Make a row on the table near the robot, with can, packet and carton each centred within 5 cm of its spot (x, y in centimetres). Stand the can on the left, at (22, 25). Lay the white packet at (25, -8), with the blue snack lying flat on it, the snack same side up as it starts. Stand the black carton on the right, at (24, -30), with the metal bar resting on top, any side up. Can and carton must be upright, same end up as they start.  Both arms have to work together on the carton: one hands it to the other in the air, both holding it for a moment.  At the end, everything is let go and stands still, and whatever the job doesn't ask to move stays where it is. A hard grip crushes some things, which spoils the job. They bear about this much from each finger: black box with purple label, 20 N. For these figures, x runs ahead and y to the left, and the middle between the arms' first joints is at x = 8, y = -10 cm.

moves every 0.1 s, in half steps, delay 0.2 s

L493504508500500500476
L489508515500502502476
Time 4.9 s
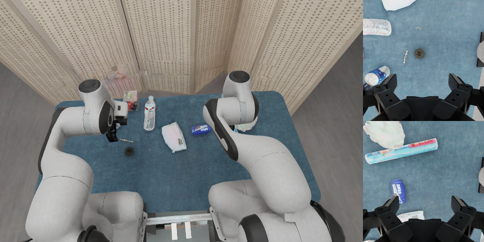C560 R551722373502600498509498400085e560635256 L427717363498600501507501400085e435636244

L473520536500502502480
L458530555500504504489
L443540570498506506500
L434544577496508506500
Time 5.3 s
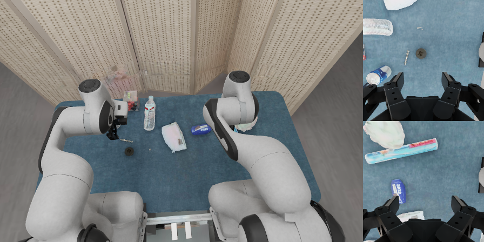C560 R551722373502600498509498400085e560635256 L425718366498600503507503400061e435634247

L432546581495508508500
L432546583495510508500
L433546585495510508500
L433546585495510508500
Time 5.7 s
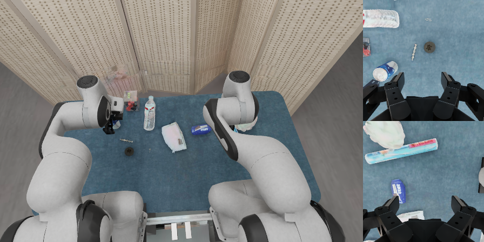C560 R551722373502600498509498400085e560635256 L417724376495600503504503400061e434630259

L447536568496508506500
L447538566498508506500
L445538570498508506500
L438540576497508508500
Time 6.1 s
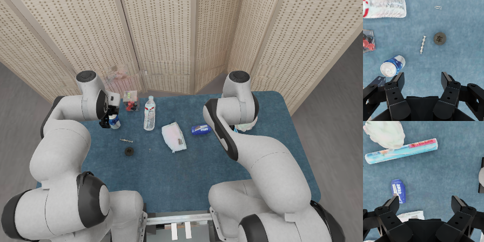C560 R551722373502600498509498400085e560635256 L409730387493600502501502400061e432627274

L447534562498508506500
L445538566498508506500
L443540570498508506500
L436542575497508508500
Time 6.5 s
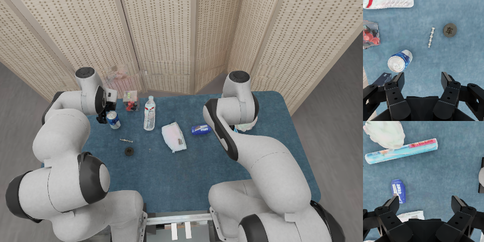C560 R551722373502600498509498400085e560635256 L403734395491600502499502400061e430627286

L445536564497508508500
L445540566497508508500
L443540570497508508500
L438544578497510508500
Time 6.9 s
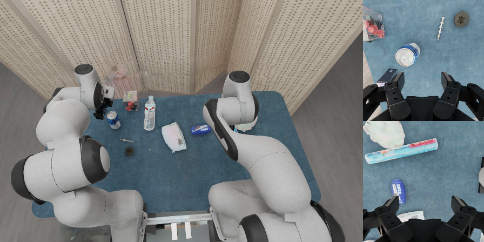C560 R551722373502600498509498400085e560635256 L396739403489599502497502400061e428628295

L447536564498508506500
L445540568498508506500
L443542572498508506500
L436544577499510508500
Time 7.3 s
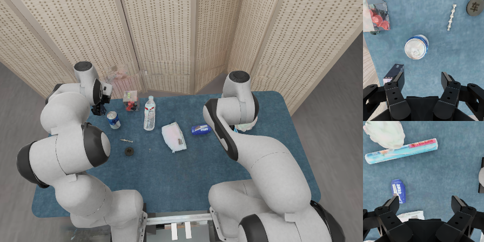C560 R551722373502600498509498400085e560635256 L390743412487599502494502400061e426631306

L445538566497508508500
L443540568497508508500
L445540570498508506500
L443540572500510506500
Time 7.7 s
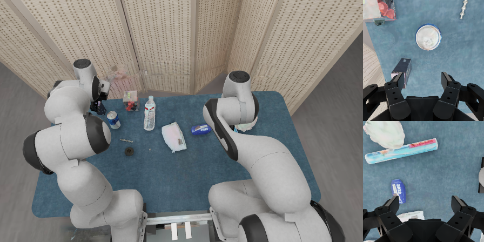C560 R551722373502600498509498400085e560635256 L383748420484599502492501400061e423636316

L449536562500508506500
L454534555500508506500
L460530547498506506500
L465524542498506506500
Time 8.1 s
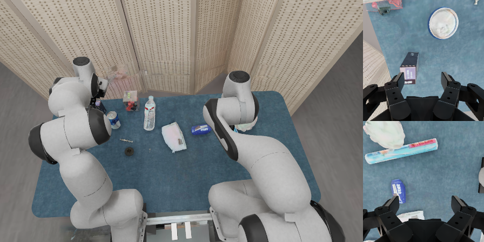C560 R551722373502600498509498400085e560635256 L377753429482598503490501401061e421641324

L469520536498506504500
L472518530498506504500
L474516524498506504500
L476514520498504504500
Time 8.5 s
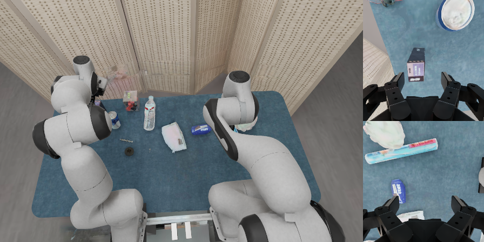C560 R551722373502600498509498400085e560635256 L374755434481598503488501401061e420644329

L479514518498504504500
L479514518498504504500
L481514517498504504500
L483512511498504504500
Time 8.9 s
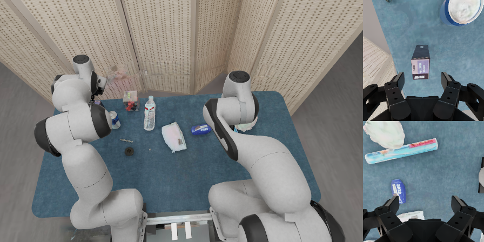C560 R551722373502600498509498400085e560635256 L372756436481598504488501401061e419646331

L485510507
L488508505
L488506503
L488506503
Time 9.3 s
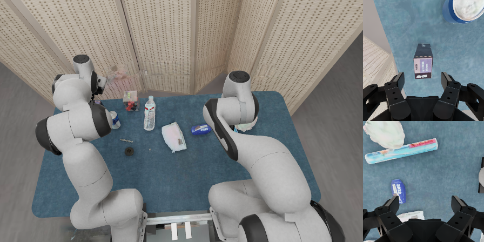C560 R551722373502600498509498400085e560635256 L371757437480598504488501401061e418647332

L488506501
L488506501
L488508501
L490508501
L490508501
L490506501
L490506501
L490506501
L488516503
L486524503
L486542505498500502500
L483556507
L485568507500498502500
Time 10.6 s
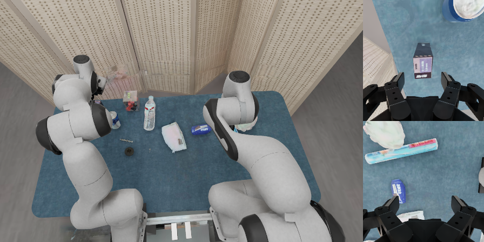C560 R551722373502600498509498400085e560635256 L371758437480598503487500401061e418648333

L485572507
L490564505
L492552505
L494534506
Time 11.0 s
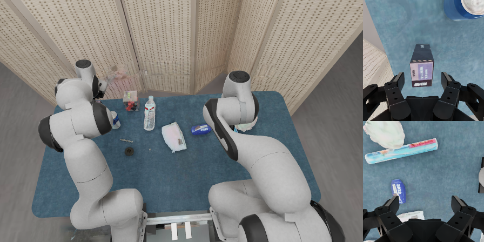C560 R551722373502600498509498400085e560635256 L369769437480598502487499401061e417651337

L494520506
L494508506
L494504506
L494502504
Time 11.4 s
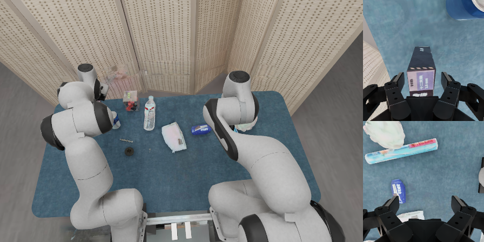C560 R551722373502600498509498400085e560635256 L369772437480598502487499401061e417653338

L494504504
L496504504
L496504504
L496504504
L496504504
L496504504
L496504502
L496504502
L496504502
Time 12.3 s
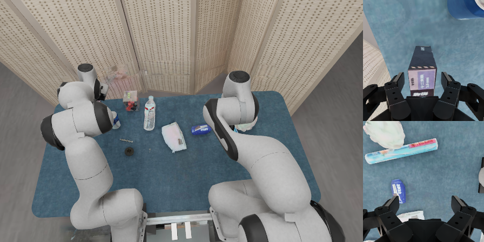C560 R551722373502600498509498400085e560635256 L369772437480598502488500401061e417653338

L498502502500498500476
L498502502500498500476
L498500500500498500479
L498500500500500500489
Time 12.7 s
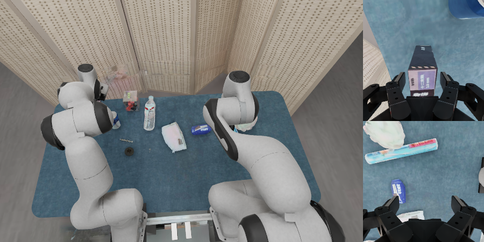C560 R551722373502600498509498400085e560635256 L369772437479598503489500401044e416653338

hold
hold
hold
hold
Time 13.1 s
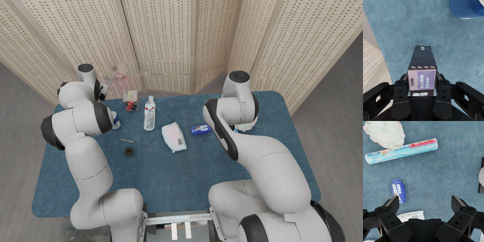C560 R551722373502600498509498400085e560635256 L368772437479598503489500401037e416653338

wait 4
L502494500
L504488498
L508470497
L512452495
L517436489
L521424484
L524430480
L526442478
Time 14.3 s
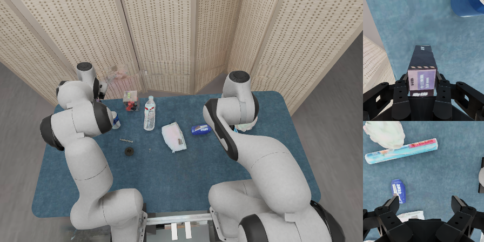C560 R551722373502600498509498400085e560635256 L368767438479598504489502401037e417652337

L524462478
L524478476494500498500
L522488476494500498500
L522490478494500498500
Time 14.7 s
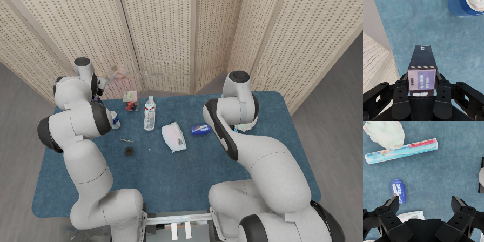C560 R551722373502600498509498400085e560635256 L369761439478598505489502401037e417649335

L520490477
L520490479
L520488479
L520488479
L520488479
L520488479
L520488479
L519488481
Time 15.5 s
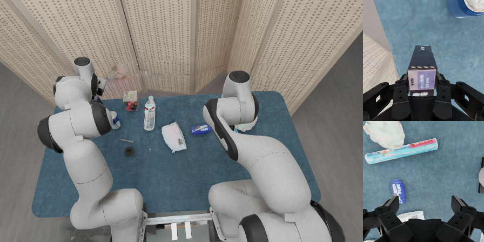C560 R551722373502600498509498400085e560635256 L369761438479598504489501401037e418649334

L515490485
L509494491
L505498492
L502500494
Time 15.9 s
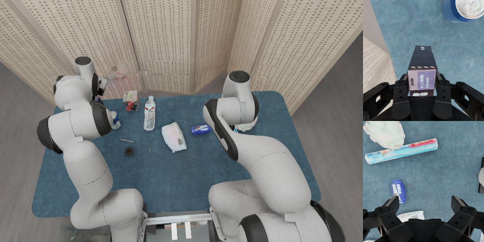C560 R551722373502600498509498400085e560635256 L371760436479598502489500401037e418648333

L502502496
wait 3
L504492496500504500500
L508486495500506500500
L519466489500516500500
L527450484500524500500
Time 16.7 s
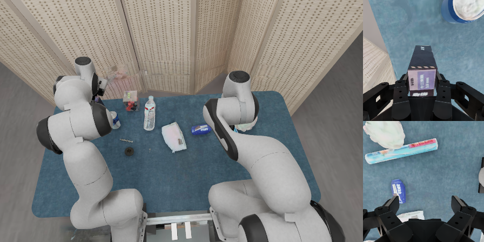C560 R551722373502600498509498400085e560635256 L372759436479598502488500401037e419646332

L536430477500534500500
L542418469500540500500
L536426469500536500500
L543428463500538500500
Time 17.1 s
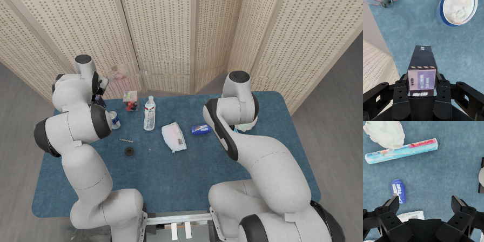C560 R551722373502600498509498400085e560635256 L376752435480598505476500403037e420643327

L547434459498542500500
L543446461498538500500
R496502502498498502500 L553454458498540500500
R490504503498496504500 L562460452500542500500
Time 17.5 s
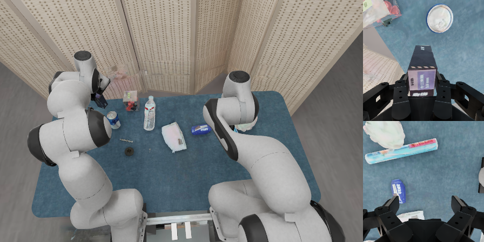C560 R551722373502600498509498400085e560635256 L384740430481598509456500410037e423636317

R488506503498496504500 L555472458500538500500
R475510508495492508500 L562480454500538498500
R463514513491488513500 L568488453502540498500
R457516517491486515500 L567494457504538498500
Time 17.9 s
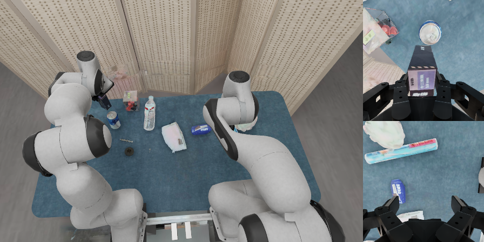C560 R550723373501600497510497401085e560634258 L393736423483598510440498420037e426632308

R446522522489482519500 L575496457504538498500
R438526527486478521500 L581496456506540496500
R436528529486478523500 L577496460506538496500
R431530533484476525500 L581496458506538494500
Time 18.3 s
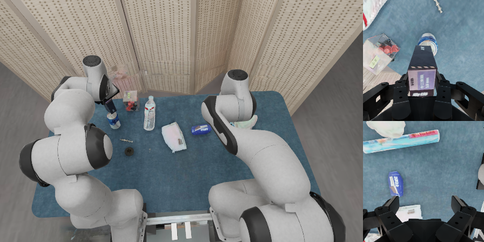C560 R543725374494599492518493402085e561632264 L403736417484598513426497432037e429629300

R427532535484474525500 L581494456506540494500
R431532535484474525500 L577494460506538494500
R427532537484474525500 L581494460506538494500
R425534537482474525500 L583492460506540494500
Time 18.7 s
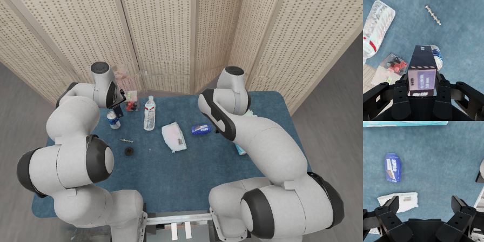C560 R535728376485598485529489405085e562629273 L414736410487598515416497445037e431628293

R431532535482474525500 L579492464506538494500
R429532533482474525500 L581492462506538494500
R427532533480472525500 L583492460506540494500
R432528529480474525500 L579492464506538494500
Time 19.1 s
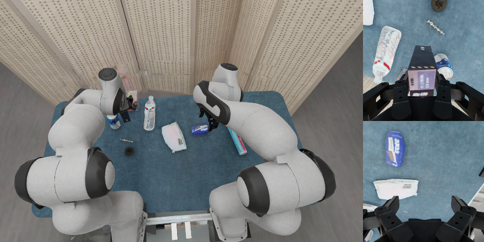C560 R525733381476594476542487410085e560627287 L425736404490598516408497462037e433627285

R430528529480474525500 L581492462506538494500
R428530531480472525500 L583490462506538494500
R432528529480474525500 L579490466506536494500
R428530531480472525500 L583494464506538494500
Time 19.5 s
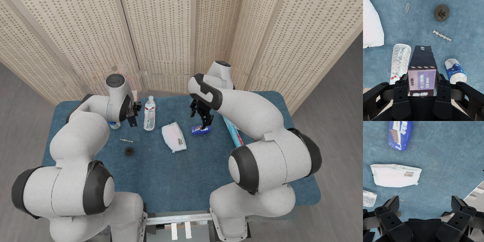C560 R515737384470589465554486417085e556627300 L436736397494598517402497480037e434627278

R425532533480472527500 L585500464507542492500
R432530531480474525500 L577502468507538492500
R427532533480472525500 L576514470507540492500
R423534532480470527500 L576524470506540494500
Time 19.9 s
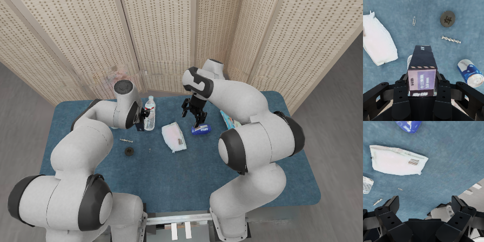C560 R506741387465582454565487426085e551630314 L448737390498598518400498499037e433627273

R430528529482474525500 L566524477506536494500
R426532531480474525500 L566536477505536492500
R421532532480472527500 L564546479505538492500
R432528531482474525500 L555542486505534492500
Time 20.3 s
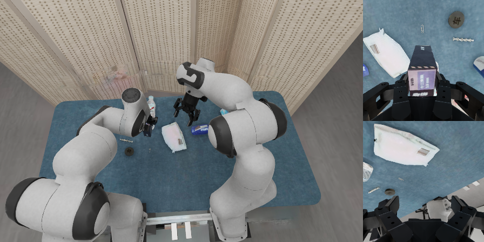C560 R496745390462573443575489435085e546636327 L457742384501598518402498518037e433627271

R426534531480472527500 L551548490504532494500
R422536530480472529500 L548550496502530494500
R420540520480474529500 L542544501502526494500
R421542510482476527500 L536536507503520492500
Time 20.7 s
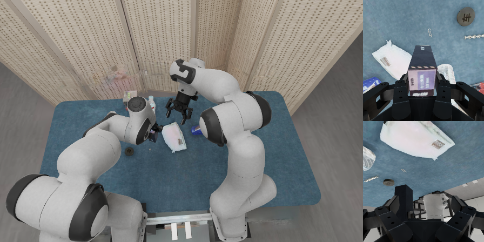C560 R486749393463564433584493447085e540644339 L464748379504598518406498534037e432627272

R432542491484482521500 L523522514503512492500
R444540474487486517500 L515512519503506492500
R457532463491492511500 L510504521504502494500
R467524459493496508500 L510500521504502494500
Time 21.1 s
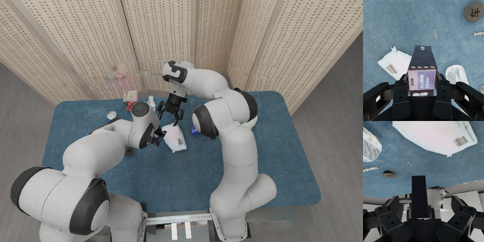C560 R476756392464556425590498456085e536653347 L467753377506598517409499542037e433627275

R475516464498498506500 L510500521504502494500
R478514466 L511500519502502494500
R480516468 L511500519502500494500
R484516471 L511500519502500494500
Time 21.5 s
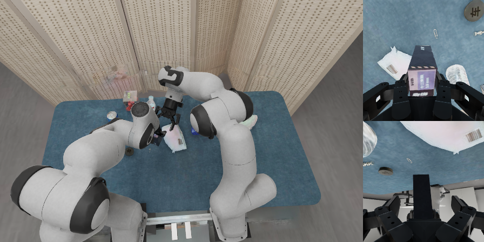C560 R472759386465552422591498458085e534655349 L467753377506598517409498542037e433627276

R486514473 L511500519502500494500
R488510475 L511500519502500494500
R488508475 L511500519502500494500
R490506477 L511500519502500494500
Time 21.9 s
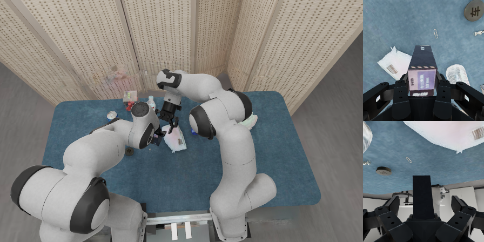C560 R470761384465552422591498458085e534655348 L467753377506598517409498542037e433627276

R490504479 L509500519
R491502481 L507500517
R493500485 L505500512
R495498488 L505498510
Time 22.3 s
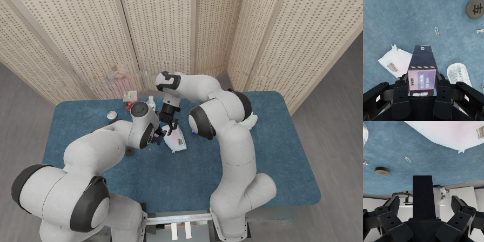C560 R469762382465552422591498458085e533655348 L468753379508598518409500542037e433627277

R495498490 L505498508
R495498490 L503496508
R495498490 L503496508
R495498490 L503496508
R495498490 L503496508
R495498492 L503496508
R497498492 L504498506
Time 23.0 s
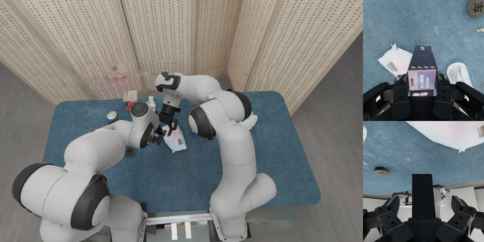C560 R469763381465552422591498458085e533654348 L468753379509598518409500542037e433627277

R498498494 L502500504
R500498496
hold
hold
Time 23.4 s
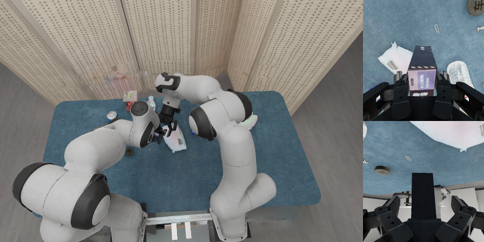C560 R469762380464553423591499458085e533653347 L468753380509598519409500542037e433627278

hold
hold
hold
R498500502
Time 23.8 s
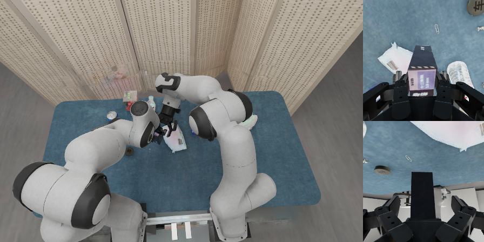C560 R468762380464553423591500457085e533653346 L468753380509598518409500542037e433627278

R496500502
R496500502
R496500502
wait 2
R498500502500500500460
R498500502500500500460
R498500504500500500460
R500500502500500500464
R500500502500500500473
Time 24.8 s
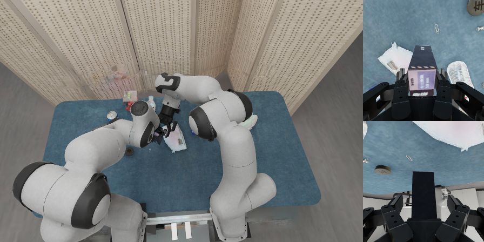C560 R468762380464553423590500457059e533653346 L468753380509598518409500542037e433627278

R500500502500500500482
R500500502500500500492
hold
hold
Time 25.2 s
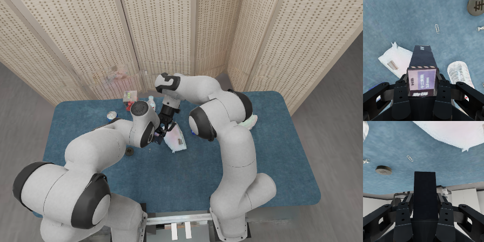C560 R468762380464553423590500457037e533653346 L469753380509598518409500542037e433627278

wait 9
L500500500500500500523
L500500500500500500523
L500500500500500500521
L500500500500500500512
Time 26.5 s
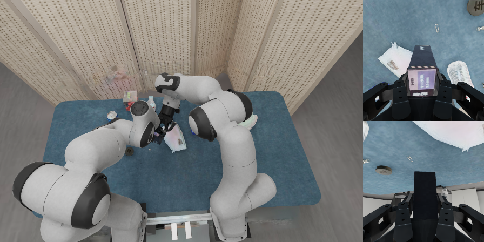C560 R468762380464553423590500457037e533653346 L468753380509598519409500542054e433627278

hold
hold
hold
hold
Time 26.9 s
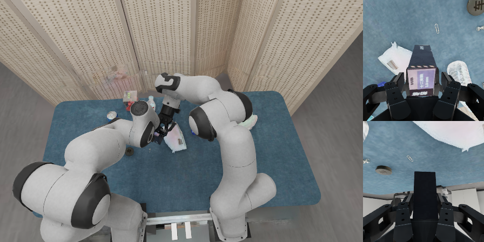C560 R468762380464553423590500457037e533653346 L468753380509598519409500542061e433627277

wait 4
L500494496
L498486494
L495468486
L490450477
L476432472496498502500
L462422469494496502500
R508502497 L439432481488492503524
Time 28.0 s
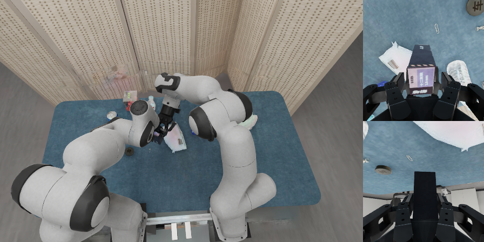C560 R468762380464553423591500458037e533653346 L468749379509598517409501542061e431627273

R517504491 L420446494484490505524
R534506480 L407472513477486506521
R548508470500498500500 L401494531473484508512
R555506462 L407508539473486510500
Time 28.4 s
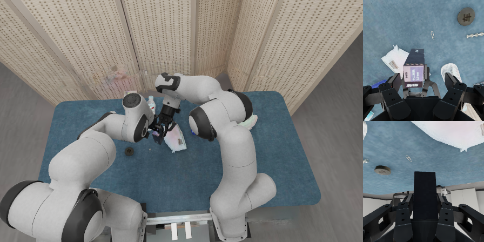C560 R470763380465553423591499458037e534653346 L459741378509599510407505537083e429628270

R568504453 L410520549471486512500
R576500446 L414526556469486512500
R585500438504498502500 L411526560467484512500
R566498451 L432520547475490510500
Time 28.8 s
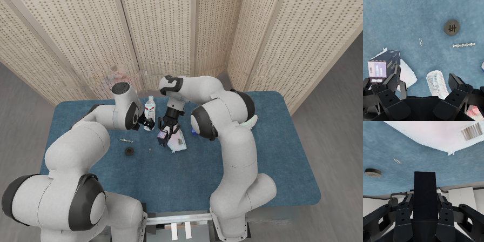C560 R479765375466551421591498459037e536651345 L447743384507600499404507528085e430627279

R566500449 L430518547475490510500
R568504447506500500500 L428518547473490510500
R579508442508500501500 L420518550471488512500
R564508451508500501500 L431514543475490510500
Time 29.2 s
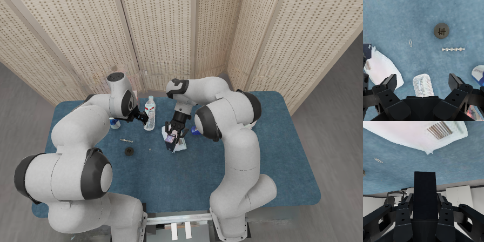C560 R489765369467550420592498461037e539647342 L438746391506599488403508521085e432628293

R568508449508500501500 L426516545475490510500
R572508447510500501500 L424516547473488510500
R581510442510500501500 L416516552469486512500
R564508453510500503500 L429512543475490510500
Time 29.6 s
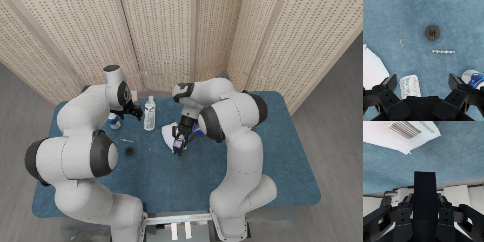C560 R498767363468550419592497462037e542644340 L431748396505598479402508515085e432631304

R566508451510500503500 L426514547475488510500
R570510449510500501500 L424516547473488510500
R579512442510498501500 L416516552469486512500
R564510451508500501500 L428512545475488510500
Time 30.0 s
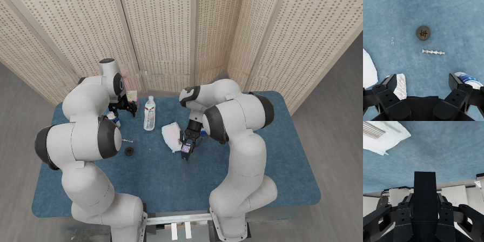C560 R509768356469550419593498463037e545642337 L420751403505594467401508508085e431637318

R566510451508500501500 L428514547475488510500
R570510449510500501500 L428512547473488510500
R578512444510498501500 L424510549471486510500
R562508452510500503500 L435508541477488510500
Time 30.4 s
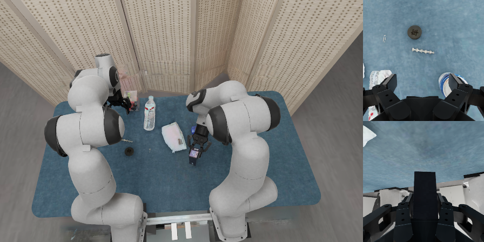C560 R520770350470550419593497464037e548639334 L411754409505590457400506502085e429644330

R564512451510500503500 L439510542477488510500
R566516451510500503500 L443508538479488508500
R568518449510498501500 L445504536479486508500
R562522452510498501500 L452502530483488509500
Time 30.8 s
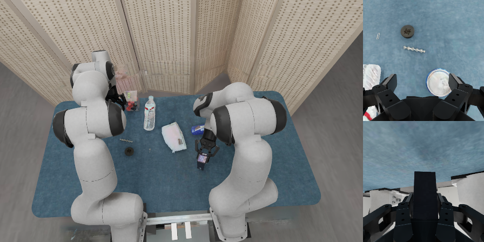C560 R530771344471550418594498465037e551638332 L404756414505586449400505497085e427653340

R551524458510500501500 L460500525485488509500
R539526465510500501500 L471498518487490507500
R528520474508500501500 L479494512489492507500
R517522481508500501500 L483492507493492508500
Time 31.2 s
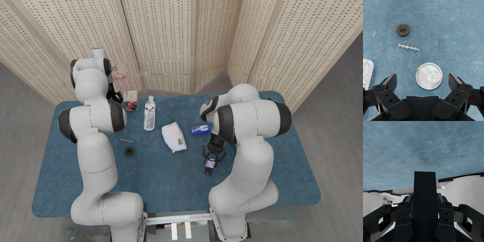C560 R537774339471550419594498465037e553638332 L400758418506583445400503495085e425660345

R513524487508500501500 L486490503493492508500
R509528489508500501500 L488488499496492506500
R509530489506498500500 L488486497496492506500
R509532489506500502500 L488488495496492506500
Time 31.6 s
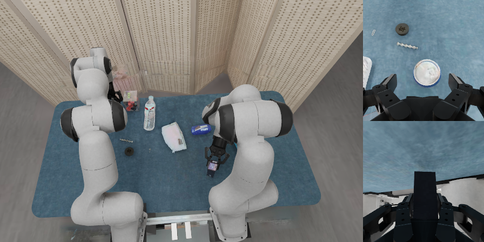C560 R539776338471551419594498465037e553638332 L399758419505583444400503495085e425663348

R507534490 L488488495496492506500
R507530492 L488490493496494506500
R504526494 L488490493496494506500
R502522494 L488490493496494506500e484502499
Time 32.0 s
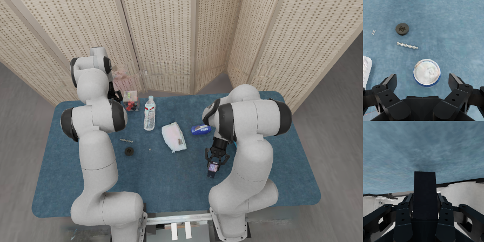C560 R540778337471551419594499466037e553639334 L399758419505583444400503494085e425663348

R500518496 L488490493496494506500e484502499
R500516498 L488490493496494506500
R500514498 L484488493495494508500
R498514498 L484486493495494508500
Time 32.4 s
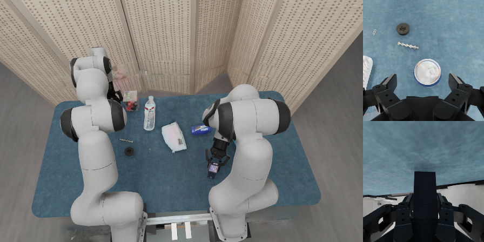C560 R540779337471551419594499466037e553639335 L400758419506583444400504494085e424663348

R498514498 L488488495496496506500
R498514498 L490490495496496506500
R498514498 L492492495496498506500
R498514498 L492492495498498506500
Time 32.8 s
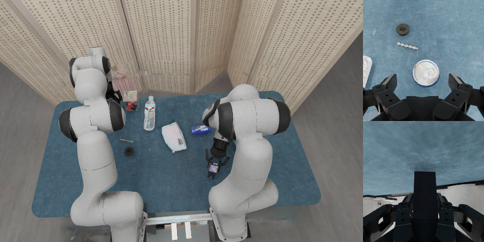C560 R540779337471551419594499466037e553639335 L399757419506582444400503492085e423663348

R498512496 L492494497498498506500
R496508496 L492494497498498506500
R496504498 L492494497498498506500
R496500500 L490494497498498506500
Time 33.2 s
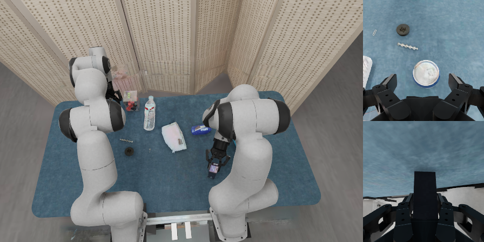C560 R540781337471553420594500466037e553639335 L399757419506582444400502492085e423663348

R494500502 L490494495498498506500
R494498502 L492494495
R494498502 L494494496
R494498502 L494494496
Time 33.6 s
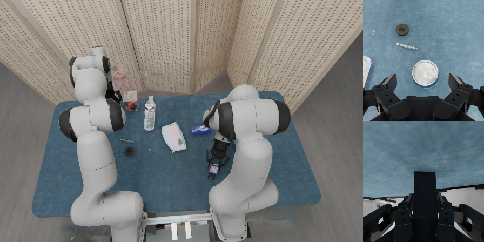C560 R540781336471553420594500466037e553639335 L398757419505582443400501492085e423663348

R494498502 L494494496
R494498502 L496494498
R496498500 L498496498
hold
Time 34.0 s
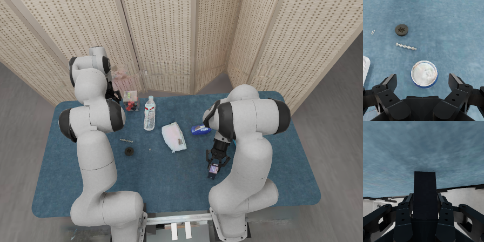C560 R540781336471553420594500466037e553639335 L398757419505582443400500492085e423663348

hold
hold
R498498500500500500524 L500506496
R498498500500500500524 L500512494
R498498500500500500522 L501532490
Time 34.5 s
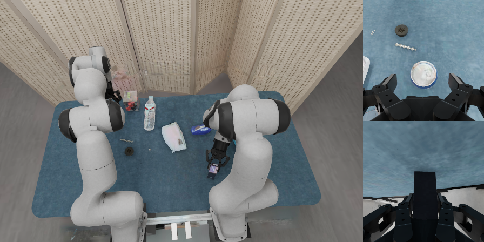C560 R540781336470553420594500465040e553640335 L398757419505582443400500492085e423663348

R500498500500500500513 L501550484
L502570478
L500582476
R500496502 L500580476
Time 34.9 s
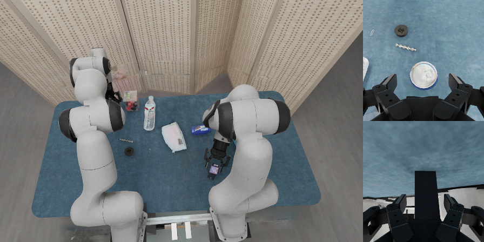C560 R540781336470553420594500465062e553640335 L398762417505581442400500492085e423664348

R502494506 L502572478
R505484516 L501554484
R508474527 L501542488
R509460545502500498500 L501528492
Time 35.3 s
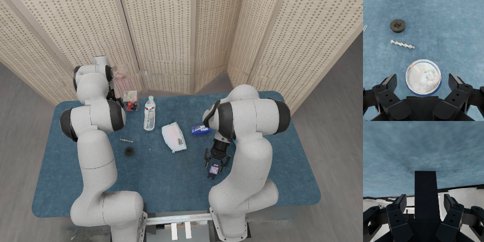C560 R540781337470553420594500465062e553639335 L398772414505581441400500492085e423665349

R510444559504500496500 L500520494
R498440574509500493523 L500514496
R490440583513502487523 L500512498e490492493
R491450564511500487520 L500510498e490492493
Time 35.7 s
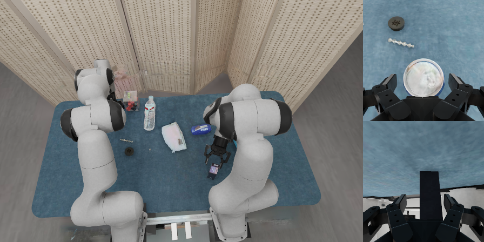C560 R539778344469555423593502464065e554638333 L398773413505581441400500492085e422666349

R475460560515502485512 L498510498504498500460
R461470559517502483500 L498508498504498500460
R453478561519504481500 L498506498504500500460
R441484570526506480500 L498506500504500500460
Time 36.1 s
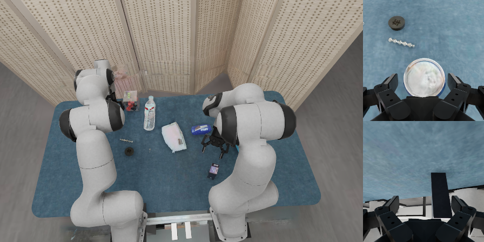C560 R536772355470565430592501462085e554635328 L398774413505581441400500491068e421666349

R434488573530506480500 L500506500504500500460
R432488573530508480500 L502508500504500500460
R432488575532508480500 L502508500504500500460
R432488575532510480500 L502508500
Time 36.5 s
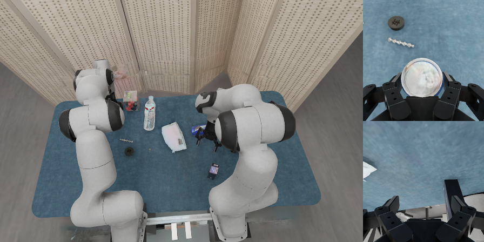C560 R527772366475576441591499460085e551634324 L398774413505581441400500491062e421666349

R432490575532510480500 L502508500
R430490575532510480500 L500508500
R430490575532510480500 L500508500
R432490575532510480500 L500508500
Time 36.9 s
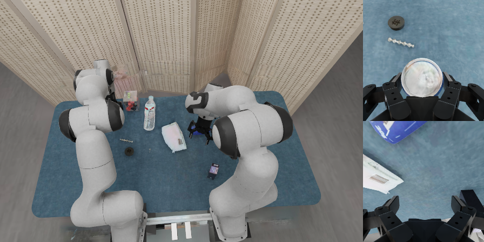C560 R519771376479586453590498456085e549633322 L398774413505581441400500491062e421666349

R434490575532510480500 L500504498
R436490577532508478500 L500500496
R438492578532508478500 L500496496
R436494579532508478500 L500484494
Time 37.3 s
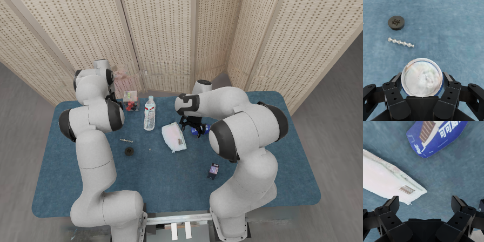C560 R507770388484595471587499451085e546633320 L398774413505581441400500491062e421665349

R438498576530508480500 L501476492
R443504570525508482500 L501468490
R456508557519506485500 L501466488
R464510549515506485500 L501458486
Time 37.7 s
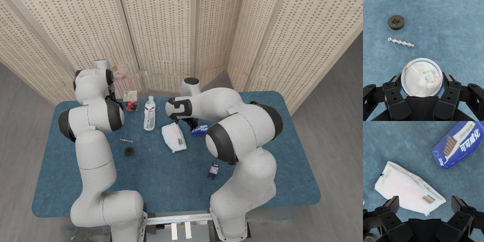C560 R499768398491599486585500447085e543634321 L398773413505582442400500491062e421664348

R471508544513504487500 L501454484
R473508542513504489500 L501454484
R475506538511504491500 L501456482
R480506533511504491500 L501458482
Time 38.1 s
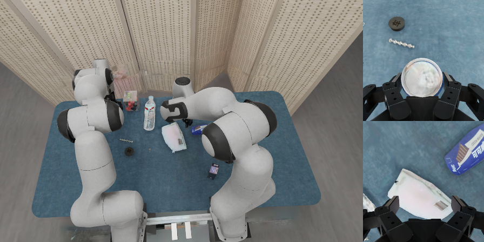C560 R495768402494600492584500446085e541635322 L398771413505582443400500491062e421663347

R484506529509502491500 L501462482
R486506527509502491500 L501464482
R486506529509502491500 L499462482
R486506529509502491500 L499462482
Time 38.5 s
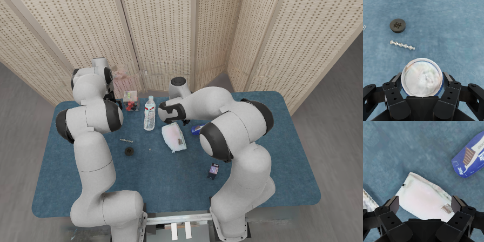C560 R492768404496600496584501445085e539635324 L398769412505582444400500491062e422661346

R488506525507502492500 L499464482
R492508521504502494500 L501466482
R495508518504502494500 L501468482
R499506516502502494500 L501470484
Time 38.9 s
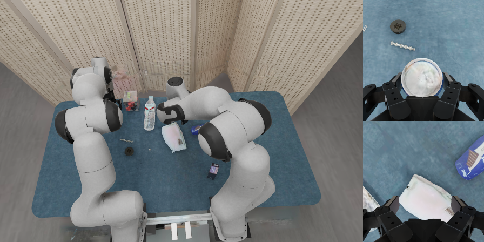C560 R491768406498600498583501445085e539636324 L398768412505583444400500491062e422660345

R499506514502502494500 L501472484
R497506514502502494500 L501474486
R497506512502500494500 L501478488
R497506512502500494500 L501482488
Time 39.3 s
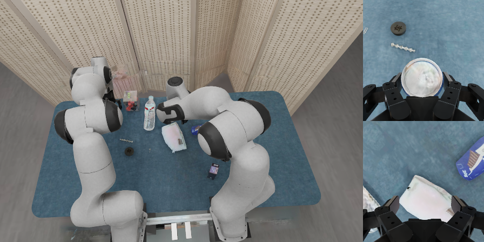C560 R491768407498600499583501444085e538636324 L398766412505583444400500491062e422659345

R497506512502500494500 L501482488
R497506512502500494500 L499484488
R497506512502500494500 L499482490
R499504512502500494500 L499482490
R497504510 L501482490
R497504508 L501482490
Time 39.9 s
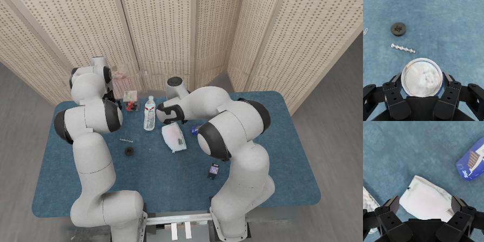C560 R491768407499600499583501445085e538636325 L398766411505582444400500491062e422659345

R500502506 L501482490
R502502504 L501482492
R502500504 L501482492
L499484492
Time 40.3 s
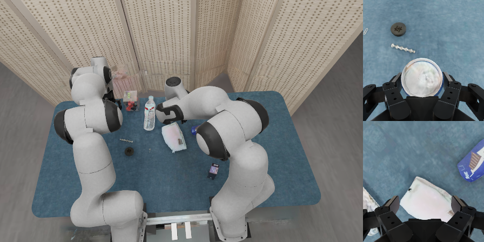C560 R490769408499600499583500445085e537637325 L398766411505582443400500491062e422659344

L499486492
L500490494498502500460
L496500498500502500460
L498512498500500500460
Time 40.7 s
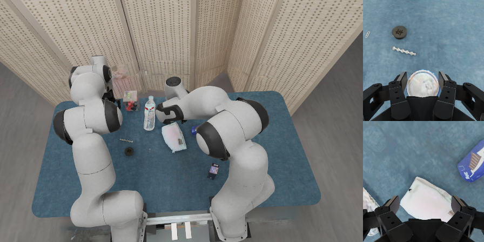C560 R490769408499600500583500445085e537637325 L398763411505582443400500491043e422658344

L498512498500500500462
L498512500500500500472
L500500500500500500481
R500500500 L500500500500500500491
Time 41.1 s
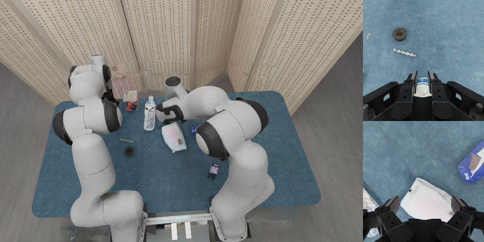C560 R490769408500600500583500444085e537637325 L398762410505582442400500491009e422657343

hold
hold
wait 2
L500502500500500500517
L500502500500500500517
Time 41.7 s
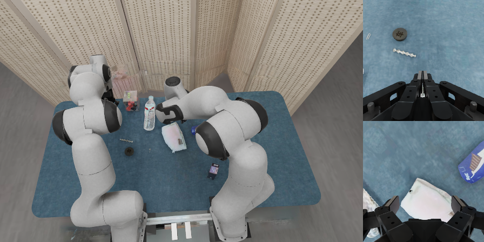C560 R490769409500600500583500444085e537637326 L398762410505582443400500491002e422657343

L500502500500500500515
L500502500500500500506
hold
hold
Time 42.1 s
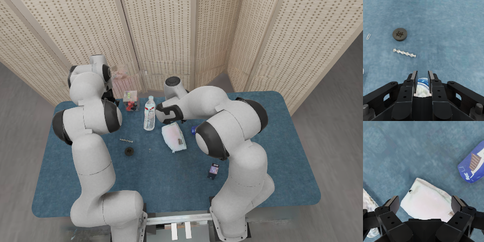C560 R490769408500600500583500444085e537637326 L398762410505582443400500491018e422657343

hold
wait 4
L502502500500500500517
L502502500500500500517
L502502500500500498514
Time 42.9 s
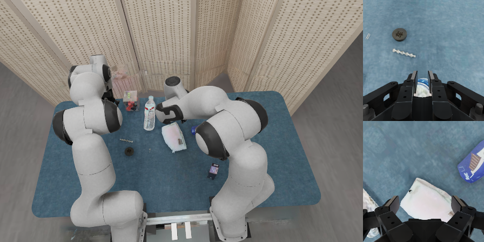C560 R490769408500600500583500444085e537637326 L398762410505582442400500491021e422657343

L502502502500500498505
hold
hold
hold
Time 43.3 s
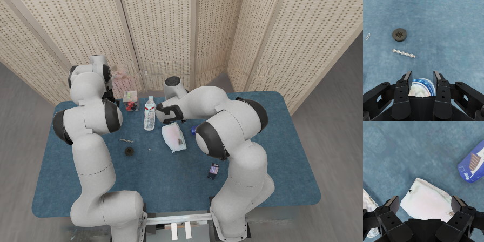C560 R490769408500600500583500444085e537637326 L398762410505581442400500491036e422657343

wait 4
L500502502500500498515
L500502502500500498515
L500502502500500500512
hold
hold
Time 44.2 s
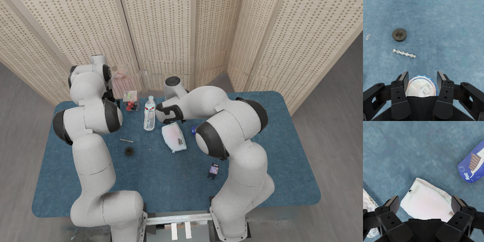C560 R490769408500600500583500444085e537637326 L398762410505581442400500491051e422657343

hold
hold
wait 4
L500498506500500500534
L499494512500500500534
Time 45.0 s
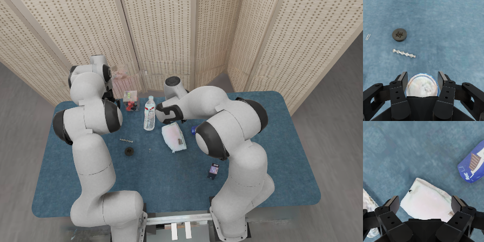C560 R490769408500600500583500444085e537637326 L398762410505581442400500491050e422657343

L498486524500500500531
L497476536500500500522
L497470542500500498513
L497468546498500498505
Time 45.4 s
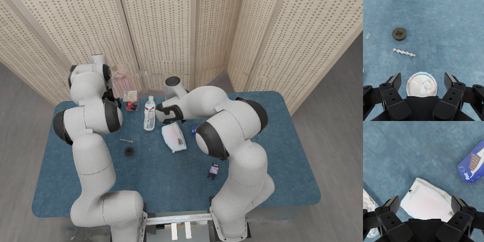C560 R490769408500600500583500444085e537637326 L398761412505582443400500491082e422658344

L497474540
L495482534
L496490522
L497496514
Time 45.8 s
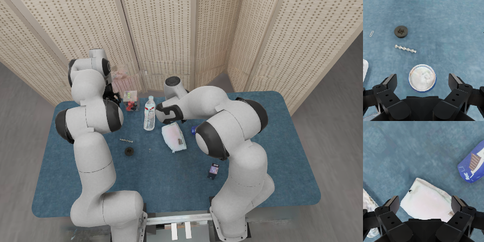C560 R490769408500600500583500444085e537637326 L398757417504582443400499492084e422661346

L498496506
L498496504
L498494502
L498494500
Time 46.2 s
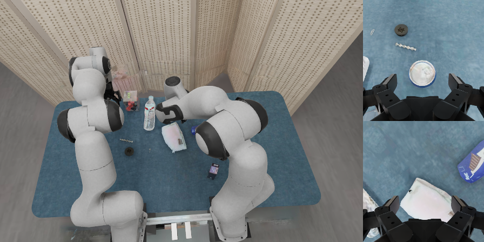C560 R490769408500600500583500444085e537637326 L398757418504582443400499492084e422663347

L498494500
L498494500
L498494500
L498494500
L498494500
L498494500
L498496500
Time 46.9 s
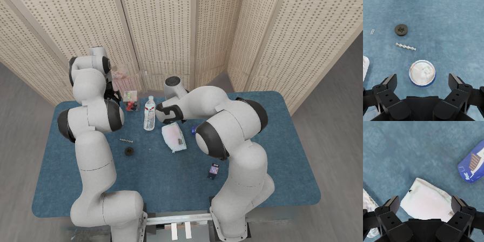C560 R490769408500600500583500444085e537637326 L398757419504582443400499492084e422663347

hold
hold
hold
hold
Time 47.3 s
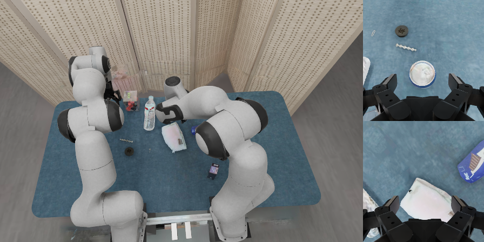C560 R490769408500600500583500444085e537637326 L398757418505581442400500492084e421664348

hold
L500508498
L502516496
L503536488
L505554484
L506572478
L508584473
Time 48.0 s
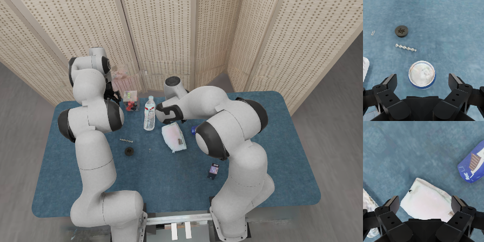C560 R490769408500600500583500444085e537637326 L398760417505581441400500491084e421665348

L508580473
L508570475
L507552481
L507540484
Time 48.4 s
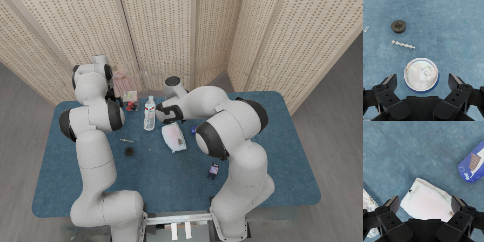C560 R490769408500600500583500444085e537637326 L398772414506580441400501491084e421666349

L507526488506498502500
L507518492506498502500
L506510494
L506506494
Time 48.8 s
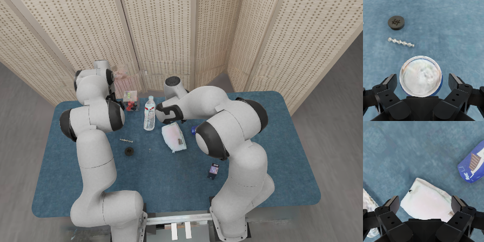C560 R490769408500600500583500444085e537637326 L398775413506580441400501491084e421667350

L504504496
L504504496
L506504496506498502460
L504504496506498502460
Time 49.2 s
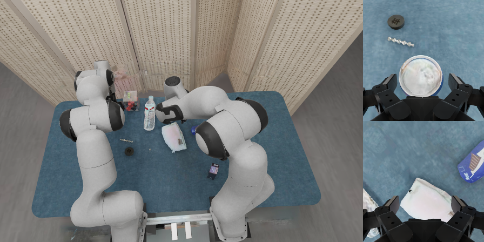C560 R490769408500600500583500444085e537637326 L398776413506580441400501491084e421667350

L506504494504498502460
L506504494504498502460
L504504494504498502460
L504504494504498502460
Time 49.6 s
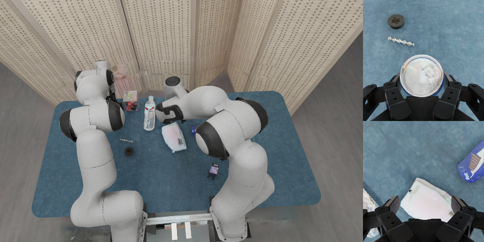C560 R490769408500600500583500444085e537637326 L398776413506581441400501491062e421667350

L504504494504498502460
L504504494
L504504494
L504504494
L504504494
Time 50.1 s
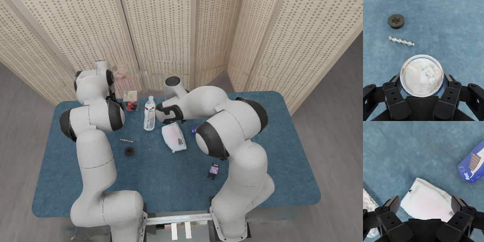C560 R490769408500600500583500444085e537637326 L398776413506581442400501491062e421666349

L505498492
L505492492
L505478488
L503462486
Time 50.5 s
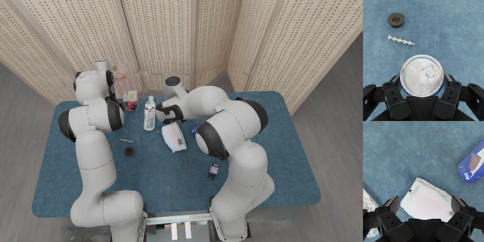C560 R490769408500600500583500444085e537637326 L398775413506582443400500490062e421664348

L503448484
L501434484
L499432486
L499436486
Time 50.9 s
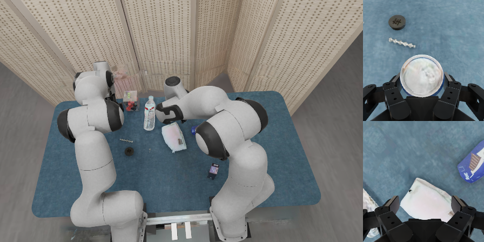C560 R490769408500600500583500444085e537637326 L399774411506582443400501490062e422662347

L499448488
L499460488
L497468490
L497470492494502502490
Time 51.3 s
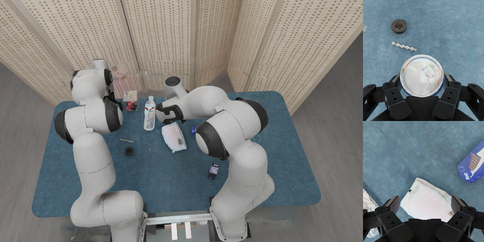C560 R490769408500600500583500444085e537637326 L399769411506583445400501490062e422659345

L497470492
L496470494
L496470494
L496468496
L496468496
L496468496
L496468496
L496468496
L496470498
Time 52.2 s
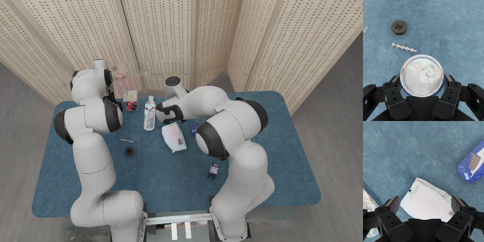C560 R490769408500600500583500444085e537637326 L399769410507583444401501490062e422658344

L494478500
L494488504
L494496504
L494500502
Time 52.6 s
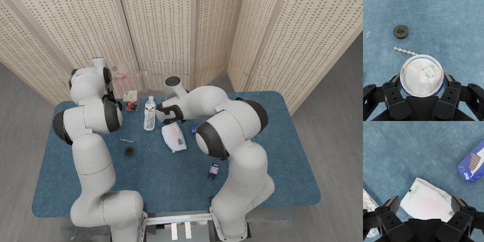C560 R490769408500600500583500444085e537637326 L400766409507582443401501490062e422657343

L494500504
L494500504
L494500504
L494500504
L494500504
L494502504
L496502504
L498504504
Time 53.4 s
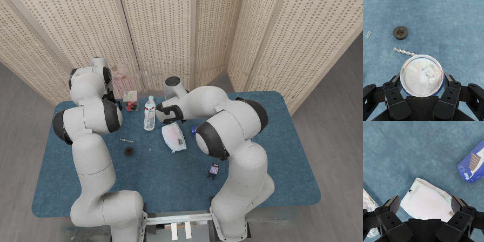C560 R490769408500600500583500444085e537637326 L399765409506582443400501491062e422657343

L498506504
L498506504
L496506494
L497506484
L497506456
L499506430
L499504406
L498502394
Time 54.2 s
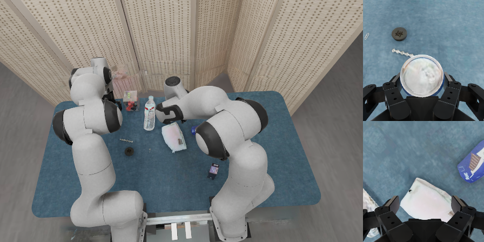C560 R490769408500600500583500444085e537637326 L399766405505580441400500491062e422655341

L498500388
L501498384506500500490
L503500384508500499490
L503500382508500499490
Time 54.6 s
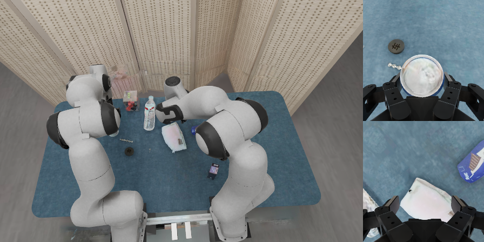C560 R490769408500600500583500444085e537637326 L399766393505580440400500491062e423649335

L503500408508500499490
L501500408508502499490
L501502408508502499490
L499504400508502499490
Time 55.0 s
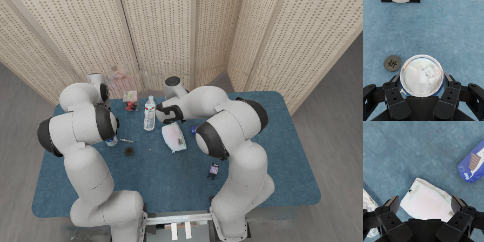C560 R490769408500600500583500444085e537637326 L399766379506580440400500490062e424642326

L500502418508502499490
L498502414508502499490
L499502410508502499490
L499502400508500499490
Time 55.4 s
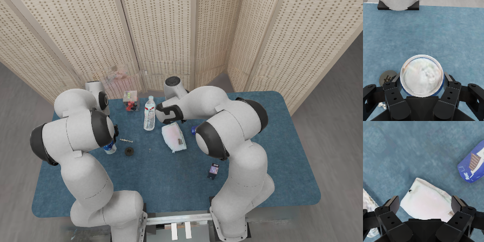C560 R490769408500600500583500444085e537637326 L399766366505580440400499491062e424636318

L500502420508500499490
L500502416510500499490
L500500414510500499490
L499502402510500499490
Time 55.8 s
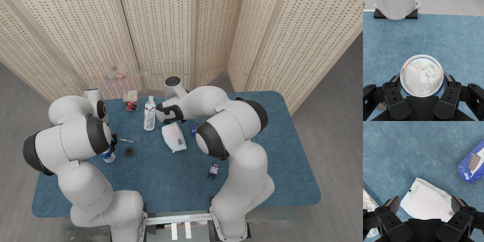C560 R490769408500600500583500444085e537637326 L399766355505579439400499491062e425633311

L500502420510500499490
L500502418510500499490
L502502414510500499490
L503502406510500499490
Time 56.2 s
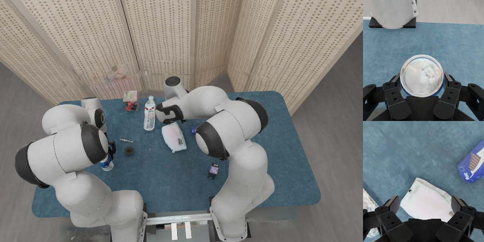C560 R490769408500600500583500444085e537637326 L399766342505579439400499491062e425630301

L504502424510500499490
L504506420510498497490
L504508420510498499490
L502512420510500499490
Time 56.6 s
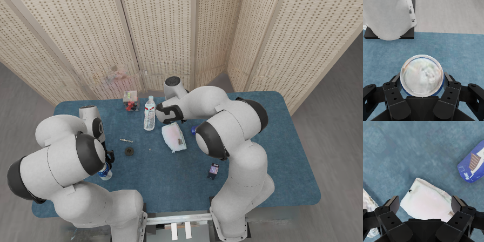C560 R490769408500600500583500444085e537637326 L399766331505579439400499491062e425628293

L503518426510500499490
L505522438510500499490
L506522452510498499490
L504518468510498499490
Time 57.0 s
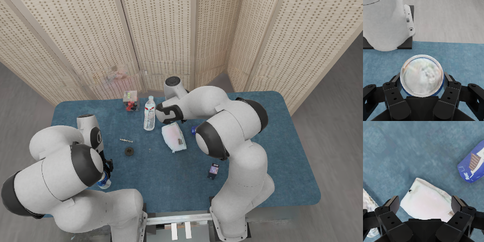C560 R490769408500600500583500444085e537637326 L399768320505579439400499491062e426627286

L503522480510498499490
L501524488510498499490
L501526492508500499490
L501524492508500499490
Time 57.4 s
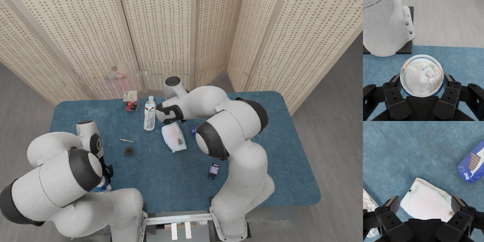C560 R490769408500600500583500444085e537637326 L399770316505580440400500491062e426627283

L500526494506498498490
L498528496
L498526498
L498524498
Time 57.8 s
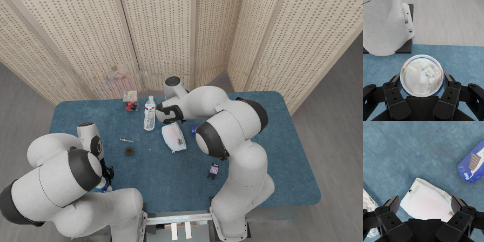C560 R490769408500600500583500444085e537637326 L400772315505581441400500492062e426627283

L498522498
L498518500
L498516500
L498514500
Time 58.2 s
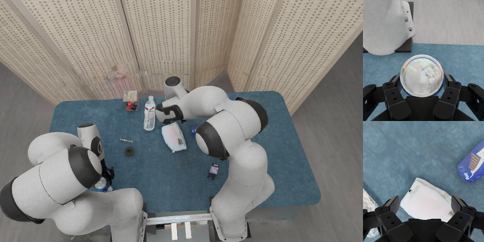C560 R490769408500600500583500444085e537637326 L400773315505581441400500491062e426627284

L498514500
L498514500
L498512498
L498510498
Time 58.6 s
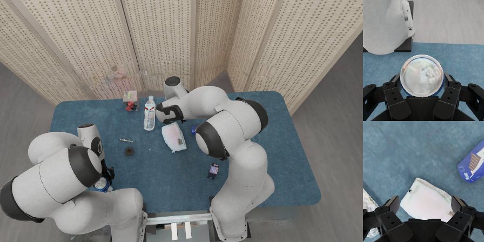C560 R490769408500600500583500444085e537637326 L400774315505581442400500491062e425627285

L498510498
L498508498
L500504498
hold
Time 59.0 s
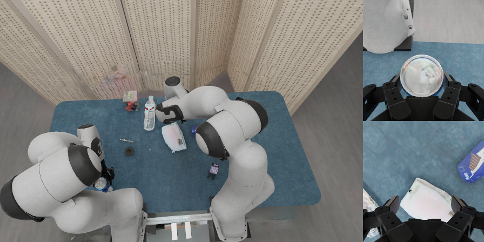C560 R490769408500600500583500444085e537637326 L400775315506582442400500490062e425627286

hold
hold
R500508502 L500502500502502500523
R502516506 L500502500502502500523
R501534512 L500502500500502500523
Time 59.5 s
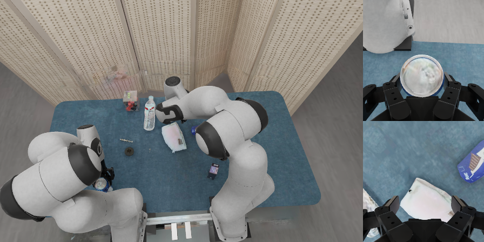C560 R490769408500600500583500444085e537637326 L400775315506582442400500490062e425627286

R503554520 L500500500500500500516
R500578528 L500500500500500500507
R500598532
R495604534 L500498502
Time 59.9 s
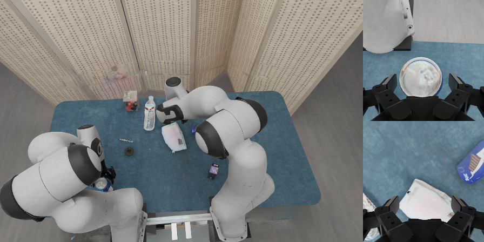C560 R492772409500600499583499444085e536639328 L399775315506582443400500491085e425627286

R491602533 L500494502
R490586531 L500480506
R488572527 L499468510
R486554523 L499446518500498500500
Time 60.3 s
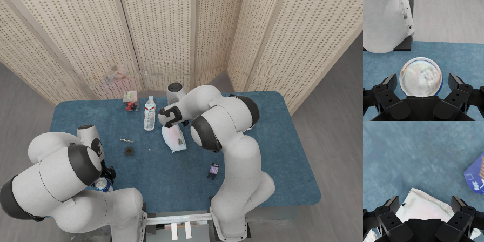C560 R493786410501600499583499444085e533644335 L399775315506582443400500491084e425627284

R488540521 L500426522500496500500
R487528517 L502408528502488500500
R489520513 L508398533504480500500
R488512503 L511396535504468500500
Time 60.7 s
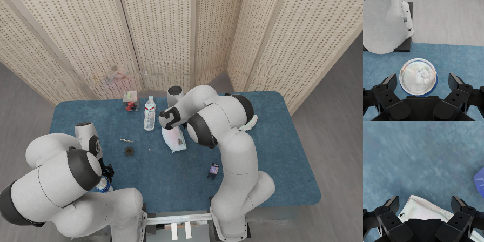C560 R492790411501600499583499444085e531647338 L397766317506581442401499488084e427627279

R486510495 L514396533506458500500
R483508481504496502500 L514400531504450500500
R482504467 L514402529504446500500
R482502450504494500500 L514404531504444498500
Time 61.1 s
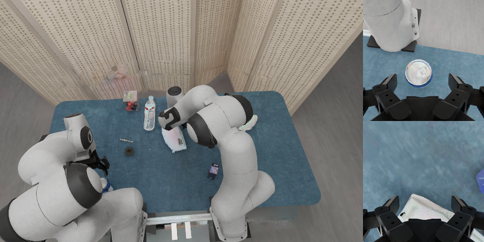C560 R491791410500600499583499445085e531647338 L397753322515583446405497470084e429628270

R482498441502494500500 L514408533504444498500
R483496433504494500500 L513418541506442498500
R483496427504494498500 L510426549504442498500
R484496421504494498500 L510446557504442498500
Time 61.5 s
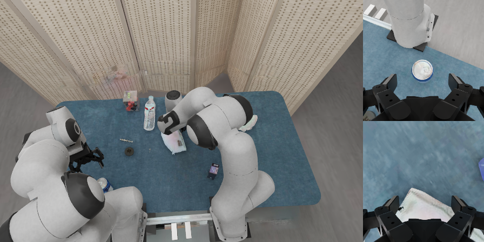C560 R488791402499600499585500448085e530645335 L396741326527585454416497446084e431628266

R484498417502492498500 L507464565504442498500
R486498415504492498500 L507492567502444498500
R488498415504492498500 L505516569502444496500
R490498415504492498500 L503542568502444496500
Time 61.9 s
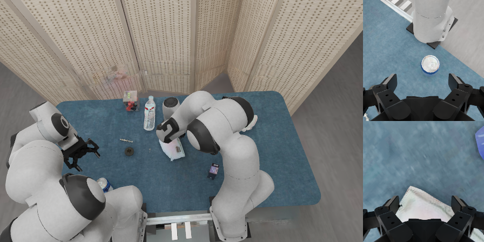C560 R486791392499600498587500451085e530642331 L396736333535587464432497427084e431628266

R490498413504492498500 L501562564502442496500
R490498413504492500500 L502572556500444498500
R493498411504492500500 L504578548500446498500
R495498411502492500500 L507572541500452498500
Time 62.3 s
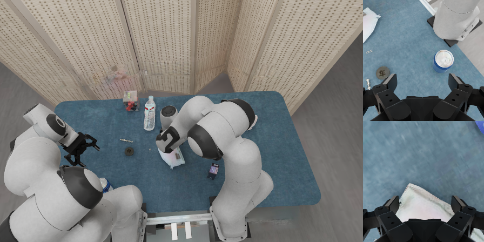C560 R484791380500600499590500456085e530640326 L394743341542587477453499412084e429627271

R495498411502492498500 L509562535502458498500
R497500412502492500500 L510546527502466496500
R496500415504494500500 L510532523502474496500
R497500438 L509518519502482496500
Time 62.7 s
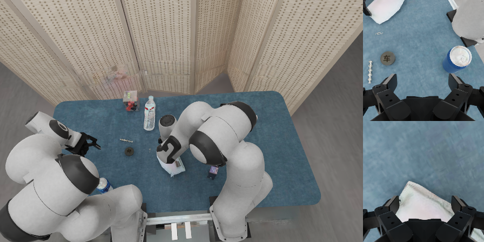C560 R483791366500600499592500461085e531637321 L394753345546588486473499404084e426627277

R498502444504496500500 L509510515502488498500
R498504452 L511504515502492498500
R497504454502496500500 L511504513502494498500
R497504462 L513502513502494496500
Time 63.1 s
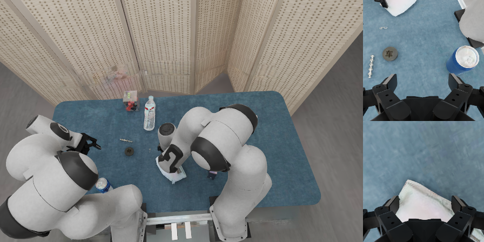C560 R483791358500600499593500463085e531635318 L394754346546588488477499403084e426627278

R497504466 L513502513502494496500
R496506470 L513502513502494496500
R496506470502498500500 L513502511502494496500
R496506470 L513504511502494496500
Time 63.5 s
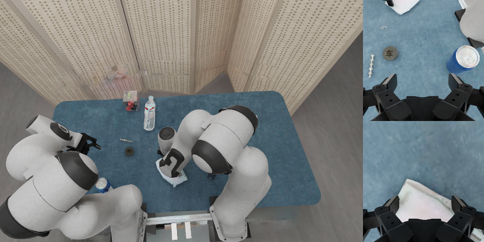C560 R483791354500600499593500464085e531635316 L394754346546588488477499403084e426627278

R496506474 L509504509
R496506474 L509504509
R496508474 L507504509
R496508478 L507504509
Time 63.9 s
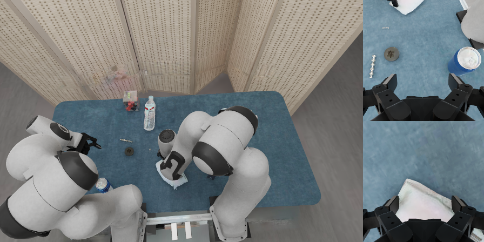C560 R483792351500600500594500465085e531635315 L394754346547588489478500402084e426627278

R495506482 L507504509
R497506486 L507504509
R497506488 L507504509
R497506490 L508504507
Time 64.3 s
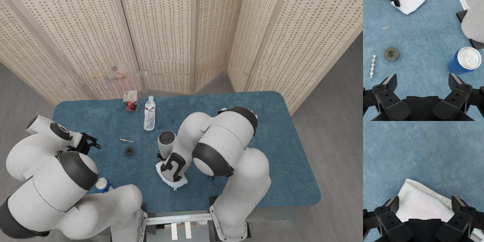C560 R483792350500600500594500465085e531634315 L394754346547587489478500402084e426627279

R497506490 L506502504
R497506490 L504502502
R497506490 L504500502
R497506492 L504500502
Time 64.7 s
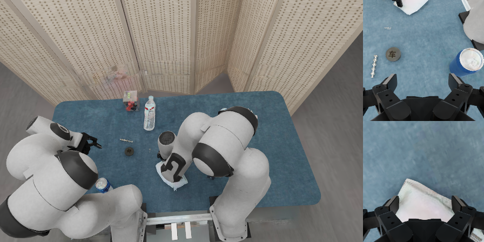C560 R483792350500600500594500465085e531634315 L395754347548587490480500402084e426627279

R498506496 L504500502
R500504498 L504500502
R502504500 L504500504
R502504502 L502500504
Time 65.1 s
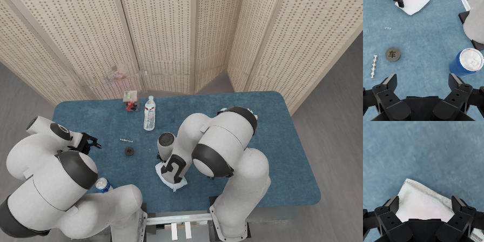C560 R483792349500600500594500465085e531634314 L395755347548587490480500402084e426627279

R502504502 L502498502
R502504502 L502498502
R502504502
R502504502
R502504502
R502504502
R502502506
R499500508
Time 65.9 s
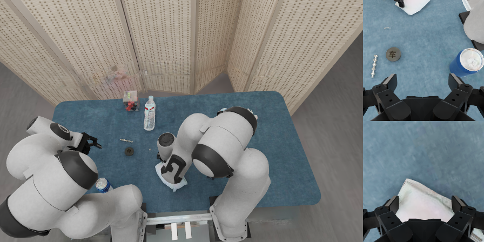C560 R483792349500600500594500465085e531634314 L395755347548587490480500402084e426627279

R499486516
R498472526
R503454540500502498500
R508436553500506498500
R521424566502516496500
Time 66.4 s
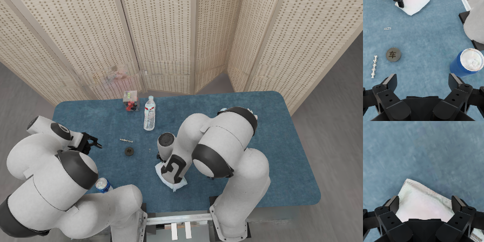C560 R483790350500600501593500464085e533633313 L395755347548587490479500402084e426627279

R535420575502524496500
R550430578504534494500
R560444579505540492500
R552460562505534492500
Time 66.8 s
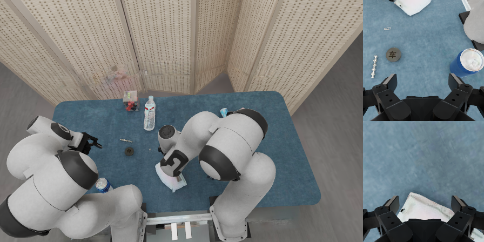C560 R487783358502600502590500455085e537632311 L395755347548587490479500402084e426627279

R553468564505536492500
R555472566505540490500
R548474562505534492500
R553472568505538490500
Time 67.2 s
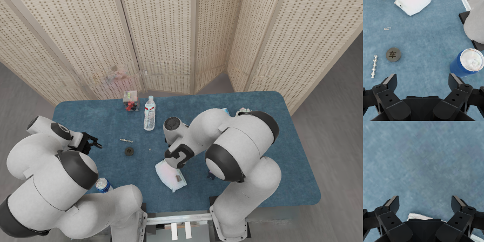C560 R496780368506600504578498437085e542630310 L395754347548587490480500402084e426627279

R559472573505540490500
R551474564505536490500
R557474570505538490500
R559474573505540490500
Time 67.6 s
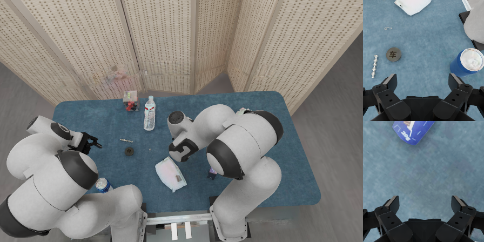C560 R504779376510599505565498424085e543630311 L395754347548587490480500402084e426627279

R551478566505534492500
R555478572505538490500
R561480575505540490500
R551484566503536490500
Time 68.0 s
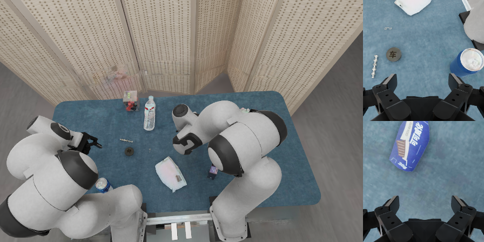C560 R512777384514599506549498413085e545630313 L395754347548587490480500402084e426627279

R553486568503534490500
R549486564503534490500
R546488562503532490500
R536488553503524492500
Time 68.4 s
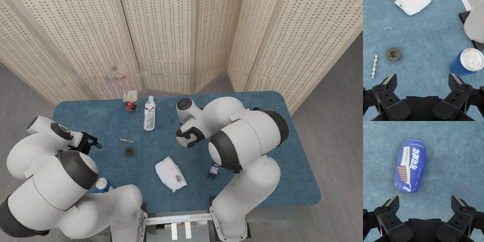C560 R519775390517598506535499406085e545631315 L395754347548587490480500402084e426627279

R533488547501520492500
R527488540500518494500
R525488538500516494500
R523488536500514494500
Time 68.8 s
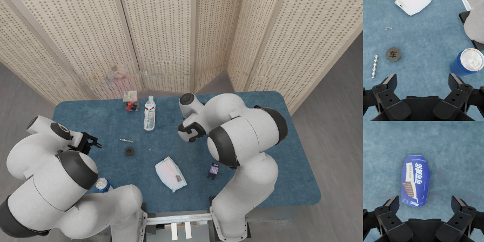C560 R523775396520598505523500403085e545632317 L395754347548587490480500402084e426627279

R524490534500512494500
R520490530498510494500
R518490527498510496500
R518488527498510496500
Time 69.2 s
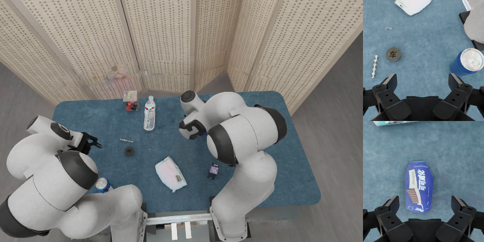C560 R525775398521598505519501402085e545632318 L395754347548587490480500402084e426627279

R518488527500510496500
R514490523498508496500
R511490519498504496500
R509490517
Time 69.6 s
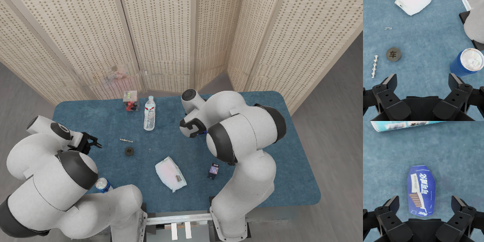C560 R527774400522597505515501401085e545632319 L395754347548587490480500402084e426627279

R509490517
R507490517
R507490517
R507490515
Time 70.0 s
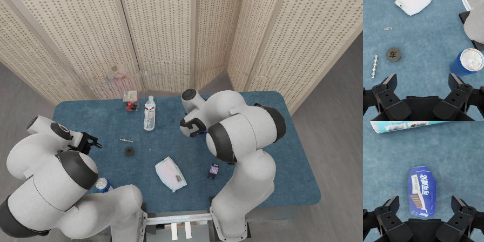C560 R527774400523597504514501401085e545633319 L395754347548587490479500402084e426627279

R505494510
R503494508
R503494508
R503494508
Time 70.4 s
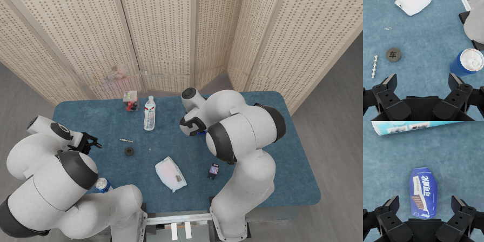C560 R528774401523597504514501401085e545633319 L395754347548587490479500402084e426627279

R503494508
R503494508
R501494508
R500496506
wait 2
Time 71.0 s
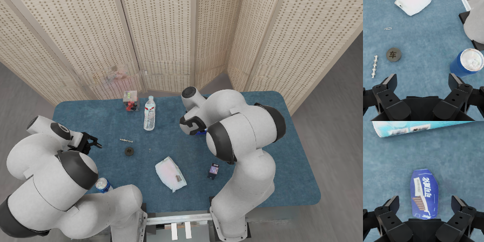C560 R528773402524597504513501401085e545633320 L395754347548587490479500402084e426627279

hold
hold
hold
hold
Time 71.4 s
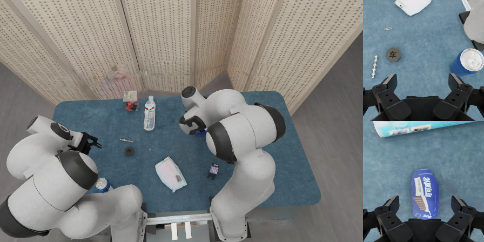C560 R528773402524597504514500401085e545633320 L395754347548587490479500402084e426627279

hold
R502508500
R502516502
R504538504500502500500
R504556506
R503574510
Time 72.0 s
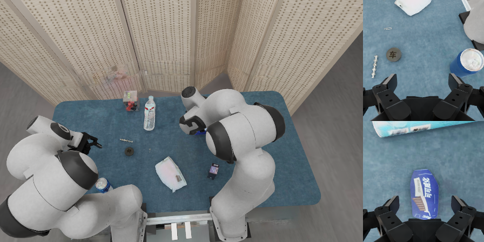C560 R529775402525597502513499401085e544634322 L395754347548587490480500402084e426627279

R503584514
R503580512
R501572512504504502500
R499554510504504502500
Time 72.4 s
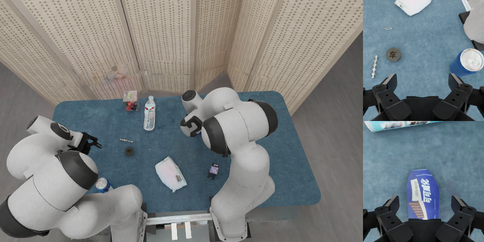C560 R530786401525597501514498401085e541638328 L395754347548587490480500402084e426627279

R499540510506504502500
R497524510506504502500
R497514510506504502500
R497506510506504502500
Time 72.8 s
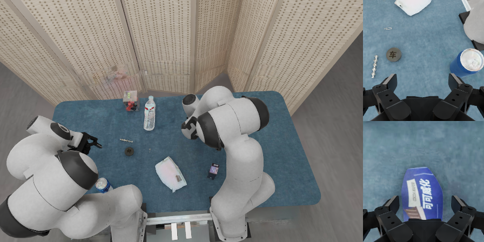C560 R530792401525597500513497401085e539641333 L395754347548587490480500402084e426627279

R497502510508502505500
R497502508508502505500
R500502506506502504500
R500502504506504502500
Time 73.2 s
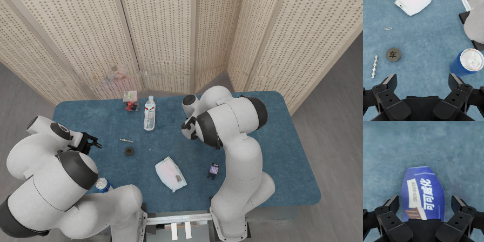C560 R530792402525597501513497401085e538641334 L395754347548587490480500402084e426627279

R500502504506504502500
R500502504506502502500
R500502504506502502500
R500502504506502502500
R500502504506504502500
R500502504506504502500
R500502504506504502500
R500502504506502502475
R500502504506502502475
R500502502504502502478
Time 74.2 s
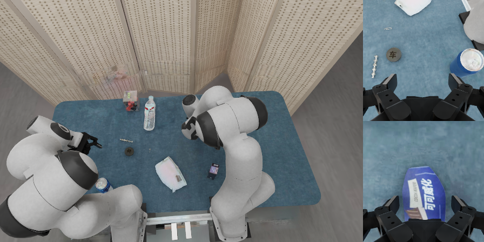C560 R530792402525597501513498401082e538641334 L395754347548587490480500402084e426627279

R498502500504502502488
hold
R498502498
R498502498
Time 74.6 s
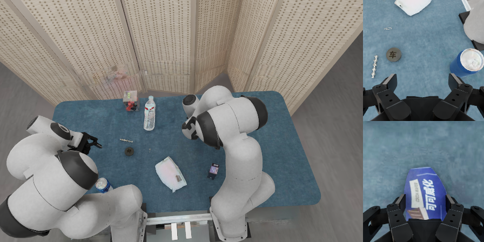C560 R530792403525597502513498401061e538641334 L395754347548587490479500402084e426627279

R498502498
R498504498
R498502496
R498502496
R498502496
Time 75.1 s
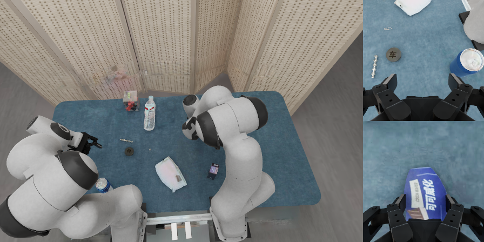C560 R530792403524597502512499401061e538641334 L395754347548587490479500402084e426627279

R496494494
R496488494
R493466489
R491446485
R489426481
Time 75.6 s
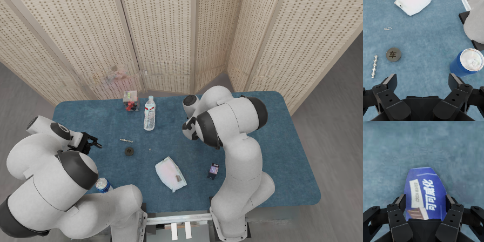C560 R530792403524597503512500401061e539641333 L395754347548587490479500402084e426627279

R492410477
R494416475
R496428476
R498450476
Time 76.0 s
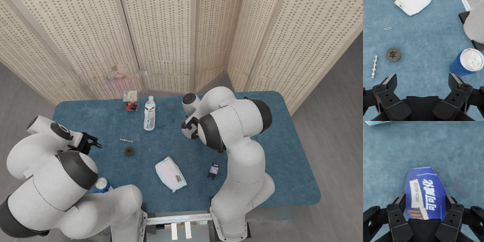C560 R528783403524597505512502401061e541637328 L395754347548587490479500402084e426627279

R498468476
R500480478494500500500
R499484480494500500500
R497484484
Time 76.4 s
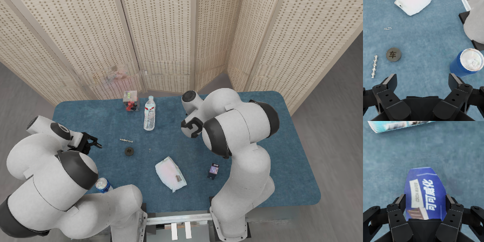C560 R528780402524597505512502401061e542635324 L395754347548587490479500402084e426627279

R497484486
R497484486
R497484486
R497484486
R497484486
R497484486
R497484488
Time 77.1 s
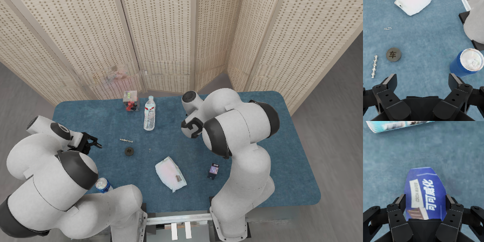C560 R528780402524597505512502401061e543635324 L395754347548587490479500402084e426627279

R497486492
R500490494
R502496496
hold
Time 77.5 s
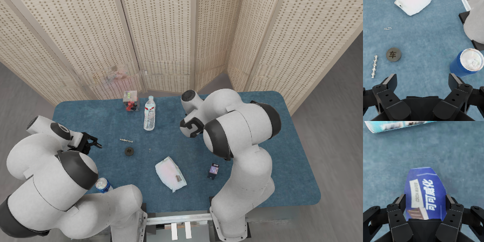C560 R528778400524597503512500401061e543634323 L395754347548587490479500402084e426627279

hold
hold
hold
hold
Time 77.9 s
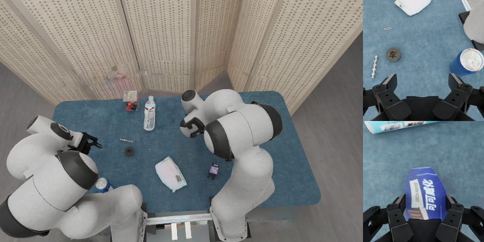C560 R528778400524597503512500401061e544634322 L395754347548587490479500402084e426627279

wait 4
R496502496500504500500 L503504508500500500460
R491502487500508500500 L507508515500500500460
R476502466500516500500 L515518535500500500460
R462500445500526500500 L522530554500500500464
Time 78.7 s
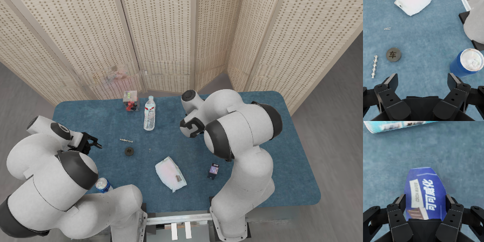C560 R528778399524597502511500401061e543634322 L396754347548587490479500402067e425627279

R447498426500534500500 L529542574500498500473
R438494415502538498500 L531552591500498500483
R440490415502538498500 L529554592500498500492
R442490415502538498500 L527558598
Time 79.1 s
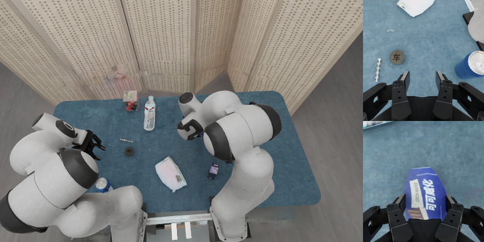C560 R522779392524597498498499400061e543633320 L400757353548587490478501402035e425627283

R444490416502540500500 L526558602
R446490416502540500500 L526560604
R446490414502540498500 L528560604
R444490414502542498500 L528562602
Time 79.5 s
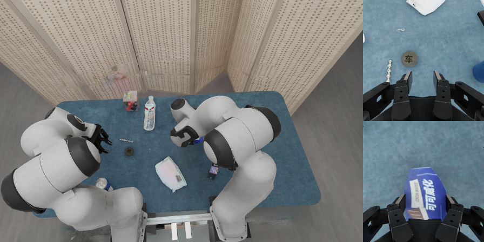C560 R514779380523597494480498402061e542632316 L405762364547588490478501403036e423629293

R444492414504542498500 L527562600
R444492414504542498500 L523558590
R444492414504542498500 L520554582
R446492414502540498500 L516548575
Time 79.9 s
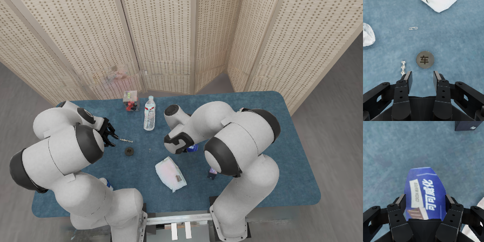C560 R505779367522597489461498408060e541631312 L410768375547588489477500403036e422631304

R444490414502540498500 L513542563
R444490414502542498500 L510536555
R444492416504542498500 L509534547
R446494416504542498500 L505528538
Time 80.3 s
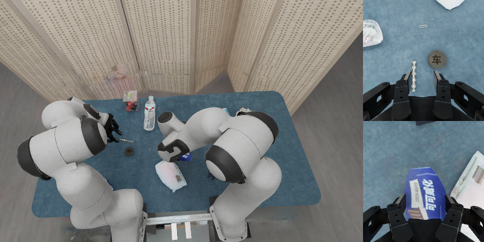C560 R496779353519597484442498418060e540630308 L413771382547588488477499403036e422634311

R448498418504540498500 L504526532
R453500428504536498500 L502524526
R460506439504530500500 L502522524
R466512451504526500500 L502522524
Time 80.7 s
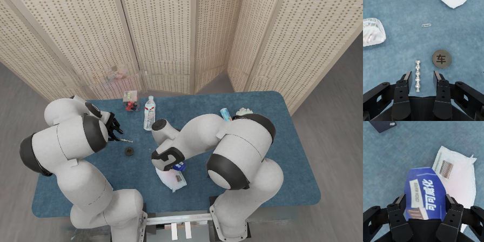C560 R489779342517597481429499430060e539630305 L413772383547588488477499403036e422634313

R471516462504522500500 L502522524
R476514476506516500500 L502522524
R481520485506512502500 L502522524
R483526491504510502500 L504522524
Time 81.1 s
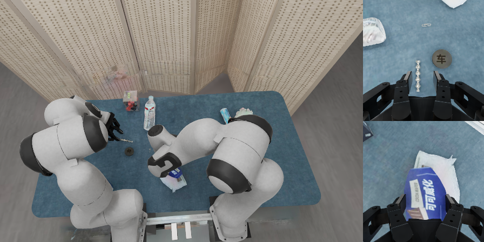C560 R486779336516597480423499436060e538630304 L413772383547588488477499403036e422635314

R484530493504508502500 L503520520
R484532495504508500500 L501516514
R484532495504506500500 L497508508
R484532497504506500500 L496502502
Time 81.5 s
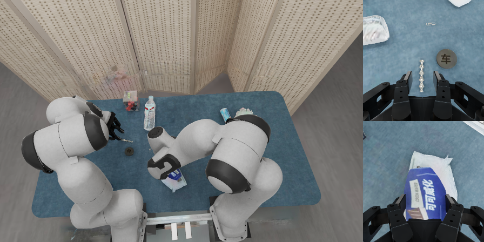C560 R485782335515597479421499438060e537630305 L414775386547587490479500402036e422636316

R484528497504504500500 L496496500
R484524499 L496494498
R484520499 L496494498
R482516501 L496494498
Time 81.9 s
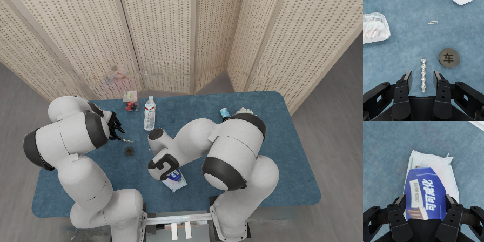C560 R486784335516597479421499439060e535631306 L414776387547587489479499402036e422636317

R482514501504504502500 L496494496
R482512501504504502500 L496494496
R482512501 L496494496
R484512501 L496494496
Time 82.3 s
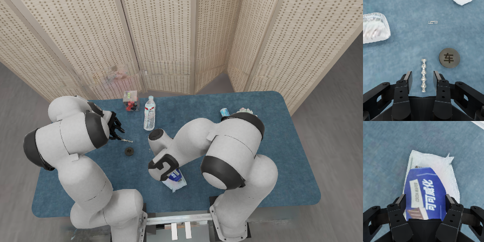C560 R486785335515597479421499439060e535631307 L414775387547587489479499402036e421636317

R484512501 L496494496
R484512501 L496494496
R484512501 L498494496
R484512501 L500494496
R486510499 L502494498
R488508497 L504494498
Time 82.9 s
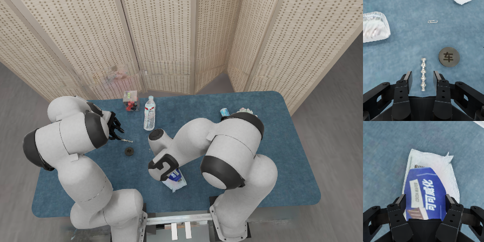C560 R485785335514597480420499439060e534631307 L413775387548587490479500402036e421636317

R492504499 L504494498
R494500502 L502494498
R496498504 L502494496
R496498504 L502494496
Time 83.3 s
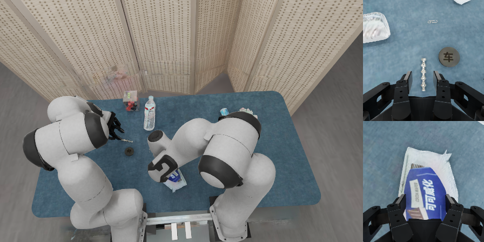C560 R484786334514597480420499440060e533632308 L413775387548587490479500402036e421636317

R496498504 L502496496
R496498502 L502496496
L502498494
L502498494
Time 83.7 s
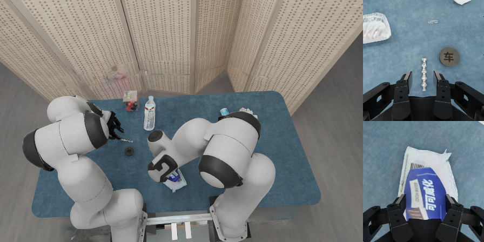C560 R484786335514597480420499440060e533632308 L413775387547587490479500402036e421636317

L502498494
L502498494
R500500500500500500525 L506506494
R500500500500500500525 L508514495
R500500500500500500522 L515534493498498500500
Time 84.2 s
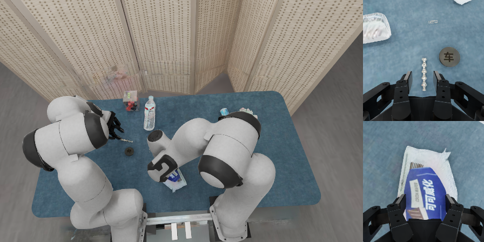C560 R483786335514597480420499440063e533632308 L413775387548587490479500402036e421636317

R500500500500500500513 L519552493
L519568493
L516580495
R500496500 L512576495
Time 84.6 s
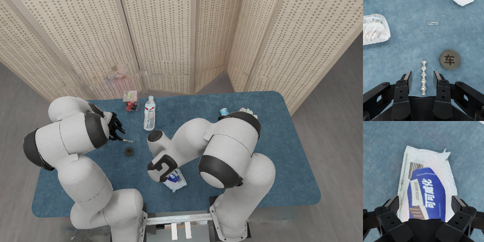C560 R483786335514597480420499440085e533632308 L416778386549587491480501402036e421637319

R500492502 L506566496
R502478502 L502550498
R502462504 L498536500
R518436505500506498500 L496524504
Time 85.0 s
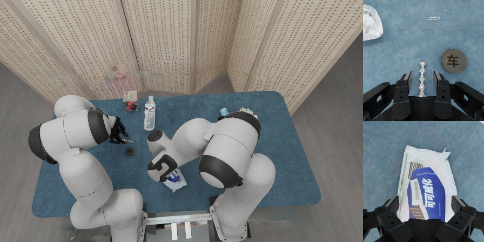C560 R483786335514597481420499440085e534631307 L418787384549587490480500402036e421640323

R531414508500510498500 L496518506
R553402512500518498500 L498516506
R573398515500522500500 L498516506
R581410512500522500500 L498516506
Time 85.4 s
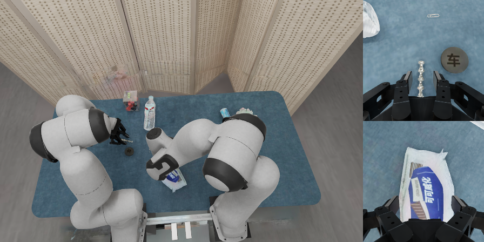C560 R484777337513597480417500444085e540629302 L418788384548587490480500402036e421641324

R598424509500526500500 L498516506
R604436506500528500500 L498516506
R612444504500530500500 L498514504
R616454505500530500500 L498512504
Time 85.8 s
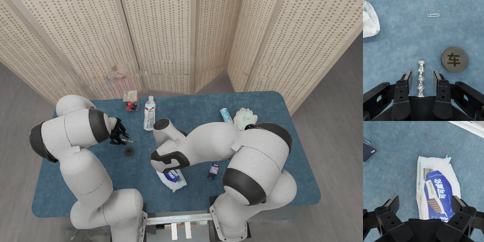C560 R493768340511597479412500453085e550627295 L418788384548587490480500402036e421641324

R620462507500530500500 L500506506
R620468507500530500500 L500504506
R596476501502520500500 L500502506
R596482501502520498500e538514419 L500500506
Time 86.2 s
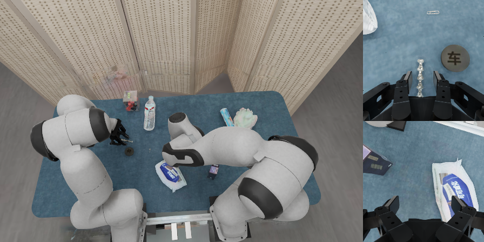C560 R506764342507597476405499468085e560627286 L417789384548587490480500402036e420641325

R600484501502520498500e528516418 L500500506
R614486506500522498500 L500500506
R596488503500516498500 L500500506
R598488503502516498500 L500500504
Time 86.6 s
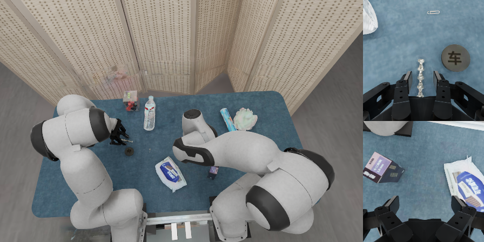C560 R519762345503597476402499483085e564628278 L417789384548587490480500402036e420641325

R600488501502516498500 L502502504
R610488504500520498500
R594488499500516498500e495516437
R596488499500516500500e488516441 L502500500498500500464
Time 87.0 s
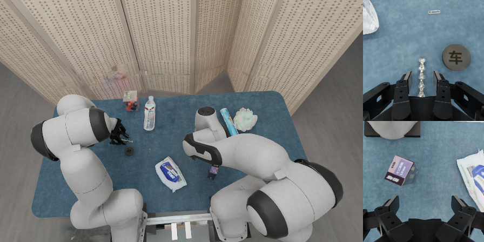C560 R531762347501597476400499494085e564629273 L417789385548587490480500402036e420642326

R598488499500516498500 L502500500498500500464
R608490502500520498500 L502500500498500500467
R590490497500514498500 L502500500498500500476
R592490497500516500500 L500500500498500500486
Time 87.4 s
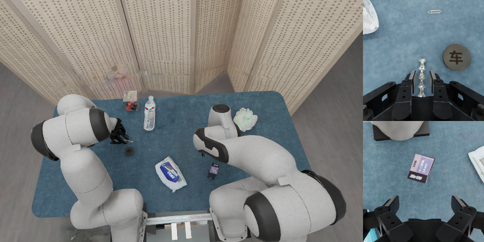C560 R543761350498597476400499505085e563630269 L417790385548587490480500402012e420642326

R595490495498518498500 L500500500498500500489
R604490498498520498500 L500500498498500500489
R587490496498514500500 L500500498498500500489
R588488499498516500500
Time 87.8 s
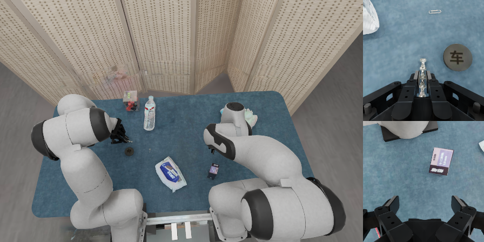C560 R555760352495597477401499517085e562630268 L417790385548587490480500402011e420642326

R592488501498518500500
R604488504496520498500
R586492500496514500500
R590494503494516500500
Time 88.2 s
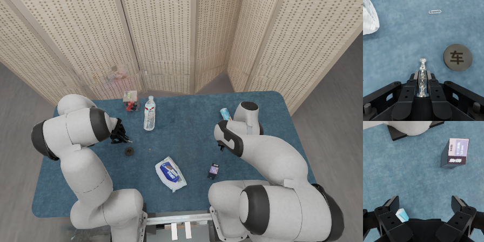C560 R565759353493598479404498527085e561630269 L417790385548587490480500402011e421642326

R594494503494518500500
R606494506492520497500
R588496501494514498500
R590496501494514500500 L500494496
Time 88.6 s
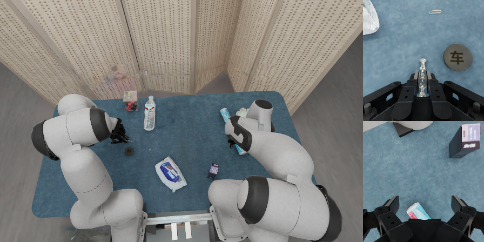C560 R578758356490598481408498539085e560629272 L417790385548587490479500402011e421642326

R594496501494516500500e502490552 L500490496
R606496504494520500500e506490559 L502484496
R588496501494516500500 L500484498
R590496503494516502500 L502468496
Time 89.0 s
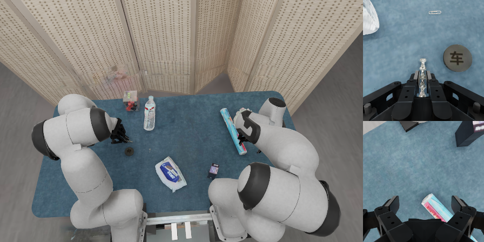C560 R590757358488598482413499549085e561628278 L418790385548587489480499402011e421642326

R588496505494516502500 L504454496
R588494505494518502500 L506444494
R576494502494514502500 L504444494
R564494499496512504500 L505442490
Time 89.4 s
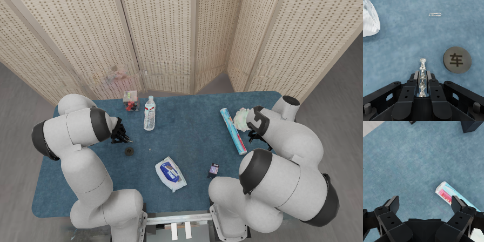C560 R602757360487598483418500558085e562627284 L418787386549587489480499402011e421641325

R552494496496510504500 L505444486
R544494495496510506500 L505448482
R539494493496508506500 L505452480
R533494490496506506500 L505456480
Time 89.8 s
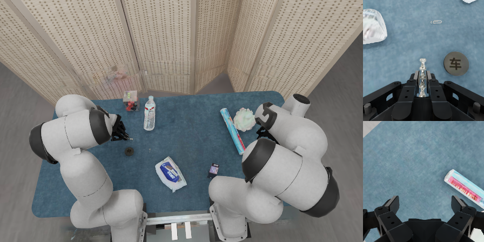C560 R609756362487598483422500563085e564627289 L419782387549587489480499402011e422639322

R527494490496504506500 L503460480
R525494490496504506500 L503464480
R523494490496504506500 L503464480
R525494488496504506500 L503466480
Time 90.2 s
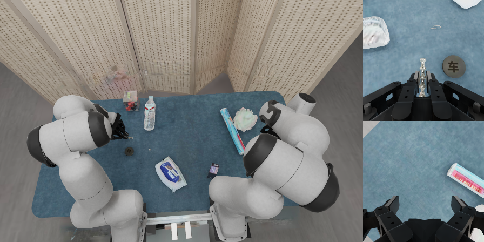C560 R612756363486598483425500566085e565627291 L420779386549587489480499402011e423637319

R521494488498502506500 L503468480
R515494485 L501472480
R509494485498500506500 L501476480
R507494484498498506500 L499480482
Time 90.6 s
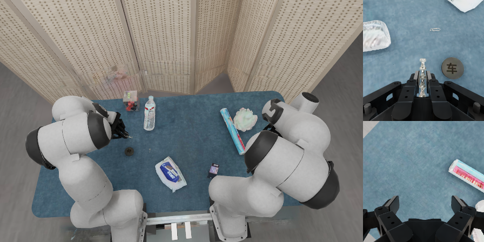C560 R615756363486598484426500568085e566627293 L420776386549587489480499402011e423636317

R505496484498498506500 L499482482
R505496484496498506500 L499484484
R505496484496498506500 L501486488
R505496484498498506500 L501488488
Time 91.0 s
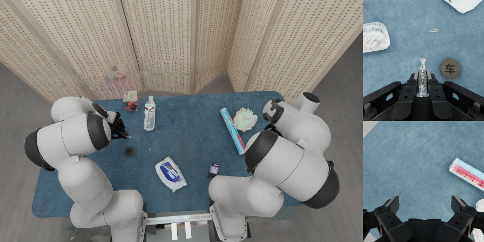C560 R615756363485598484427500568085e566627293 L420775385548587489480499402011e423635316

R505496484 L501490492
R503494484 L500492494
R503494484 L498494494
R503494484 L498494496
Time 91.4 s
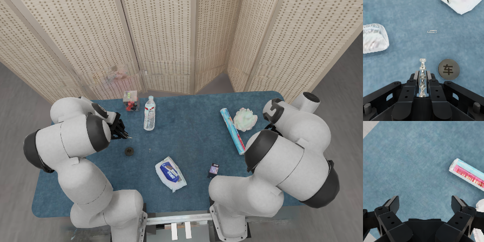C560 R615756363485598483427500568085e566627293 L420775385548587489480499402011e423635315

R503494484 L498494496
R503494484 L498494496
R505496486 L498494496
R503496490 L498494496
R500498494 L500494496
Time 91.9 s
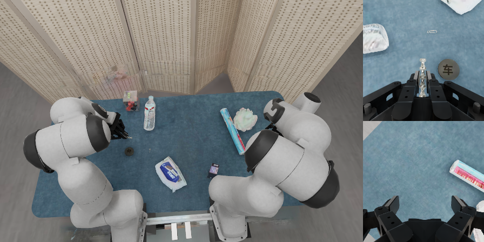C560 R616755362484597483426500567085e566627293 L420775384548587489480499402011e423635314

R498498498 L500496496
hold
hold
hold
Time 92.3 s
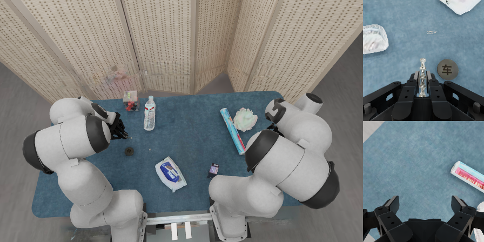C560 R616755361483597483426499567085e566627293 L420774384548587489480499402011e424635314

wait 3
L508498499502502500490
L516496495502504500490
L543492485502512500490
L566488475502520500490
L587486468502526500490
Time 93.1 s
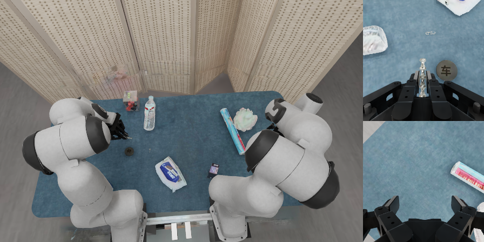C560 R616755361483597482426499567085e566627293 L421774383548587488478499402011e424634313

L595484463502528500490
L595482461502528500490
L593482461502526500490
L591480461502526500490
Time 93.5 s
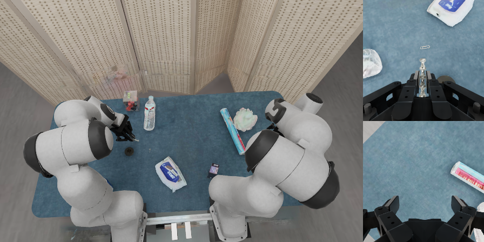C560 R616755361483597482426499567085e566627293 L435772378546587482466499406011e428632309

L591480463502526500490
L568484471502520500490
L568484471502520500490
L572484469502522500490
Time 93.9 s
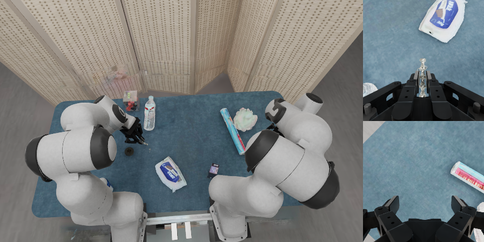C560 R616755361483597482426499567085e566627293 L449769372543587476453499412011e431630304

L583484464500524500490
L568486471500520500490
L572484469500520500490
L575482467500522500490
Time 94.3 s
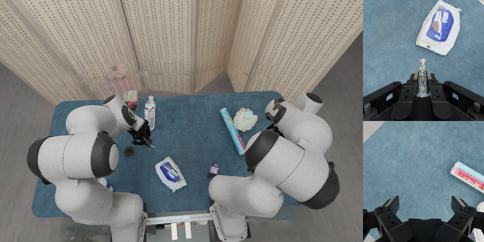C560 R616755361483597483426499567085e566627293 L458768368541587472444500417011e433629301

L585480464500524500490
L570484469500520500490
L572482469500520500490
L575482467498522498490
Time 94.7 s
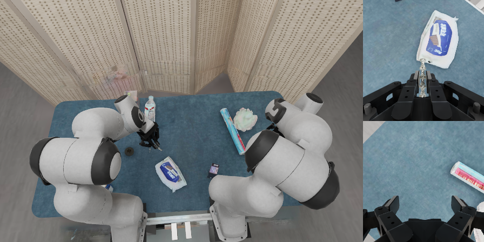C560 R616755361483597483426499567085e566627293 L470766363537588468435500424011e436629297

L585482464498524498490
L570484471498520498490
L576482472498520498490
L582480472498520498490
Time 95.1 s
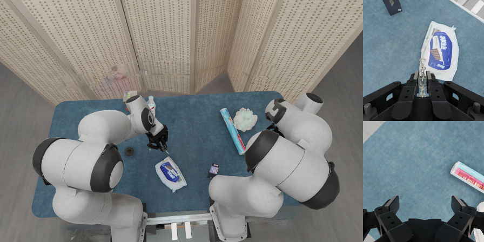C560 R616755361483597483426499567085e566627293 L479764359533588465428500431011e438628295

L592478471498524498490
L580480478498520498490
L582480478498520498490
L584480476498522496490
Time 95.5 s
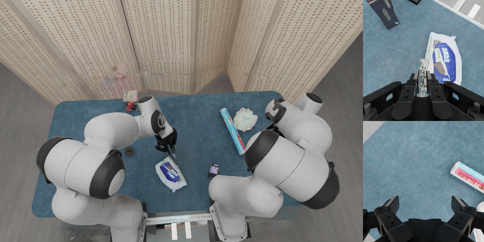C560 R616755361483597482426499567085e566627293 L491762353528588461420499440011e440628294

L592480473496524496490
L580482480496520498490
L584484478496520498490
L588486478496522498490
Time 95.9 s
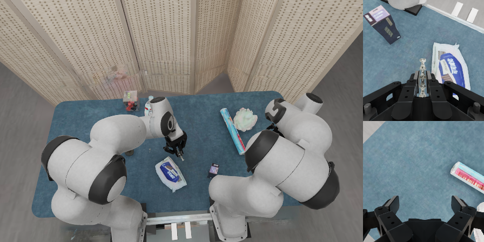C560 R616755361483597482426499567085e566627293 L500759349525588460415500448011e442628293

L596488473494524498490
L582492480494520500490
L586494478494522500490
L590494479494524500490
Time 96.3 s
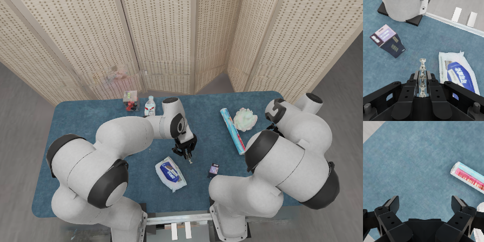C560 R616755361483597482426499567085e566627293 L511757345521588458410501457011e444629293

L600492473494526498490
L588494480492520497490
L590496477492522497490
L590498479492522499490
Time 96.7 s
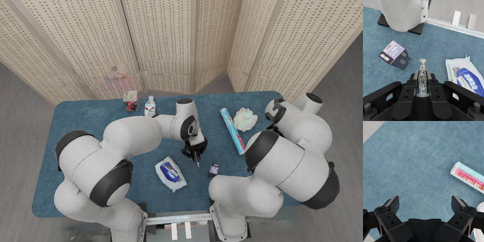C560 R616755361483597482426499567085e566627293 L521755341516589456405501468011e447630295

L592498477492522499490
L573500483492516499490
L567508485492514499490
L559514488492514499490
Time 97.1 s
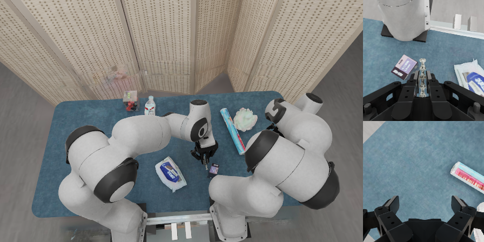C560 R616755361483597482426499567085e566627293 L532754336511589455403500478011e450631299

L557516490492514499490
L551514492492510497490
L543518493492508497490
L534522497494506498490
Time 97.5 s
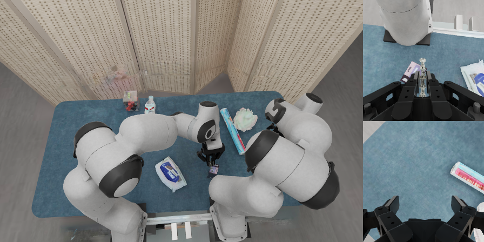C560 R616755361483597482426499567085e566627293 L536755335508588454402500483011e453632302

L530524498494504500490
L530524500494504498490
L530524502
L528526502
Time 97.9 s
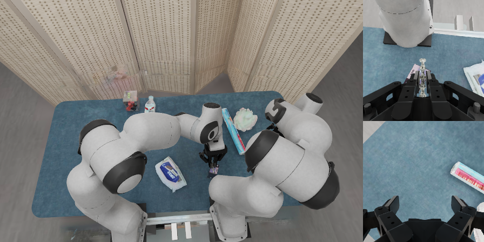C560 R616755361483597482426499567085e566627293 L538757334507588453401499485011e454634304

L528524504
L526520504
L526518504
L526514504
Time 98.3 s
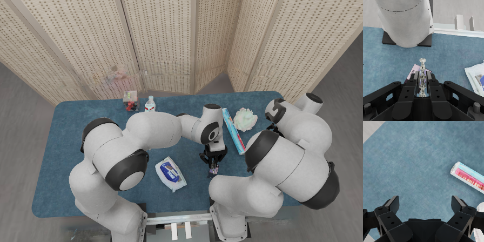C560 R616755361483597482426499567085e566627293 L538759334506587452401499485011e455635306

L526512504
L526510504
L526510504
L524510504
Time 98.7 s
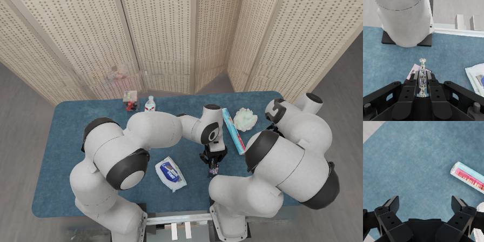C560 R616755361483597482426499567085e566627293 L538760334506587452401499485011e456635307

L516508503
L508506503
L504502502
hold
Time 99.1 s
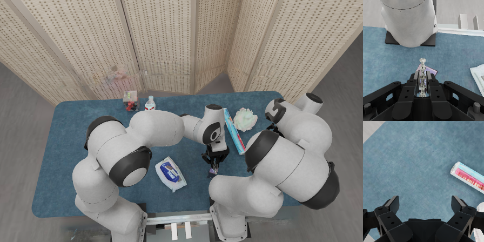C560 R616755361483597482426499567085e566627293 L541761334507587451401500485011e457636309

hold
hold
hold
L498498500500500500517
L498498500500500500517
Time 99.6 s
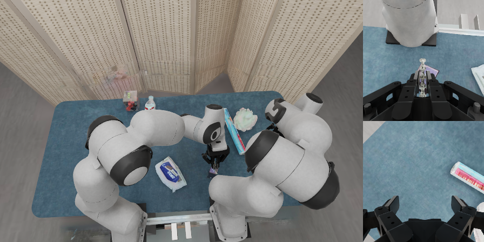C560 R616755361483597482426499567085e566627293 L541761334507587451401500485011e457636309

L498498500500500500517
L498498500500500500509
hold
hold
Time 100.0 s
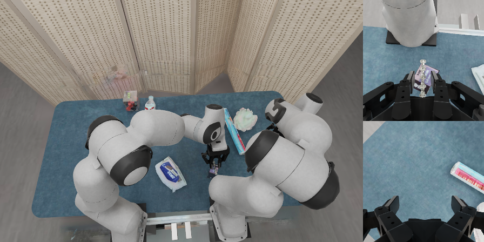C560 R616755361483597482426499567085e566627293 L541761334508587451401500485028e457636309

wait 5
L498496502
L498492502
L496482506
L493472510
L482458523
L469446534
L452442551
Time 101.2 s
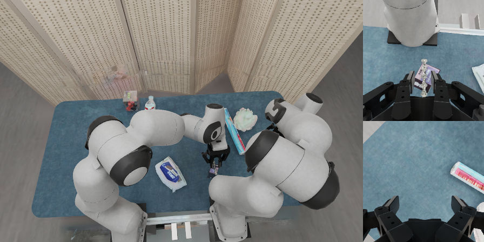C560 R616755361483597482426499567085e566627293 L542759336508587451401501485028e456636308

L439442562
L444452554
L442460552
L444468548
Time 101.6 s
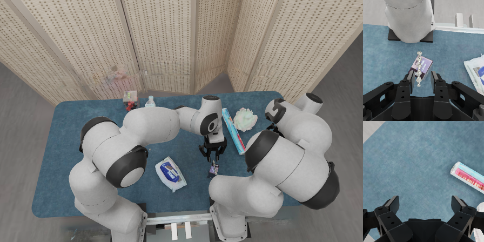C560 R616755361483597482426499567085e566627293 L535752345508587452401501484028e453634307

L447472544
L455478535
L462480529
L468482524
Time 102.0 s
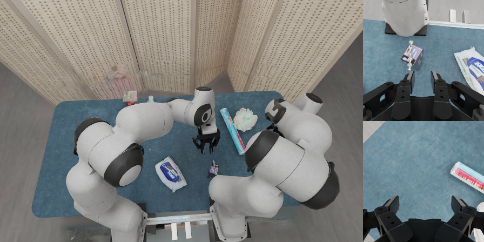C560 R616755361483597483426499567085e566627293 L529749351508587452401501484028e451634307

L470482520
L473484516
L475484514
L477486510
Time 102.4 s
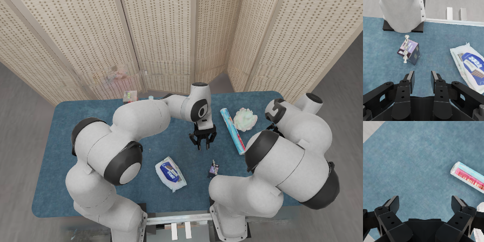C560 R616755361483597483426499567085e566627293 L526748355508587452401501484028e450634308

L477486510
L477486510
L477486510
L479486508
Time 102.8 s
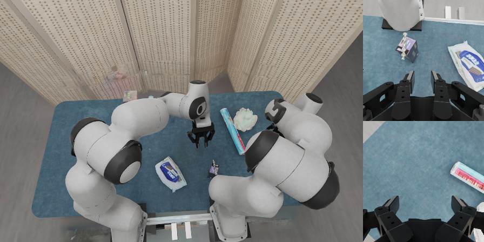C560 R616755361483597483426499567085e566627293 L524747356508587452401501485028e450634308

L484488505
L486488501
L488490497
L488490497
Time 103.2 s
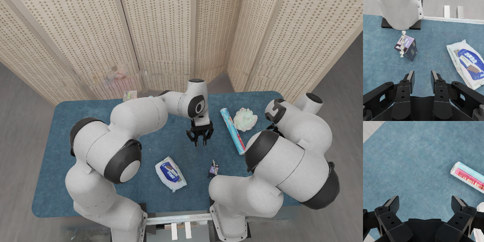C560 R616755361483597483426499567085e566627293 L523746358508587452401501484028e450634308

L488490497
L488490497
L488490497
L490492499
L492494499
L496498500
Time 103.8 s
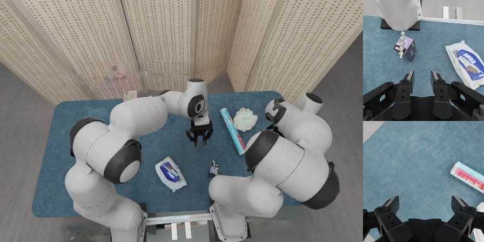C560 R616755361483597483426499567085e566627293 L522745357508587451401500485028e449633308

hold
hold
hold
hold
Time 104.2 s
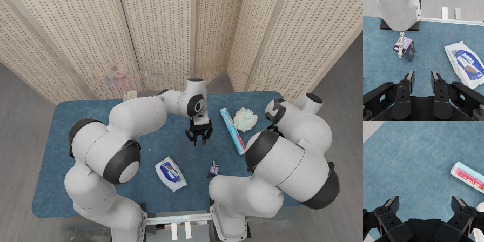C560 R616755361483597483426499567085e566627293 L522745358508587451401500485028e449633307

hold
hold
hold
hold
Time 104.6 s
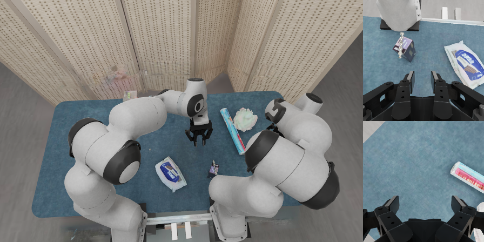C560 R616755361483597483426499567085e566627293 L522745357508587451401500485028e449633307

hold
hold
hold
hold
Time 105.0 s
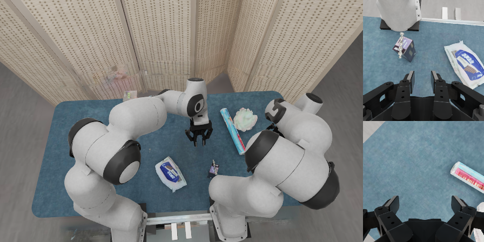C560 R616755361483597483426499567085e566627293 L522745357507587451401500485028e449633307

hold
hold
hold
hold
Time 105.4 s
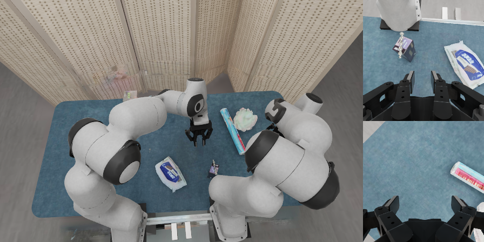C560 R616755361483597483426499567085e566627293 L522745357508587451401500485028e449633307

done
